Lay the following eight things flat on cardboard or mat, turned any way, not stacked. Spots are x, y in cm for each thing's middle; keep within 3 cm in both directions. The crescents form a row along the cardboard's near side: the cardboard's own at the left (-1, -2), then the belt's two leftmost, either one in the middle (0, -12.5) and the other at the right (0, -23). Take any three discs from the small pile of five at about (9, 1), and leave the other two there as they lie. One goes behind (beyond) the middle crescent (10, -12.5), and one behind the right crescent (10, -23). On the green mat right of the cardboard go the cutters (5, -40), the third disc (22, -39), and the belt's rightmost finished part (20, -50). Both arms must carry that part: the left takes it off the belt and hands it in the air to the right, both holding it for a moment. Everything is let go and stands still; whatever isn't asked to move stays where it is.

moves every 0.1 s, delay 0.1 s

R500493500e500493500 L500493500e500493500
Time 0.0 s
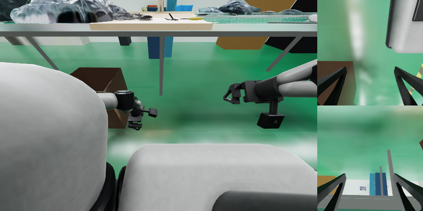C547 R578562319502582557400503499090e619557235 L471617322500600498500498400089e416528271

R499485500e500486500 L501486499e500486500
R499482501e500482501 L501480500e500482500
R499487501e500481500 L500480502e499481501
R500480501e500477499 L500479499e498479502
R499475500e500476500 L501477499e499477502
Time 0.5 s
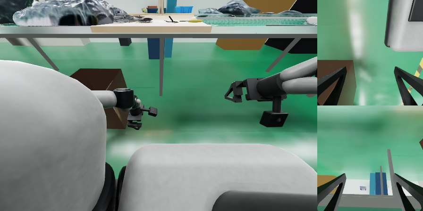C547 R572559315502583556400503499090e613554230 L465612318500600498499498400089e410524267

R499475501e499477499 L501477500e499478502
R500479501e499476498 L501478498e498478502
R499478500e500476499 L501478498e498478502
R500478500e499477498 L501478500e498478502
R500476500e499475498 L501477499e498477503
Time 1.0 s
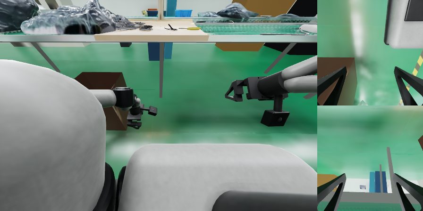C547 R578557315502582557400503499090e618552230 L470611318500600498500498400089e415523267

R499476500e499475499 L502477498e498477502
R499474501e500476500 L501477499e499477502
R500476501e500477500 L501478500e499478502
R500480501e500476499 L501478499e498478502
R499475501e500476500 L501478499e499478502
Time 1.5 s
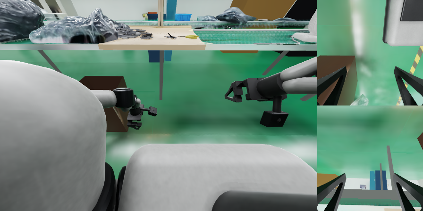C548 R578557316502583556400503499090e619552231 L471611320500600498500498400089e416523268

R499476501e499477499 L501478500e499479502
R500479500e499476498 L501478499e498478503
R499477500e499476499 L501478498e498477502
R499473501e500476500 L501477499e499477502
R500476501e500477500 L501478500e499478502
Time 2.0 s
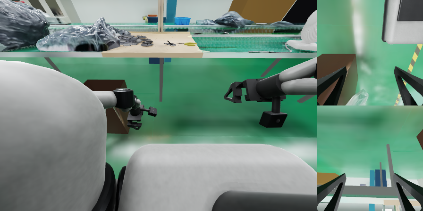C548 R577558315503582558400504500090e618554230 L470613320500600498499498400089e415525269

R500480500e500477499 L501478499e499478502
R499475500e500477500 L501477499e499478502
R499475501e500477500 L500478500e499478502
R500479501e500476499 L501478499e498478502
R499475501e500476500 L501477499e499478502
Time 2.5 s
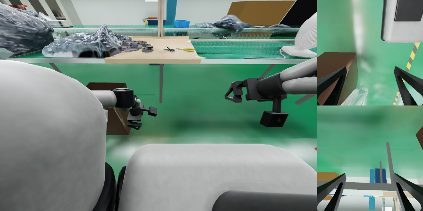C548 R578556317502582557400503499090e620552232 L471610320500600498500498400089e416522269

R500476501e499477499 L501478500e498478502
R500479500e499476498 L501478499e498477502
R499477500e500476499 L501477498e498477502
R499474501e500477501 L501477500e499478502
R499476501e500477500 L501477501e499479502
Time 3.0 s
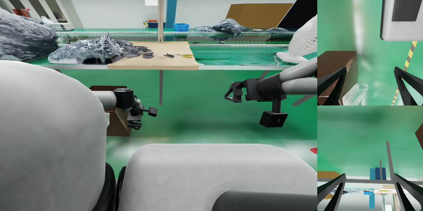C548 R574557313502582557400503499090e615553228 L467611317500600498499498400089e412523266

R500479500e500477499 L501478499e498478502
R499476500e500477500 L501477499e499477502
R500476501e500477500 L501477500e499478502
R500478501e499476499 L501478499e498478502
R499476500e500476500 L501478498e498478502
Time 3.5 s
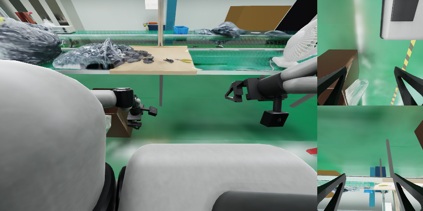C547 R578560317502583556400503499090e619555232 L471614320500600498500498400089e416525268

R499476501e499476499 L501478500e498478502
R500478501e499475498 L501478499e498477503
R499477500e500476499 L502477498e498477502
R499474500e500477500 L501477499e499477502
R500476501e500477500 L501478500e499478502
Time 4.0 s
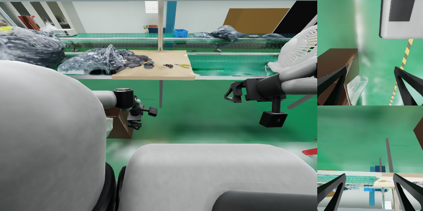C548 R576556315502582557400503499090e616552230 L468611319500600498499498400089e413523268

R500480501e500477499 L501478499e498478502
R499475500e500476500 L501478499e498478502
R499475500e499477499 L500478500e498479502
R500479500e499476499 L501478499e498478502
R500477501e500476500 L501477498e499477502
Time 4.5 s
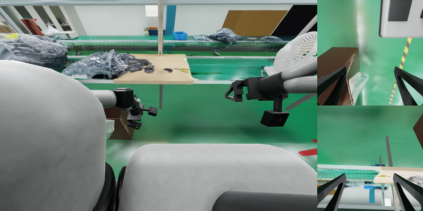C548 R577557317502583556400503500090e617552232 L469611321500600498499498400089e414523270

R499474501e500476501 L501477499e499477502
R499476501e500477500 L501478500e499478502
R500479500e500476499 L502478499e498478503
R499476501e500476500 L501478499e498478502
R499472501e500476500 L501477500e499478501
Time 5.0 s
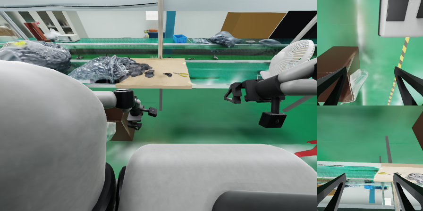C547 R578558317503582557400504499090e619554231 L471613320500600498499498400089e415525269

R500477501e500478500 L501477500e499478501
R500480500e500478500 L501477499e499477502
R499476501e500477500 L501477499e499477502
R499476501e500477500 L500478500e498479502
R500479501e499476499 L501478499e498478502
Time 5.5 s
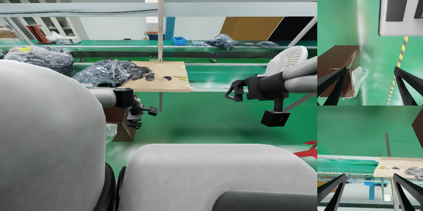C547 R579557317502583556400503499090e619553232 L471611321500600498500498400089e416523269

R499476500e500476499 L501478498e499478502
R500482501e499483499 L501484500e499484502
R500491500e499488498 L501491499e498491503
R500496500e499494498 L501496499e498496503
R500498500e499496498 L501498499e498498503
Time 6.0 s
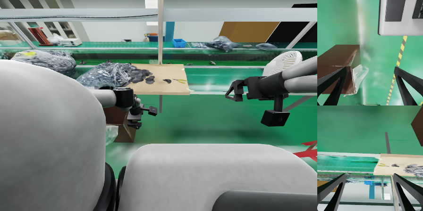C548 R574561318502582557400503498090e615558233 L466616321500600498500498400089e412528269

Re499496499 Le498499503
Re499496499 Le498499503
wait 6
R499499501e500499501
R498499502499500502500e501499502
R497500503499501503500e501499503
R496499504499501505500e501499504
R493498505498501506500e502498505
R492499507497502507500e502497507
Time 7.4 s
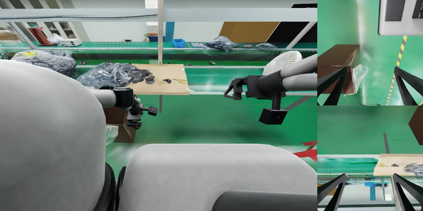C548 R573562319497584554400496501090e616557235 L466616321500600498500498400089e412528269

R489499508497502509500e502497509
R488498509496502510500e503497510
R487497510496502511500e503497511
R485496511496502511500e503496512
R484496512496503512500e503495512
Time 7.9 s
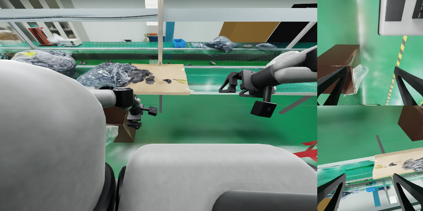C548 R567563325483587547403477508090e617556240 L466616321500600498500498400089e412528269

R484493513495503513500e503495512
R483494513494503515500e503494514
R481492514494504515500e503493514
R480490515494505515500e503492515
R481489516493505515500e503491516
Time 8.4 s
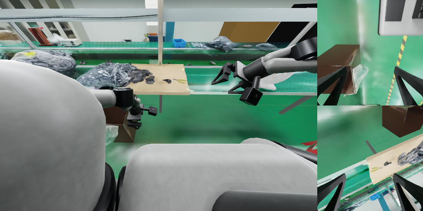C548 R561561332466585539412456519090e618554246 L466616321500600498500498400089e412528269

R481487517493505515500e503490516
R480486517493506515500e502489515
R480485517493507516500e502488514
R480485517492508516500e502487513
R481487518491508514500e501486514
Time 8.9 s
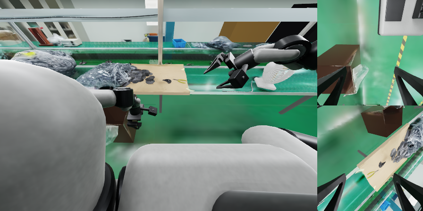C548 R551557342445578531434437541090e620549254 L466616321500600498500498400089e412528269

R481487517491508513500e501484514
R482484516492509513500e500484512
R483485516492510513500e500483511
R483492514490510511500e499482510
R484493513490511510500e499481510
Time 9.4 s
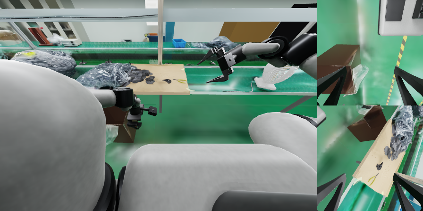C548 R545555350434570528457434562090e620543259 L466616321500600498500498400089e412528269

R484493511490511509500e498480508
R485496509490512508500e498480507
R487500507489512506500e497479506
R489501505490512504500e497479505
R491504502490512503500e496479503
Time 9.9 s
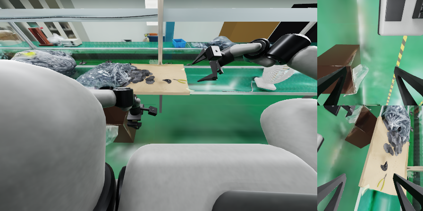C548 R539558355432567529484448584090e618533262 L466616321500600498500498400089e412528269

R491505498490512502500e496479501
R493510495489513500500e495480500
R495511492489512499500e495480499
R497511488490512498500e495480497
R500514485490512496500e495481495
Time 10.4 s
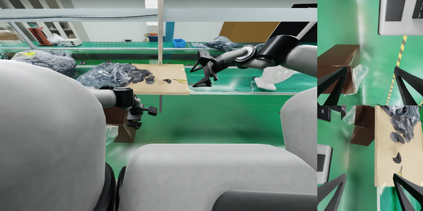C548 R538567352438573529504466594090e617525262 L466616321500600498500498400089e412528269

R502516482491511494500e495482494
R504518479491511493500e494482493
R505516477491511493500e494483492
R508516474491510492500e494484492
R509515473492509491500e495485491
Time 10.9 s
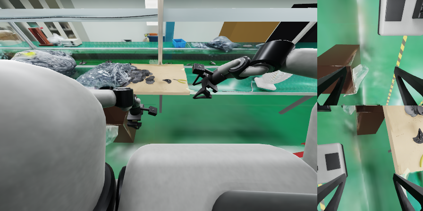C548 R542579341453585524521484596090e614518259 L466616321500600498500498400089e412528269

R510516470492509491500e495486490
R512515469493508490500e495487490
R512512469493507490500e495488489
R514512468493507490500e495489489
R514510469494506490500e496490489
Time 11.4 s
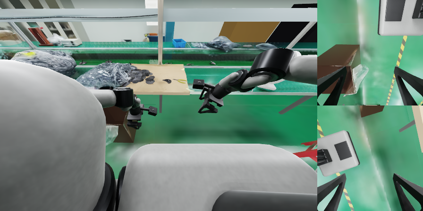C548 R550589325471595516535495594090e611513254 L466616321500600498500498400089e412528269

R514509469495505490500e496491489
R514507470495504490500e496492489
R514506472495504491500e496493490
R513504475496503492500e497494491
R511503476496503492500e497495491
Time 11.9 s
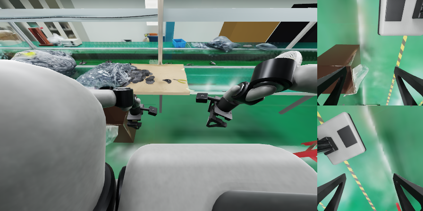C548 R558595309488599506542499591090e610510250 L466616321500600498500498400089e412528269

R511503478497503493500e497495492
R510502481497502494500e497496493
R508500485498501495500e498496494
R506499488499501495500e498497495
R504498492500500496500e499497496
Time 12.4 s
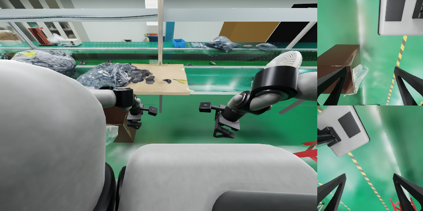C548 R563598300498600501546500589090e609508247 L466616321500600498500498400089e412528269

R502498495e499498498
R499498498e500499499
R499498498
R499498499
R499498499
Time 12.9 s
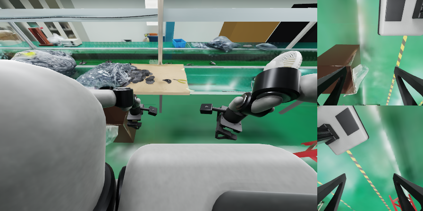C548 R564597299500600501546499589090e608508246 L466616321500600498500498400089e412528269

R499498499
R499498499
R499499499
hold
L499494496500502500500
L498489492500505500500
L496473482501511500500
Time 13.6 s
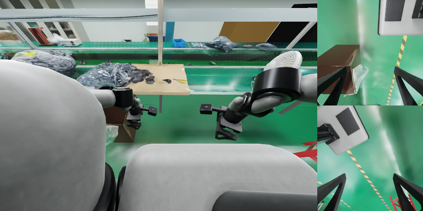C548 R563597299500600501545499589090e608508246 L466615319500600498497498400089e412524264

L494461476501516500500e502455454
L489448469502520501500e508447432
L487440469503522501500
L488442472504521501500
L488449475504518501500
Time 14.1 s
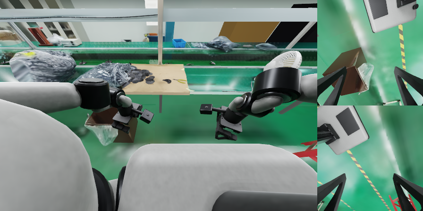C548 R563597299500600501545499589090e608508246 L463591301501600498459498409089e415508236

L491465483503512501500
L494476490503506501500
L499490494
L500495498
hold
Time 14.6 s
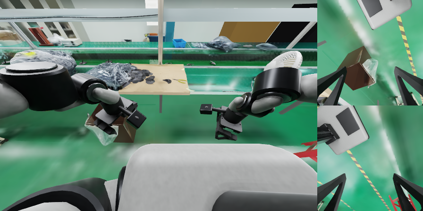C548 R563597299500600501545499589090e608508247 L461583298500600501451501413089e419507220

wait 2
B505500500
B510501499
B515502500
B518502500
B519503500
B519503500
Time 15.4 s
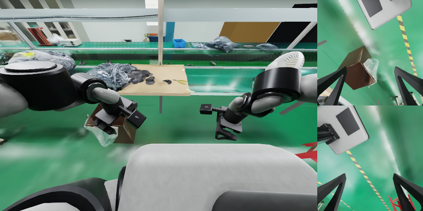C547 R568594301500600501545499589090e613504248 L465579299500600501451500413089e424504221

B519503500
B519503500
B519503500
B519503500
B518503500
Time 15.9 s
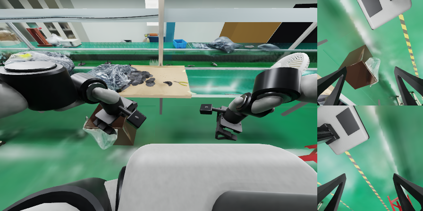C548 R569594301500600501545499589090e614504248 L466579300500600501451500413089e425503221

B518503500
B518504499
B519504500
B519504500
B519503500
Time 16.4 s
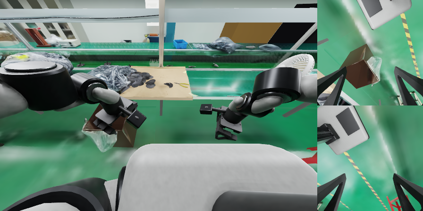C548 R564594297500600501546499589090e609505244 L462580296500600501451500413089e420504218

B519503500
B519503500
B519503500
B519503500
B519503500
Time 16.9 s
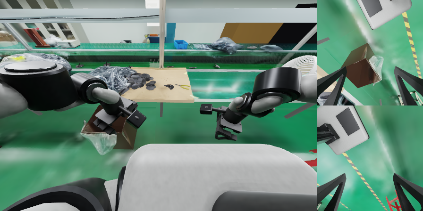C547 R567594295500600501546499589090e612504242 L465579295500600501450500413089e422503217

B519503500
B519503500
B519503499
B519503499
B519504500
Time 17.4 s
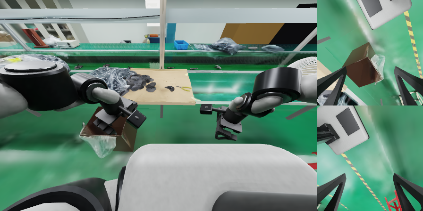C548 R568595300500600501546499589090e613505247 L465580299500600501451500413089e424505221

B519504500
B519504500
B519503500
B519503500
B519503500
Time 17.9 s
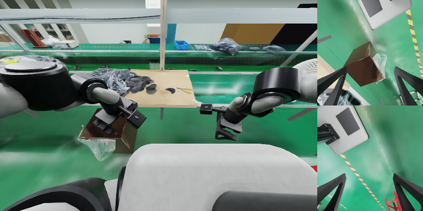C548 R566595300500600501545499589090e611505248 L463580298500600501452500412089e422505220

B518503500
B518503500
B518503500
B519503500
B519503499
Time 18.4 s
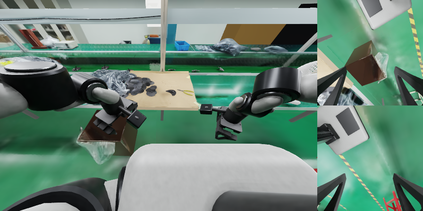C548 R566597298500600501546499589090e611507246 L464582297500600501451500413089e422506219

B519503499
B519503500
B519504500
B519504500
B519504500
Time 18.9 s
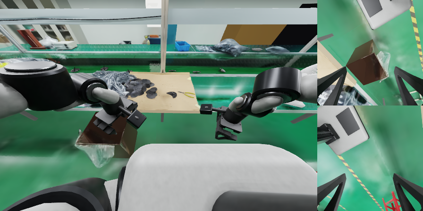C547 R566592303500600501546499589090e611502250 L463577302500600501451500413089e422501223

B519503500
B519503500
B519503500
B519503500
B519503500
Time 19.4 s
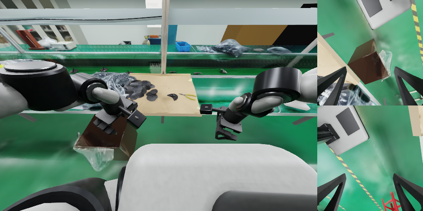C548 R568595298500600501546499589090e613506245 L465580297500600501451500413089e423505219

B519503500
B518503500
B518503499
B518503499
B519503500
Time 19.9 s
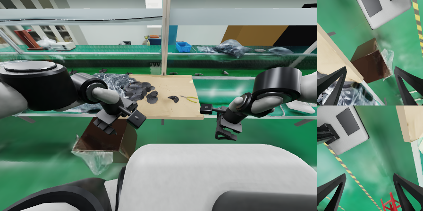C548 R566595301500600501545499589090e612505248 L464580299500600501452500413089e423505220

B519504500
B519504500
B519504500
B519503500
B519503500
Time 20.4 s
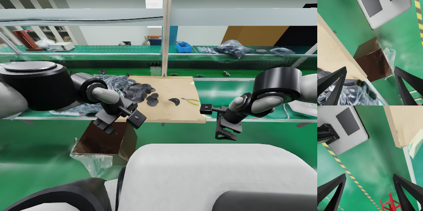C548 R568598298500600501545499589090e613508245 L465583296500600501451500413089e424508218

B519503500
B519503500
B519503500
B519503500
B519503500
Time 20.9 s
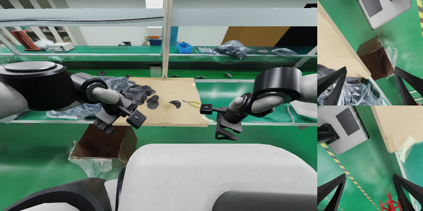C548 R570598300500600501546499589090e614508247 L467583300500600501451500413089e425508222

B519503499
B519503499
B519503500
B519503500
B519504500
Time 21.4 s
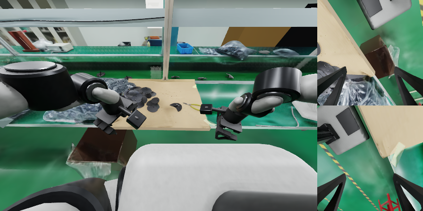C548 R568596298500600501546499589090e612506245 L465581297500600501451500413089e423505220

B519504500
B519504500
B519503500
B519503500
B518503500
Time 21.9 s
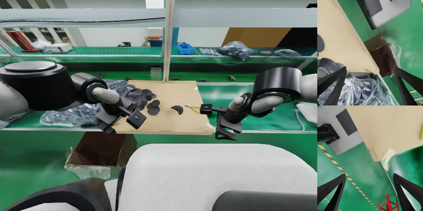C547 R563595302500600501547499588090e607505248 L461580303500600501449500414089e418505225

B518503500
B518503500
B519503500
B519503500
B519503500
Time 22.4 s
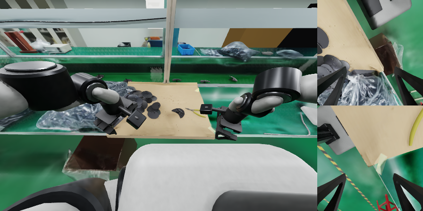C548 R570596297500600501546499589090e615506243 L468581296500600501451500413089e426505218

B519503500
B519503499
B519504499
B519504500
B519504500
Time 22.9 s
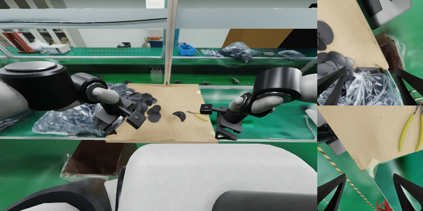C548 R569595297500600501547499588090e613505243 L467580298500600501449500414089e424504220

B519503500
B519503500
B519503500
B519503500
B519503500
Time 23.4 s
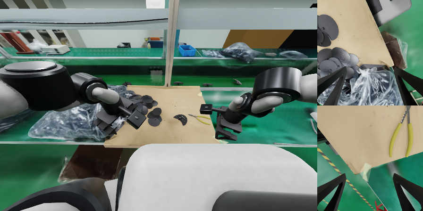C548 R569599296500600501546499589090e614509243 L466584295500600501451500413089e424508217

B519503500
B519503500
B519503499
B519503499
B519503500
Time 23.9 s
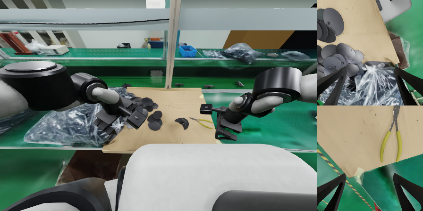C547 R567597297500600501547499588090e611507243 L464582297500600501450500413089e422506219

B519504500
B518504500
B518504500
B518503500
B514502500
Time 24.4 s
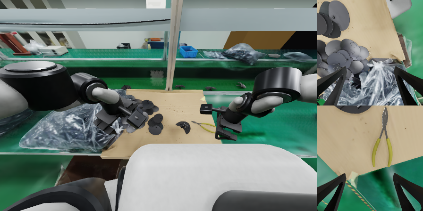C548 R565595300500600501546499589090e610505247 L462580299500600501451500413089e421504220

B509502500
B505501500
hold
hold
hold
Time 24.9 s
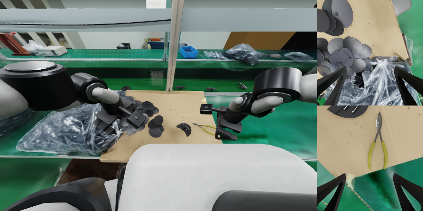C547 R571593297500600501546499589090e616504244 L469578297500600501450500413089e427503219

hold
R500501505500500500475
R501503511500499500475
R501511515500499500487
R501517515
R499521509e496501519
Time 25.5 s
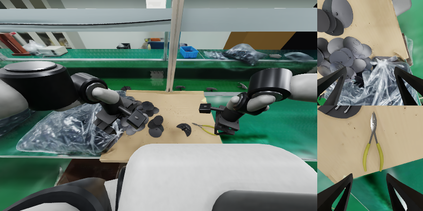C547 R573597301501600501546499589064e616505248 L469578297500600501450500413089e427503219

R498522504e495499515
R498517502
R498511506
R499507501500499501475
R499504499499500501475
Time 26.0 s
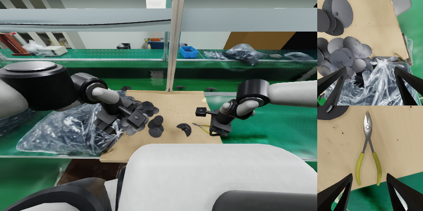C547 R572605302500600501545499589054e615506254 L469578297500600501450500413089e427503219

R499501500500500500486
R500500501500500500491e495493502
R500501501500500500491e495493502
R499501500500500500491
hold
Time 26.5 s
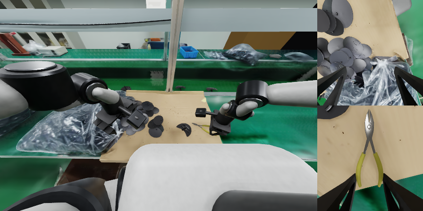C547 R572605302500600501545499589049e614505255 L469578297500600501450500413089e427503219

hold
hold
hold
R500495500 L506501501500505500500
R500489500 L512502501500510500500
R507476498500502500490 L526506502500521500500
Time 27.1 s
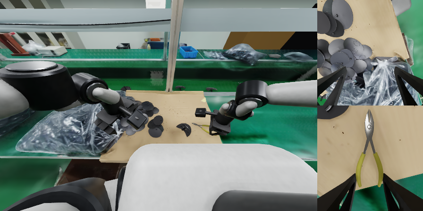C547 R572604302500600500545500589049e614504251 L471578296500600500445500416089e426502223

R514465496500505500490 L536509504500529500500
R535473492501513500490 L544511505500535499500
R551486487502519500490 L546511505500537499500
R561497481501523500490 L546512505499537500500e511486565
R563498481501524500490 L546512505499538500500e520485567
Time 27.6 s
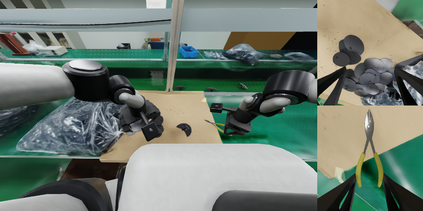C547 R593596295500600499567501574049e613502233 L494585297501600498406500466089e427500249

R555500486502521500490 L546508507501539501500
R546505486501518500490 L549507508502538500500
R528515491500511501490 L548512504500537500500
R516522495500506501490 L548513503499537499500
R505523496 L549512503499538499500
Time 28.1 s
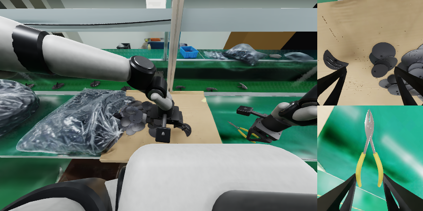C547 R610602290500600500582500558049e612503223 L516589300499600500405499531089e441501279

R500518498 L549513503499538499500
R499508501 L547512501499536499500
R500502500 L545511501499534499500
R500499501500500500514 L532511500499523499500
R500499501501500500514 L520513499499512499500
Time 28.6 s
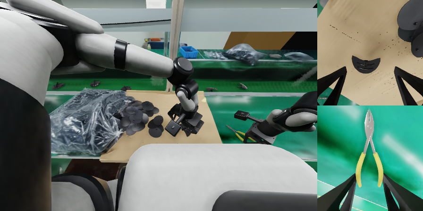C547 R610605290500600500582500558056e613503225 L535594302500600501434499575089e456509297

R500499501501500500511 L508508499499504499500
L503504501
hold
hold
R500492500 L499506502
R500484501 L497511503499501500500
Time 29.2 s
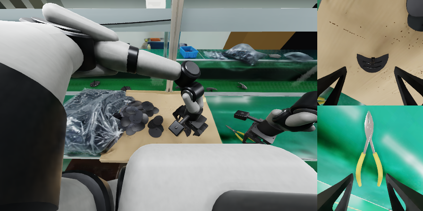C547 R610605290500600501582500558062e613503226 L536596302500600501436500577089e460513300

R499475517502502501528 L497518503
R497469535504504502528 L499522501
R496477557506507503517 L501521499
R497490567506509503500 L501517499
R496499572506509503500 L502508501499499499473
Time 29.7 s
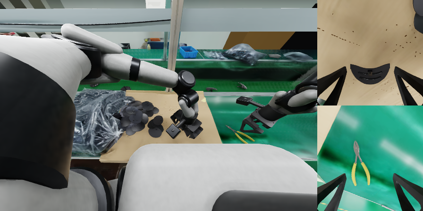C547 R610594313496599510588499547089e614503238 L535605302499600500437500577084e460518302

R492501571506508504500 L502503500499499499473
R493500571507508504500 L502500501500499499485
R492500571507509504500 L502500501500500500493
R492500571507509503500 L502500501500500499493
R491500572507508503500 L502500501500500499493
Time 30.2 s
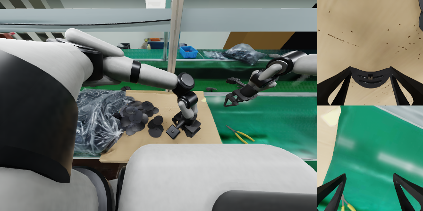C547 R609593345494597523595498532089e613507262 L535606302499600500437500577070e460519302

R490501572507508503500
R490501572507509503500
R489502564506508503500
R489502557505507503500
R492507536503504502500
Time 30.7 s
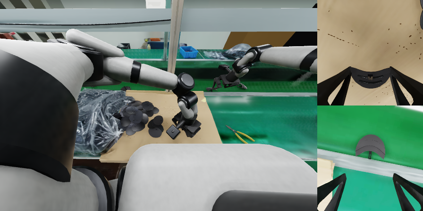C547 R608592380495593537599499516089e606516284 L535606302500600499437500577070e460519303

R492511518
R494509505
R499503502
R498499502
R499497502
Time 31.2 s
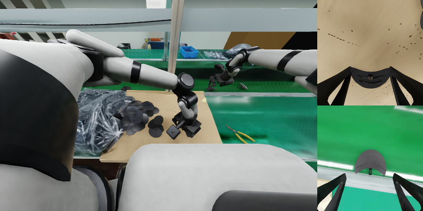C547 R606595383495593536599499515089e602520290 L535606302500600499437501577070e460519303

R499497501
R498498501
R498499501
R498499501
hold
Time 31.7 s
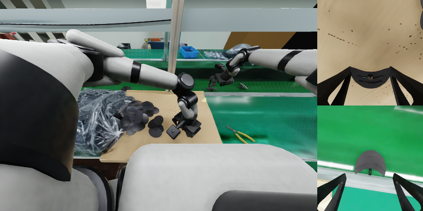C547 R606595384495593537599500515089e602520290 L535606302500600499437501577070e459518302

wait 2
L500492500
L500485500
L490473494500499501490
L482463486501498501490
L463474472501497501490
L450489464502495501490
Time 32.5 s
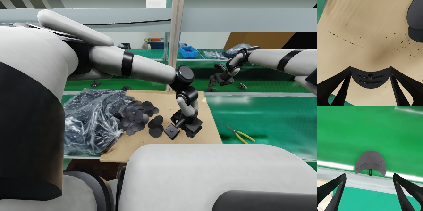C547 R606595384494593537599500515089e601520290 L527596294501600499435501576070e450511294

L446500460501494501490
L452500465501494501490
L469509479501495500490
L481520488500497500490
L493521495e500504501
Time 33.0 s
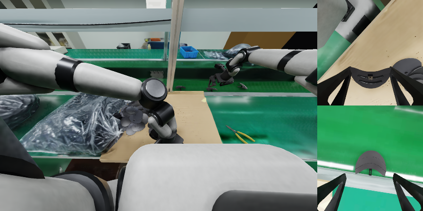C547 R606595384494593537599500515089e601520290 L509600281500600500431499572070e436508281

L498518496e505501505
L500508503
L501501504
L500498501501499500514
L500498501501499501514
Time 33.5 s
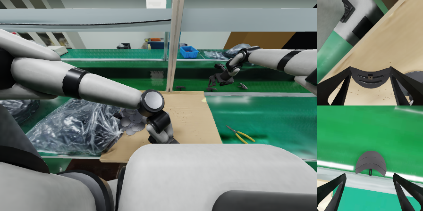C547 R606595384494593537599500515089e601520290 L509605280500600499430501571072e436509282

L499498501501500501511e505490499
L499498501e505490498
L500498502
hold
hold
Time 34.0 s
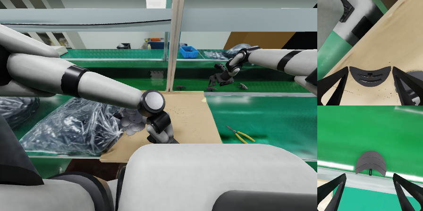C547 R606595384494593537599500515089e601520290 L509605280500600499430500571083e437508282

hold
hold
hold
hold
hold
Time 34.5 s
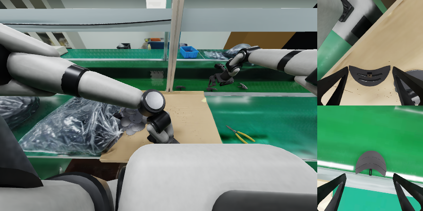C547 R606595384494593537599500515089e601520290 L509605280499600500430499571083e437507281

L500493500
L500486500
L498476512498494500486
L496470524497488501486
L493478547495478503492e507482494
L489489561493471504500e511491506
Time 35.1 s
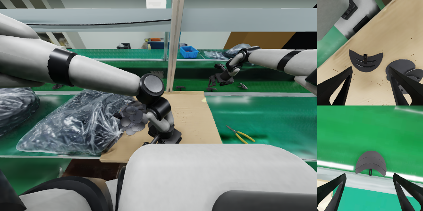C547 R606595384494593537599500515089e601520290 L508595293499600492414503552068e439502280

L490494567493470503500
L491494561492471502500
L493509544493478502500
L495524530494485501500
L499527508495494501500
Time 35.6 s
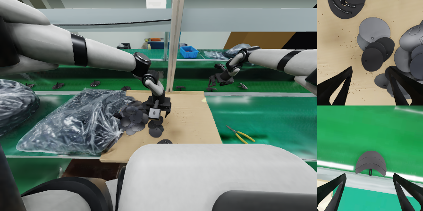C547 R606595384494593537599500515089e601520290 L504596318501599484401504515068e442503284

L501522499497499500500
L500511498
L500506498
L499502498
L499502499
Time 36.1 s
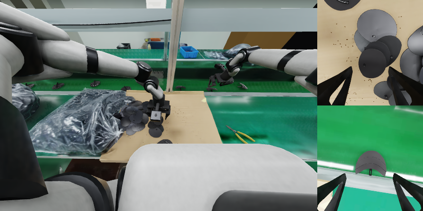C547 R606595384494593537599500515089e601520290 L505601318501598482401504513068e443508288

L499502499
L499502499
L499502499
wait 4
L498501498
L496503497501502500500
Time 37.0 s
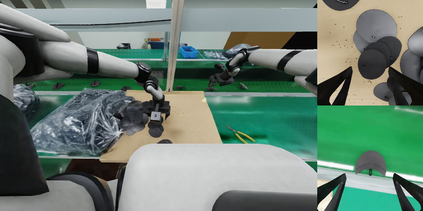C547 R606595384494593537599500515089e601520290 L504602318501598481401504514068e443508288

L498505497
L500506496
L502503496499501500480
L502501497499501500480
L501499498500501500489
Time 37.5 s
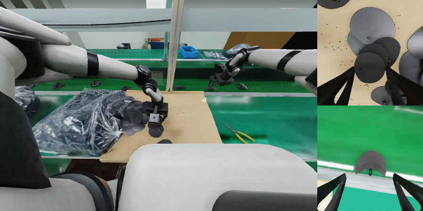C547 R606595384494593537599500515089e601520290 L503604318500598482401503514054e442509288

L502499498500501500494
L501499498500500500494
L501498499500500500494
L501499498500500500504
L501499499
hold
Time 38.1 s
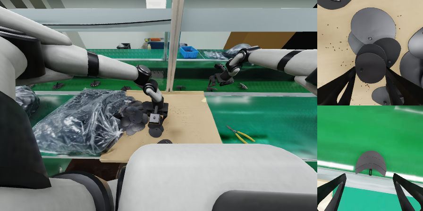C547 R606595384494593537599500515089e601520290 L503604318501598482401503515054e443509288

hold
hold
L500492500
L500486500
L509473500
L517465500502500500500
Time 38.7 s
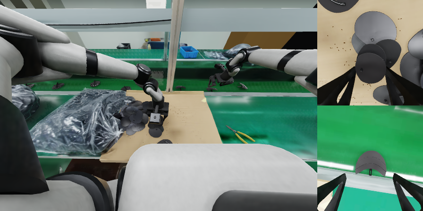C547 R606595384494593537599500515089e601520290 L505599317501598482401503513054e445507289

L541473500505500500500
L558488499506499501500
L569498494505501501500
L571498493505501500500
L570498494506500500500
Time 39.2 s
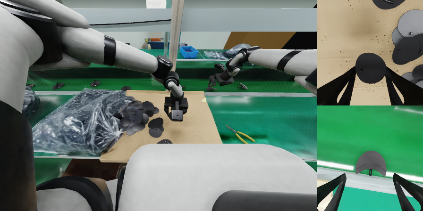C547 R606595384494593537599500515089e601520290 L531594317501600491401502511054e456505294

L569499494506499501500e545513524
L562502495505499501500e544516521
L557505496504499500500
L536516497
L522523498
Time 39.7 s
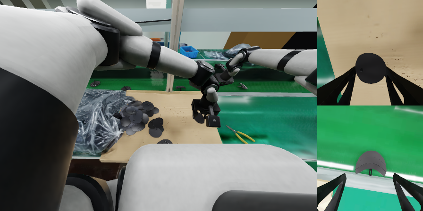C547 R606595384494593537599500515089e601520290 L560597313500600499401500510054e475511303

L509523500
L503520502
L502509501
L502503501
L502499502501500500514
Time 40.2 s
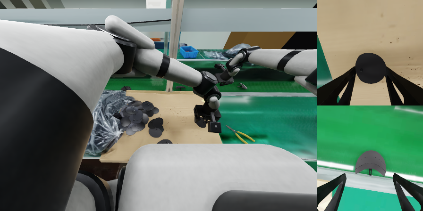C547 R606595384494593537599500515089e601520290 L561604314499600499400500509054e479515305

L502499502501500500514
L502499502501500500510
L501499502
L500499502
L500499502
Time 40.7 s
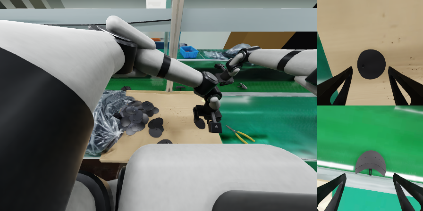C547 R606595384494593537599500515089e601520290 L561604314499600500400499509067e480514305

hold
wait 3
L500491500
L499484500500499500500
L481477500500490500514
L462475499499482501514
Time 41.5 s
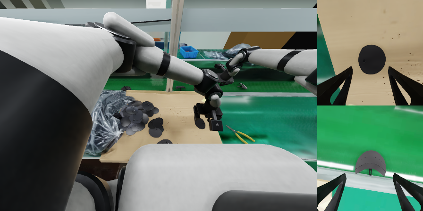C547 R606595384494593537599500515089e601520290 L558598314501600500400501501076e473510301

L440482502499472503508
L428491505499465503500
L424496501498464503500
L427493502498464502500
L428492502498464502500e450489462
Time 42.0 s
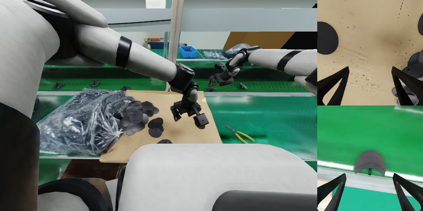C547 R606595384494593537599500515089e601520291 L524594315497600496416495446080e453502290

L427494501498463501500e453493458
L441508499498470501500
L455521498498478501500
L481521498499490500500
L494520496498496499500
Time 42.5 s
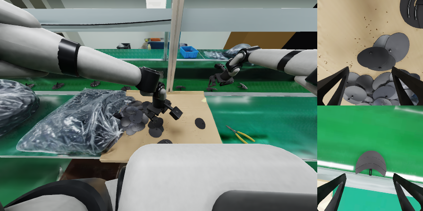C547 R606595384494593537599500515089e601520290 L502600315497600493443493418080e440501280

L501511497
L500505499
hold
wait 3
L503503497499499501500
L506505495498498501500
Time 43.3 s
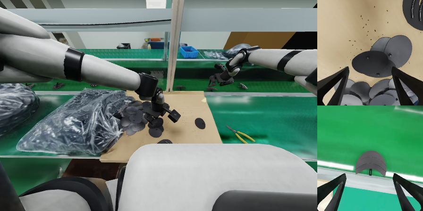C547 R606595384494593537599500515089e601520290 L502602315497600492443492418080e440503281

L506508495
L503509497
L501505499500500500481
L500502498500500500481
L500500498500500500489
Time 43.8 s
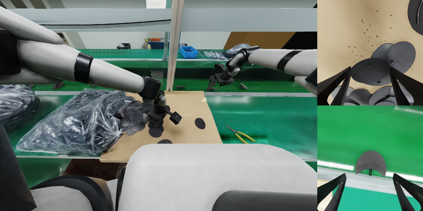C547 R606595384494593537599500515089e601520290 L504605314497600491444491418069e441505283

L500500499500500500492
L500500499500500500492
L500500499500500500492
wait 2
L500493499
L500486499
L509474500500502500490
L520464500501503499490
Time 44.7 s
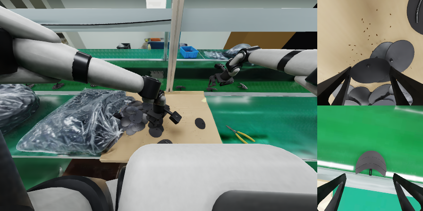C547 R606595384494593537599500515089e601520290 L504602314497600491445491417069e443504285

L544472502504508498490
L561488499504511498490
L565501496503513498490
L559505497503511498490
L539514500502507499490
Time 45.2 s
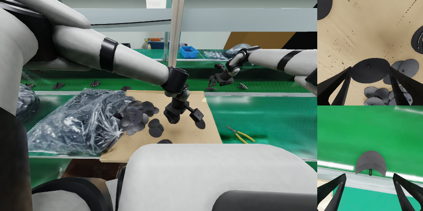C547 R606595384494593537599500515089e601520290 L531597314499600499431499428069e455505293

L525521500501504499490
L511522499
L503519499
L501508501
hold
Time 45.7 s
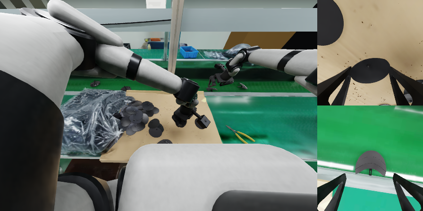C547 R606595384494593537599500515089e601520290 L535605314500600499429499429069e461510299

L501498501500500500514
L501497501501501500514
L501497501501500500511
L501498501e497502500
L501498500
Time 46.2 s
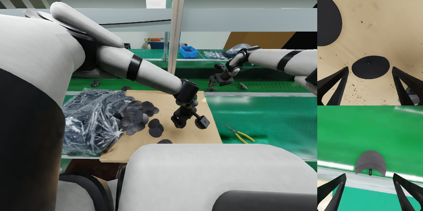C547 R606595384494593537599500515089e601520290 L535605315500600501429501429081e461511300

hold
hold
hold
R500505503500499500500 L499493499
R501511506501497500500 L500486500
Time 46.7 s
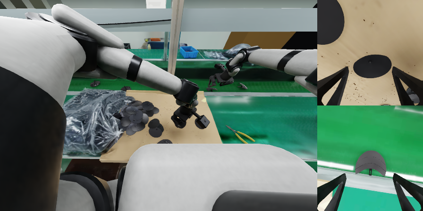C547 R606595384494593537599500516089e601521291 L535604315500600500429500429081e460510299

R501520506 L490476509500500500460
R500525504500498500500 L480468517501500501460
R499523502 L462473532503499503460
R498518502 L452482540505499503479
R499508502500500500476 L445488545505498504495
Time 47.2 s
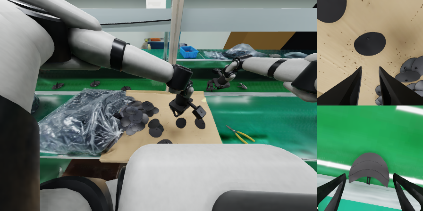C547 R606605386493593537598500519089e600525293 L525593323498600502428500431026e453503292

R501501502500500500476 L442489547504497504500
R501498502501500500486 L445488546504498504500
R500498501501500500495 L445488544504499504500
R500498501501500500495 L445490544504499504500
R500499501500500500495 L445492543504498504500
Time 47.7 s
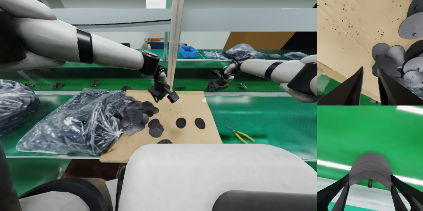C547 R606606386493593537598500519070e600526294 L496588348491599509430500429026e443502284

R500499501500500500505 L446495544504498504500
L446500541503499504500e489513502
L445503541503499504500e491516506
L444507540503499504500
L444509540503498504500
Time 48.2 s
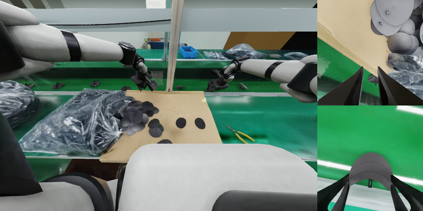C547 R606606386493593537598500519070e600526294 L471587368484597515431500428026e440507286

L447509540503499504500
L452508541503500503500
L453510540502500503500
L457511535502500503500
L464511530502500502500
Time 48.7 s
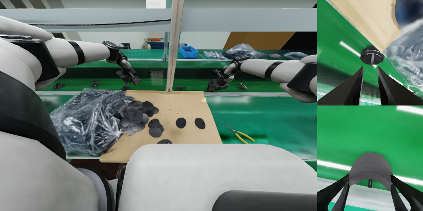C547 R606606386493593537598500519070e600526294 L443590390476595521433500426026e443515294

L481513518
L493515509
L500511502
L503505501
hold
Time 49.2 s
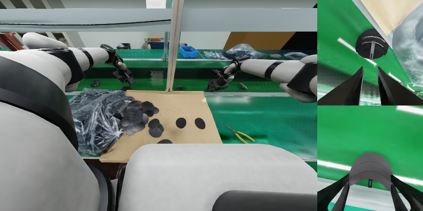C547 R606606386493593537598500519070e600526294 L440594394476595521433500426026e447520299

hold
hold
R500493500
R500487500
R498472497500499500500
R497458495501498500500
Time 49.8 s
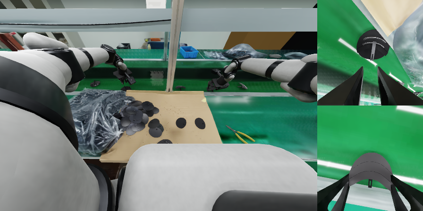C547 R606600386493593537598500519070e602522289 L440594394477595522432500426026e447520299

R489464475501490500500
R483479455500483500500
R480495440499479500500
R482498437500479500500
R479496438501478500500
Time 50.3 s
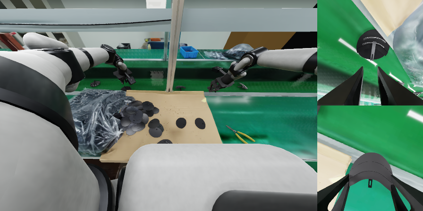C547 R596594365483593533589500546070e610512274 L440594394477595522432500426026e447520299

R478495439501478500500
R477497438500478500500
R476498438500478501500
R476497438500478501500
R476497437500478500500
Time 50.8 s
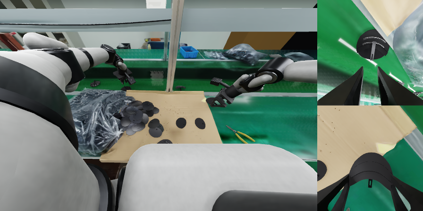C547 R582594331471593522560500580070e614504248 L440594394477595522432500426026e447520299

R474497438501478500500
R473497438501477501500
R474498438500478501500
R474498439500478501500
R475500446500480502500
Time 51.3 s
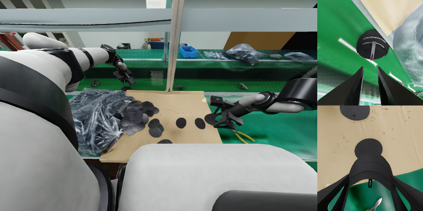C547 R569595300464593508523500597070e613503226 L440594394477595522432500426026e447520299

R478502452501483502500
R486512469501489501500
R489520481500494501500
R495521493
R497520495
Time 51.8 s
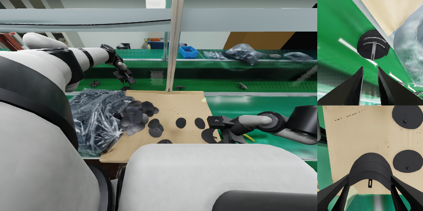C547 R564601289463593504509499600070e611505217 L440594394477595522432500426026e447520299

R498510498
R497504496
R497500496499500501514
R497500497499500501514
R497499497500500501510
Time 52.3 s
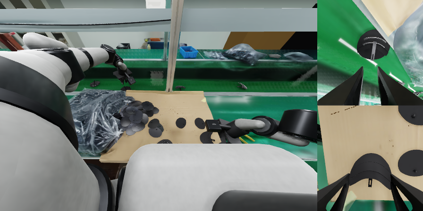C547 R564603289463593504508499600083e612505221 L440594394477595522432500426026e447520299

R497500497
R498500497
hold
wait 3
R499492500
R499486501
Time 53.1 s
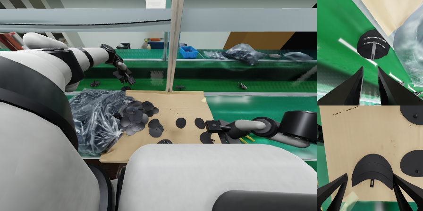C547 R564603288462593504509500600083e612505222 L440594394477595522432500426026e447520299

R498478518500505500507
R497474535500511500507
R492482553499515499500
R490495561498518500500
R489503566498519499500
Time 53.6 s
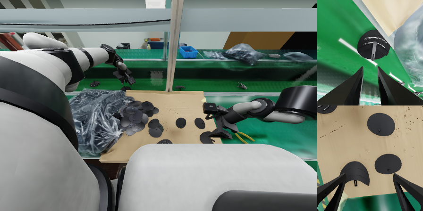C547 R560593311463592513533500595089e613504238 L440594394477595522432500426026e447520299

R487503564497520500500
R486502565497520500500
R487502566497520501500
R486502565497520501500
R486502565498520501500
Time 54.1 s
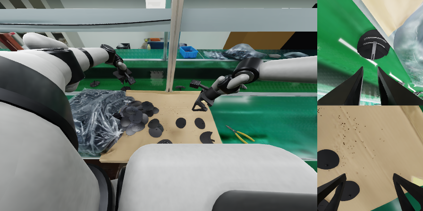C547 R556593345469592523565503576089e609509271 L440594394477595522432500426026e447520299

R485501566498519501500
R484501565498519501500
R484501565498520501500
R482501565498520501500
R483501558498518502500
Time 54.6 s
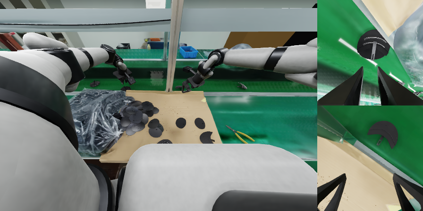C547 R552592380478592533588504547089e594518294 L440594394477595522432500426026e447520299

R482501550498515502500
R486506530498509501500e459505521
R490510515499504500500e472501511
R493507504
R497499503
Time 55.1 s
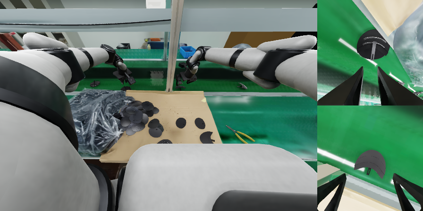C547 R548595391482593533593505537089e581523303 L440594394477595522432500426026e447520299

R499498501
R500498501
R500498501
R500498501
R501498501
R500498501
R499498501
R499498501
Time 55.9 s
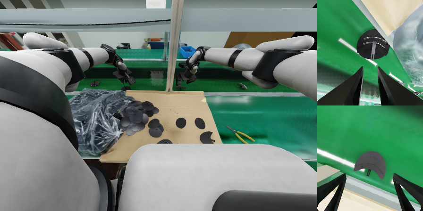C547 R548595391482593533593505536089e580523304 L440594394477595522432500426026e447520299

hold
hold
hold
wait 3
R498505502500502500500
R497511505500504500500
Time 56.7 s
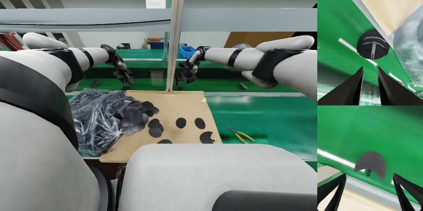C547 R548595392482592534594506535089e579524304 L440594394477595522432500426026e447520299

R496519504500503500500
R496528501499502500500
R499527499e491508503
R501522499e492505502
R501511498499500500477
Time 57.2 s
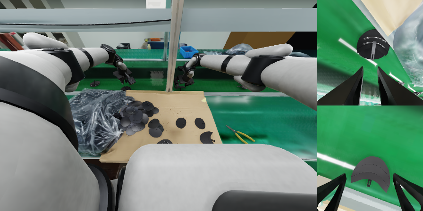C547 R547605393483593534595505532089e576527306 L440594394477595522432500426026e447520299

R498501500500500501477
R500501500500500500487
R501501500500500500493
R501501500500500500493
R500501499500500500493e496497500
Re496497500
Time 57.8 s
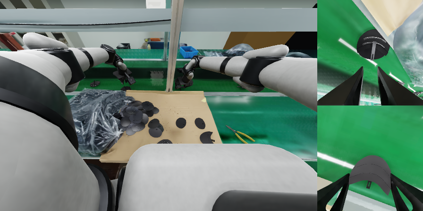C547 R546606393482592534595506532074e575527306 L440594394477595522432500426026e447520299

hold
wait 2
R500492500
R500486500
R505470497
R509458494
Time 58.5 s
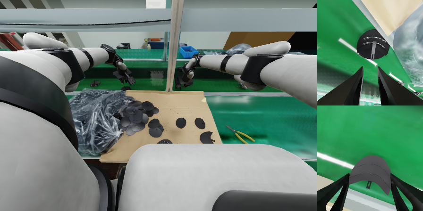C547 R546601392481592534594507532074e578523304 L440594394477595522432500426026e447520299

R531465481
R550480469
R549496450499496498490e550470460
R537498441500491499490e544468454
R504494434500484501490
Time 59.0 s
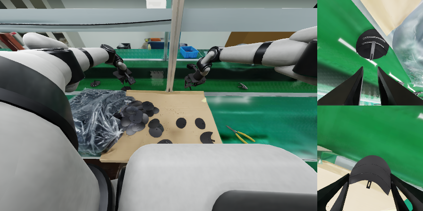C547 R562594373481593530592506539074e593512291 L440594394477595522432500426026e447520299

R486492436502481501490
R482496434501480500490
R483500432500481500490
R485499434501481500490
R482498434501480501490
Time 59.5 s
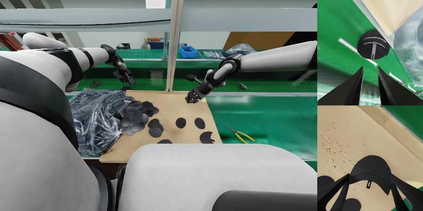C547 R550593336469593522569506572074e605501270 L440594394477595522432500426026e447520299

R482499433500481501490
R482499434500481501490
R481499433500481501490
R481499433500480501490
R481501438500482501490
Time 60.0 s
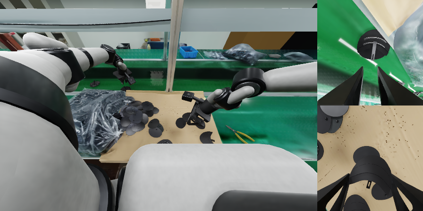C547 R541593306464593511542506590074e608498256 L440594394477595522432500426026e447520299

R483503444500484500490
R488513462500489500490
R492522476500493501490
R498524491
R500522494
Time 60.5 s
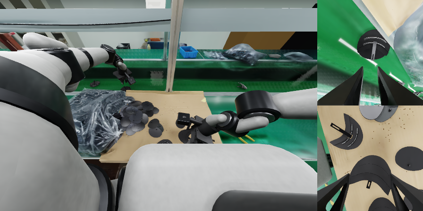C547 R536600288462592504525506597074e609498253 L440594394477595522432500426026e447520299

R501512499
R501505497
R501500498499501500515
R501500498499501500515
R500500499499501500511
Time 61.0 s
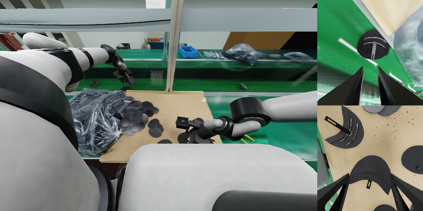C547 R536603289462592504525506597086e609500257 L440594394477595522432500426026e447520299

R500500499
hold
hold
hold
R501494500
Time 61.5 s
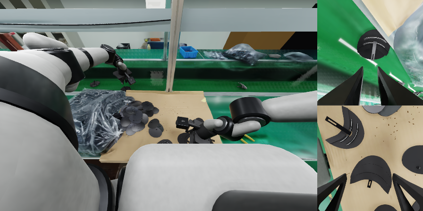C547 R536603289462592504526506596087e609499257 L440594394477595522432500426026e447520299

R500488500
R491476505500500497494
R480466509499500495494
R462467520499499490500
R453476523498500485500
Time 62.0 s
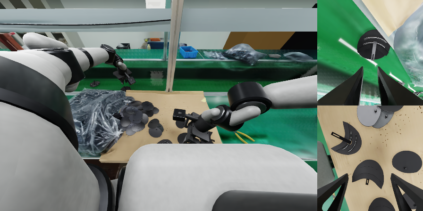C547 R527590296472596504531505595081e596495266 L440594394477595522432500426026e447520299

R445488529497499483500e420481571
R444498525495499482500e406482553
R445507527498499482500
R464506514500498490500
R487505499499497497500
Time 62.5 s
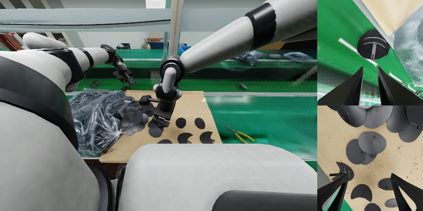C547 R505590308494600500533502595081e569491287 L439594393477595522433500426026e447520299

R503501496e498496497
R502500498e498496497
R501499498
R499499499
hold
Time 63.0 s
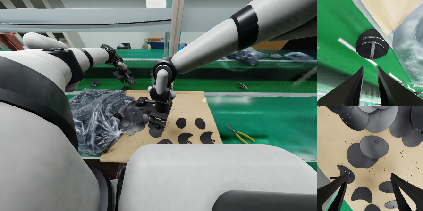C547 R506591307495600499532503595081e565491288 L440594394477595522432500426026e447520299

hold
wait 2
R496500502499497499500
R492502505499493498500
R484506511497486495500e475508511
R478512515495480493500e468517518
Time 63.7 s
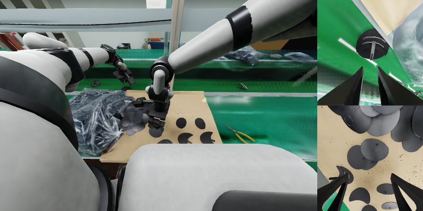C547 R502592311500600496518504598081e561494291 L440594394477595522432500426026e447520299

R479520512496483494500
R484528505496489496500
R496526500497495497500
R501519500
R502508500
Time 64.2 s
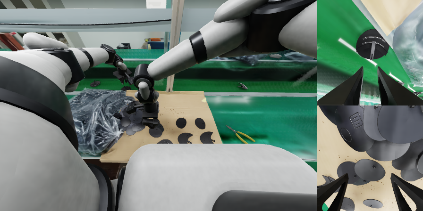C547 R497602313506600493503507600081e552500296 L440594394477595522432500426026e447520299

R501503502
hold
hold
hold
hold
hold
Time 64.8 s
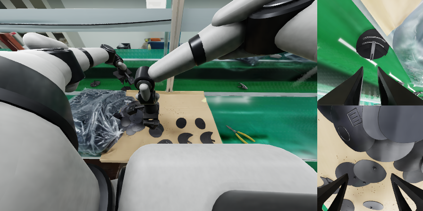C547 R497602313505600493504507600081e552501297 L440594394477595522432500426026e447520299

hold
hold
R501504500499501501500
R502507500497502501500
R502509500497502501500
R502508500
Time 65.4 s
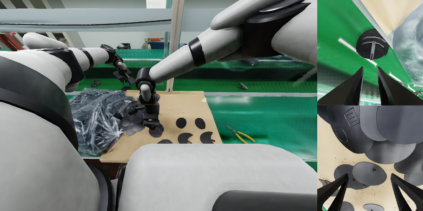C547 R498605313504599491506509599081e553503298 L440594394477595522432500426026e447520299

R500504499499500500477
R500502499500500500477
R501501498499499500487
R501501497499499500495
R501501497499500500495
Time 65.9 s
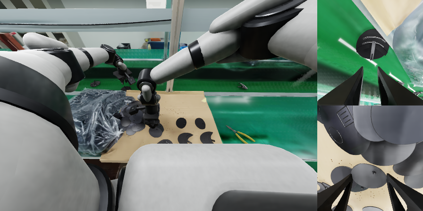C547 R497605314504600491506509599063e553503298 L440594394477595522432500426026e447520299

R500501498499500500495
R501501498499500500505
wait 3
R501494499
R501488499
R508475500
R514463506
R537470516504500500500
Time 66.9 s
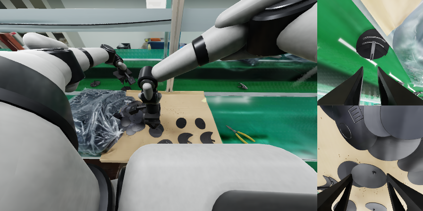C547 R502598313503599489505511599063e560499295 L440594394477595522432500426026e447520299

R555484521504501500500
R567494521503502500500
R566495521503502501500
R563493521503502501500
R564493521503502501500
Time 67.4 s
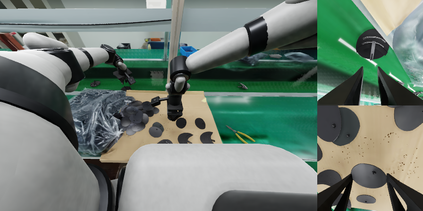C547 R530597321503600492506508599063e578494286 L440594394477595522432500426026e447520299

R564493521503502501500e539496471
R564493521503502501500e536498471
R563494520503501501500
R566496519503502500500
R566492524504503500500
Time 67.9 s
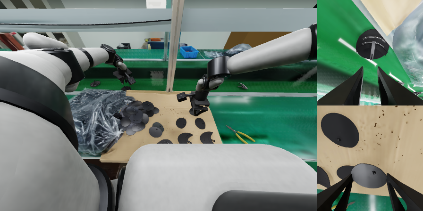C547 R561597329501600494506506600063e593493273 L440594394477595522432500426026e447520299

R565492524504502501500
R566494522503502500500
R567494521503502500500
R559499517502502500500e517511492
R553503514502502500500e515513496
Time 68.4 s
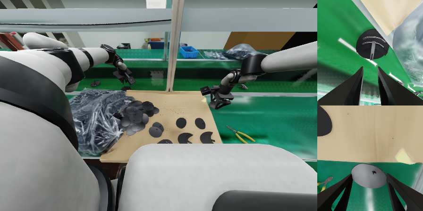C547 R592596339501600499507501600063e601495267 L440594394477595522432500426026e447520299

R533513510
R520520507
R506519505
R501514506
R500503507
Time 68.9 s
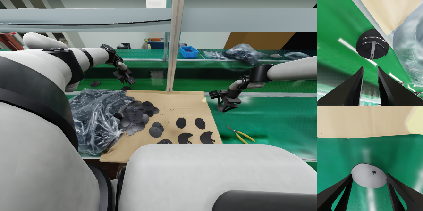C547 R602606339500600497508503600063e605501268 L440594394477595522432500426026e447520299

R500497508
R500494508502500500514
R500493507502501500514
R501494506502501500510
R501494506
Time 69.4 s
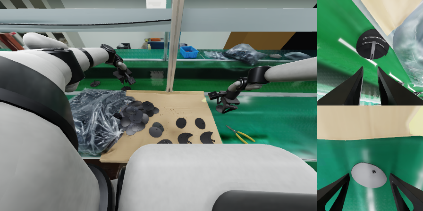C547 R602606340499600498508502600076e605502269 L440594394477595522432500426026e447520299

R501495505
R501496503
R501498502
R501498501
R501498501
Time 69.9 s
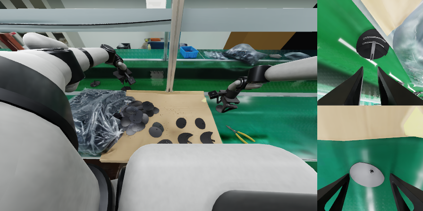C547 R602605341499600499508501600076e605501269 L440594394477595522432500426026e447521299

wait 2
R500493501 L499506499500501501500
R499487500 L499511497
R491473499501497504513 L498520496
R484463496502495508513 L498526497
R463458495505489517508 L499524498
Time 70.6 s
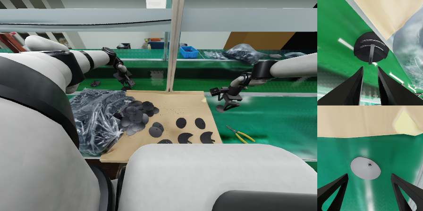C547 R600597342496600501506499600088e605499265 L439599393476595522432500427026e446522299

R449460492506485524500 L500520498
R443463489506483527500 L501511500500500501480
R446466487506484527500 L499504500500500501480
R445465488507483527500 L499501500500500500491
R444467487506483527500
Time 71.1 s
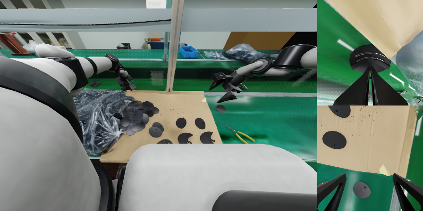C547 R573576340452587508482481597089e609497255 L439604393476595522431499427006e446525299

R451473487504485524500
R458477488503487521500
R471485491502491514500
R480492492501493509500
R490497495500496504500
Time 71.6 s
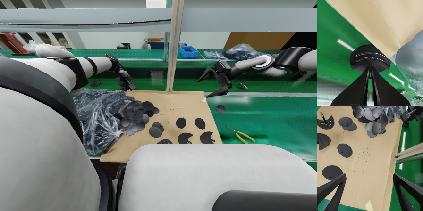C547 R556565336427569503473467591089e611499255 L439604393476595522432499427006e446525299

R494499496499498502500
R497500497
R497500496
R497501496
R497501497
R498501497
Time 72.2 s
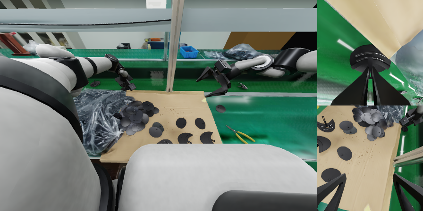C547 R555565336426567502472467590089e611500256 L439604393476595522432499427006e446525299

R498500498
R498499499
R500499499
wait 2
L500494501
L500487501
L505471501500502501500
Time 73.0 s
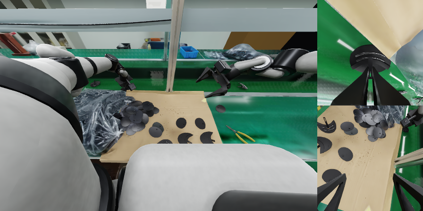C547 R554565335426567501472468590089e611500256 L439603392476595521431499427006e446522298

L510457502501504501500
L531457496502513503500
L549469488502520505500
L561481479503526505500
L563482477504528504500
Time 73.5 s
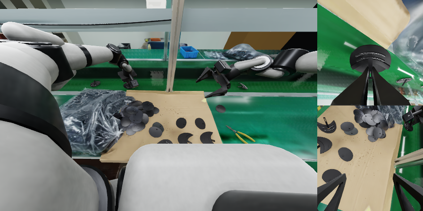C547 R554565335426567501472468590089e611500256 L457593387477593528415495447006e444515294

L557478474507531504500
L553476472509532504500
L551478468509533504500
L554479468509534504500
L554479468509534503500e494486484
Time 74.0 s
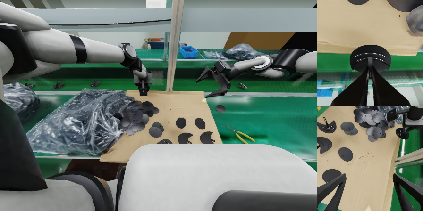C547 R554565335426567501472468590089e611500256 L485586372494587548400492501006e441505285

L555480466509535503500e495489487
L554482465508534504500
L554481466509534504500
L556482465509534504500
L556484464508535504500
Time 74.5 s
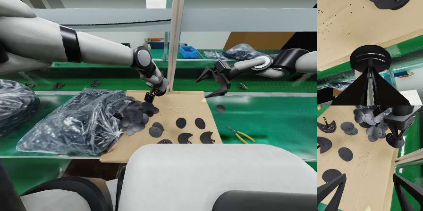C547 R554565335426567501472468590089e611500256 L515579354525579556422482560006e442500282

L558484463508535504500
L557484463508535504500
L552486466508532504500
L546487469507528503500
L532489479505519502500
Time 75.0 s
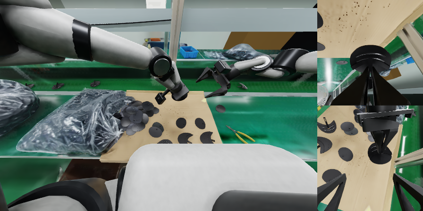C547 R554565335426567501472468590089e611500256 L539574338548576545464470588006e446498284

L522491486503512501500
L510494493502505501500
L504495497
L502495499
L502495499
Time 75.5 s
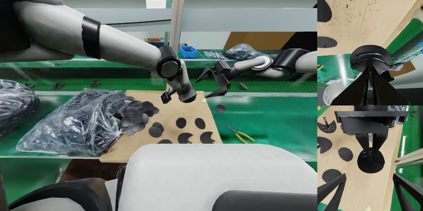C547 R554565335426567501472468590089e611500256 L543573336550575543471468590006e449498285

L502495499
L502495499
L502496498
L501498499
hold
hold
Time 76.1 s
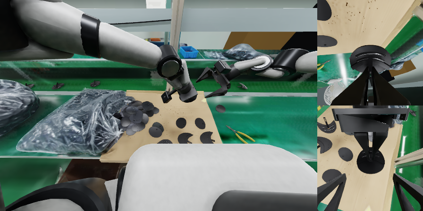C547 R554565336426567501472467590089e611500257 L543572335550575543471468590006e449497285

hold
R496504501
R492508502500500501500
R485513503500500503500
R481518502
R480519500
R481518499
R485515500
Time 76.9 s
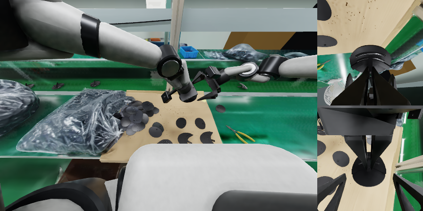C547 R545572336424565501472466590089e610502261 L543572335550575543471467590006e449497285

R489513500
R494508501499500500471
R498505501499501500471
R501502501500501500483
R502501502500501500495
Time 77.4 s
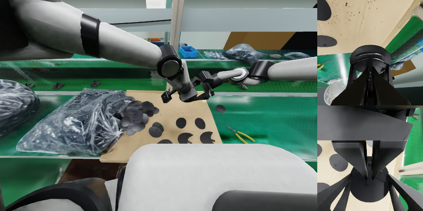C547 R542574336424565500471467590066e609503264 L543572335550575543471467590006e449497285

R501501502500501500495
R502501502500501500495
R501501501500501500505
hold
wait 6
L500499499500500500524
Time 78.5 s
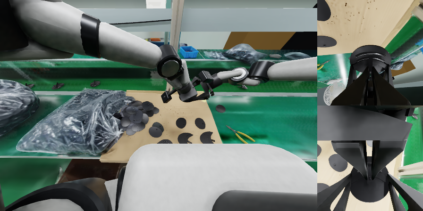C547 R542574336423564500472466590066e609503264 L543572335550575543471467590006e449497285

L500499500500500500524
L500499500500500500515
R499496500
R499496500 L495497499
R499497501 L492494496
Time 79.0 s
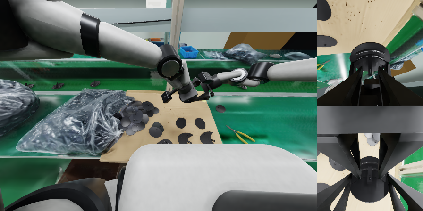C547 R543576336424565500473467590066e609503264 L543572335550575543472467590029e447496283

R499498500 L481489490
L471486487
R505493500 L463491489
R510489500 L461497491
R526483501500503500500 L470501494
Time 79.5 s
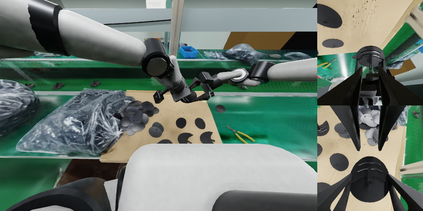C547 R544575335424565499471468590066e610503262 L531568329550575543472467590029e441494274

R539479503500506501500 L481500496
R555490503497514502500 L492499499
R564504503494520503500 L498500498e503494493
R569517500492524504500 L499499499e505493495
R570524497491526505500
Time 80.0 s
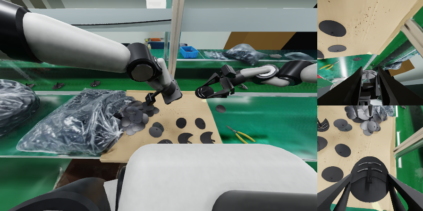C547 R572573336423561516500474596066e614503251 L526568327550575543472467590029e437493267

R569525497491526506500 L499499502
R570524499492527506500 L499500502
R570525499492527506500
R569527497492526507500
R569526497493526508500
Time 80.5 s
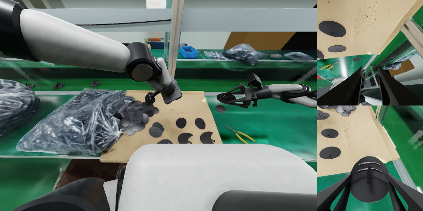C547 R606585336429556543545489589066e617508248 L526568328550575543472467590029e438492267

R568526497494526508500 Le505494497
R556524498496521507500 Le505494497
R545525498496517506500
R526529497497510504500 L501498500
R512532499498505502500
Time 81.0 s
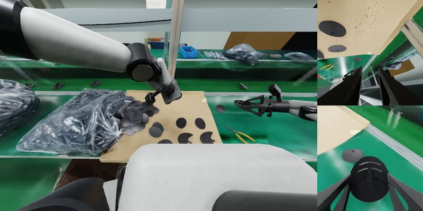C547 R630596335440553560570499571066e619513251 L526568328550575543472467590029e439491266

R500528501
R499522501
R500510502
R501502502
R501498502501500500520
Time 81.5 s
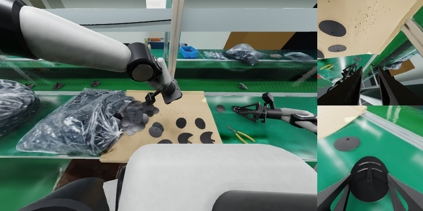C547 R630605334440553559571501571068e620519256 L526568328550575543472467590029e439491266

R501497502501500500520 Le504495497
R501497502501500500513 Le504495497
R501499502
hold
hold
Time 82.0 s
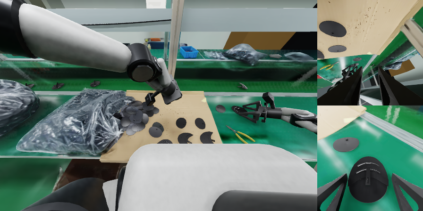C547 R630604335440553560571500571084e620518255 L526568328550575543472467590029e440490266

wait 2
R501494499
R502489497
R507476492
R511465488
R516461485
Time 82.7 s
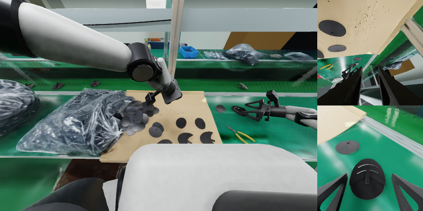C547 R632596334440552560571499571084e619516252 L526568328550575543472467590029e440490266

R517463482
R511474485
R506482490
R501493495
R497498497
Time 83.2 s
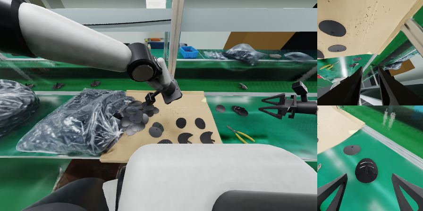C547 R638585329441552561571499570084e618510244 L526568328550575543472467590029e440490266

R497500498
R497500498
R498500498
R498500498
R499500498
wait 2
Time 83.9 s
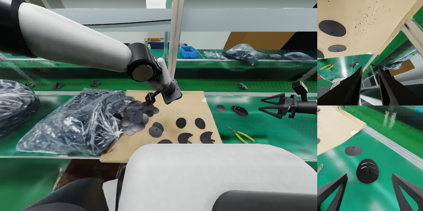C547 R638585328440552561571499570084e618509244 L526568328550575543472467590029e440490266

hold
hold
hold
hold
hold
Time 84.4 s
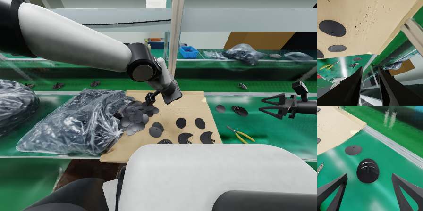C547 R638585328440553560571500571084e618509244 L526568328550575543472467590029e440490266

hold
hold
hold
hold
hold
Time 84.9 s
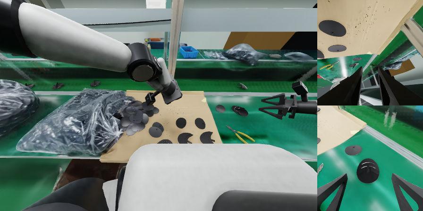C547 R638585328440553560571500571084e618509244 L526568328550575543472467590029e440490266

done
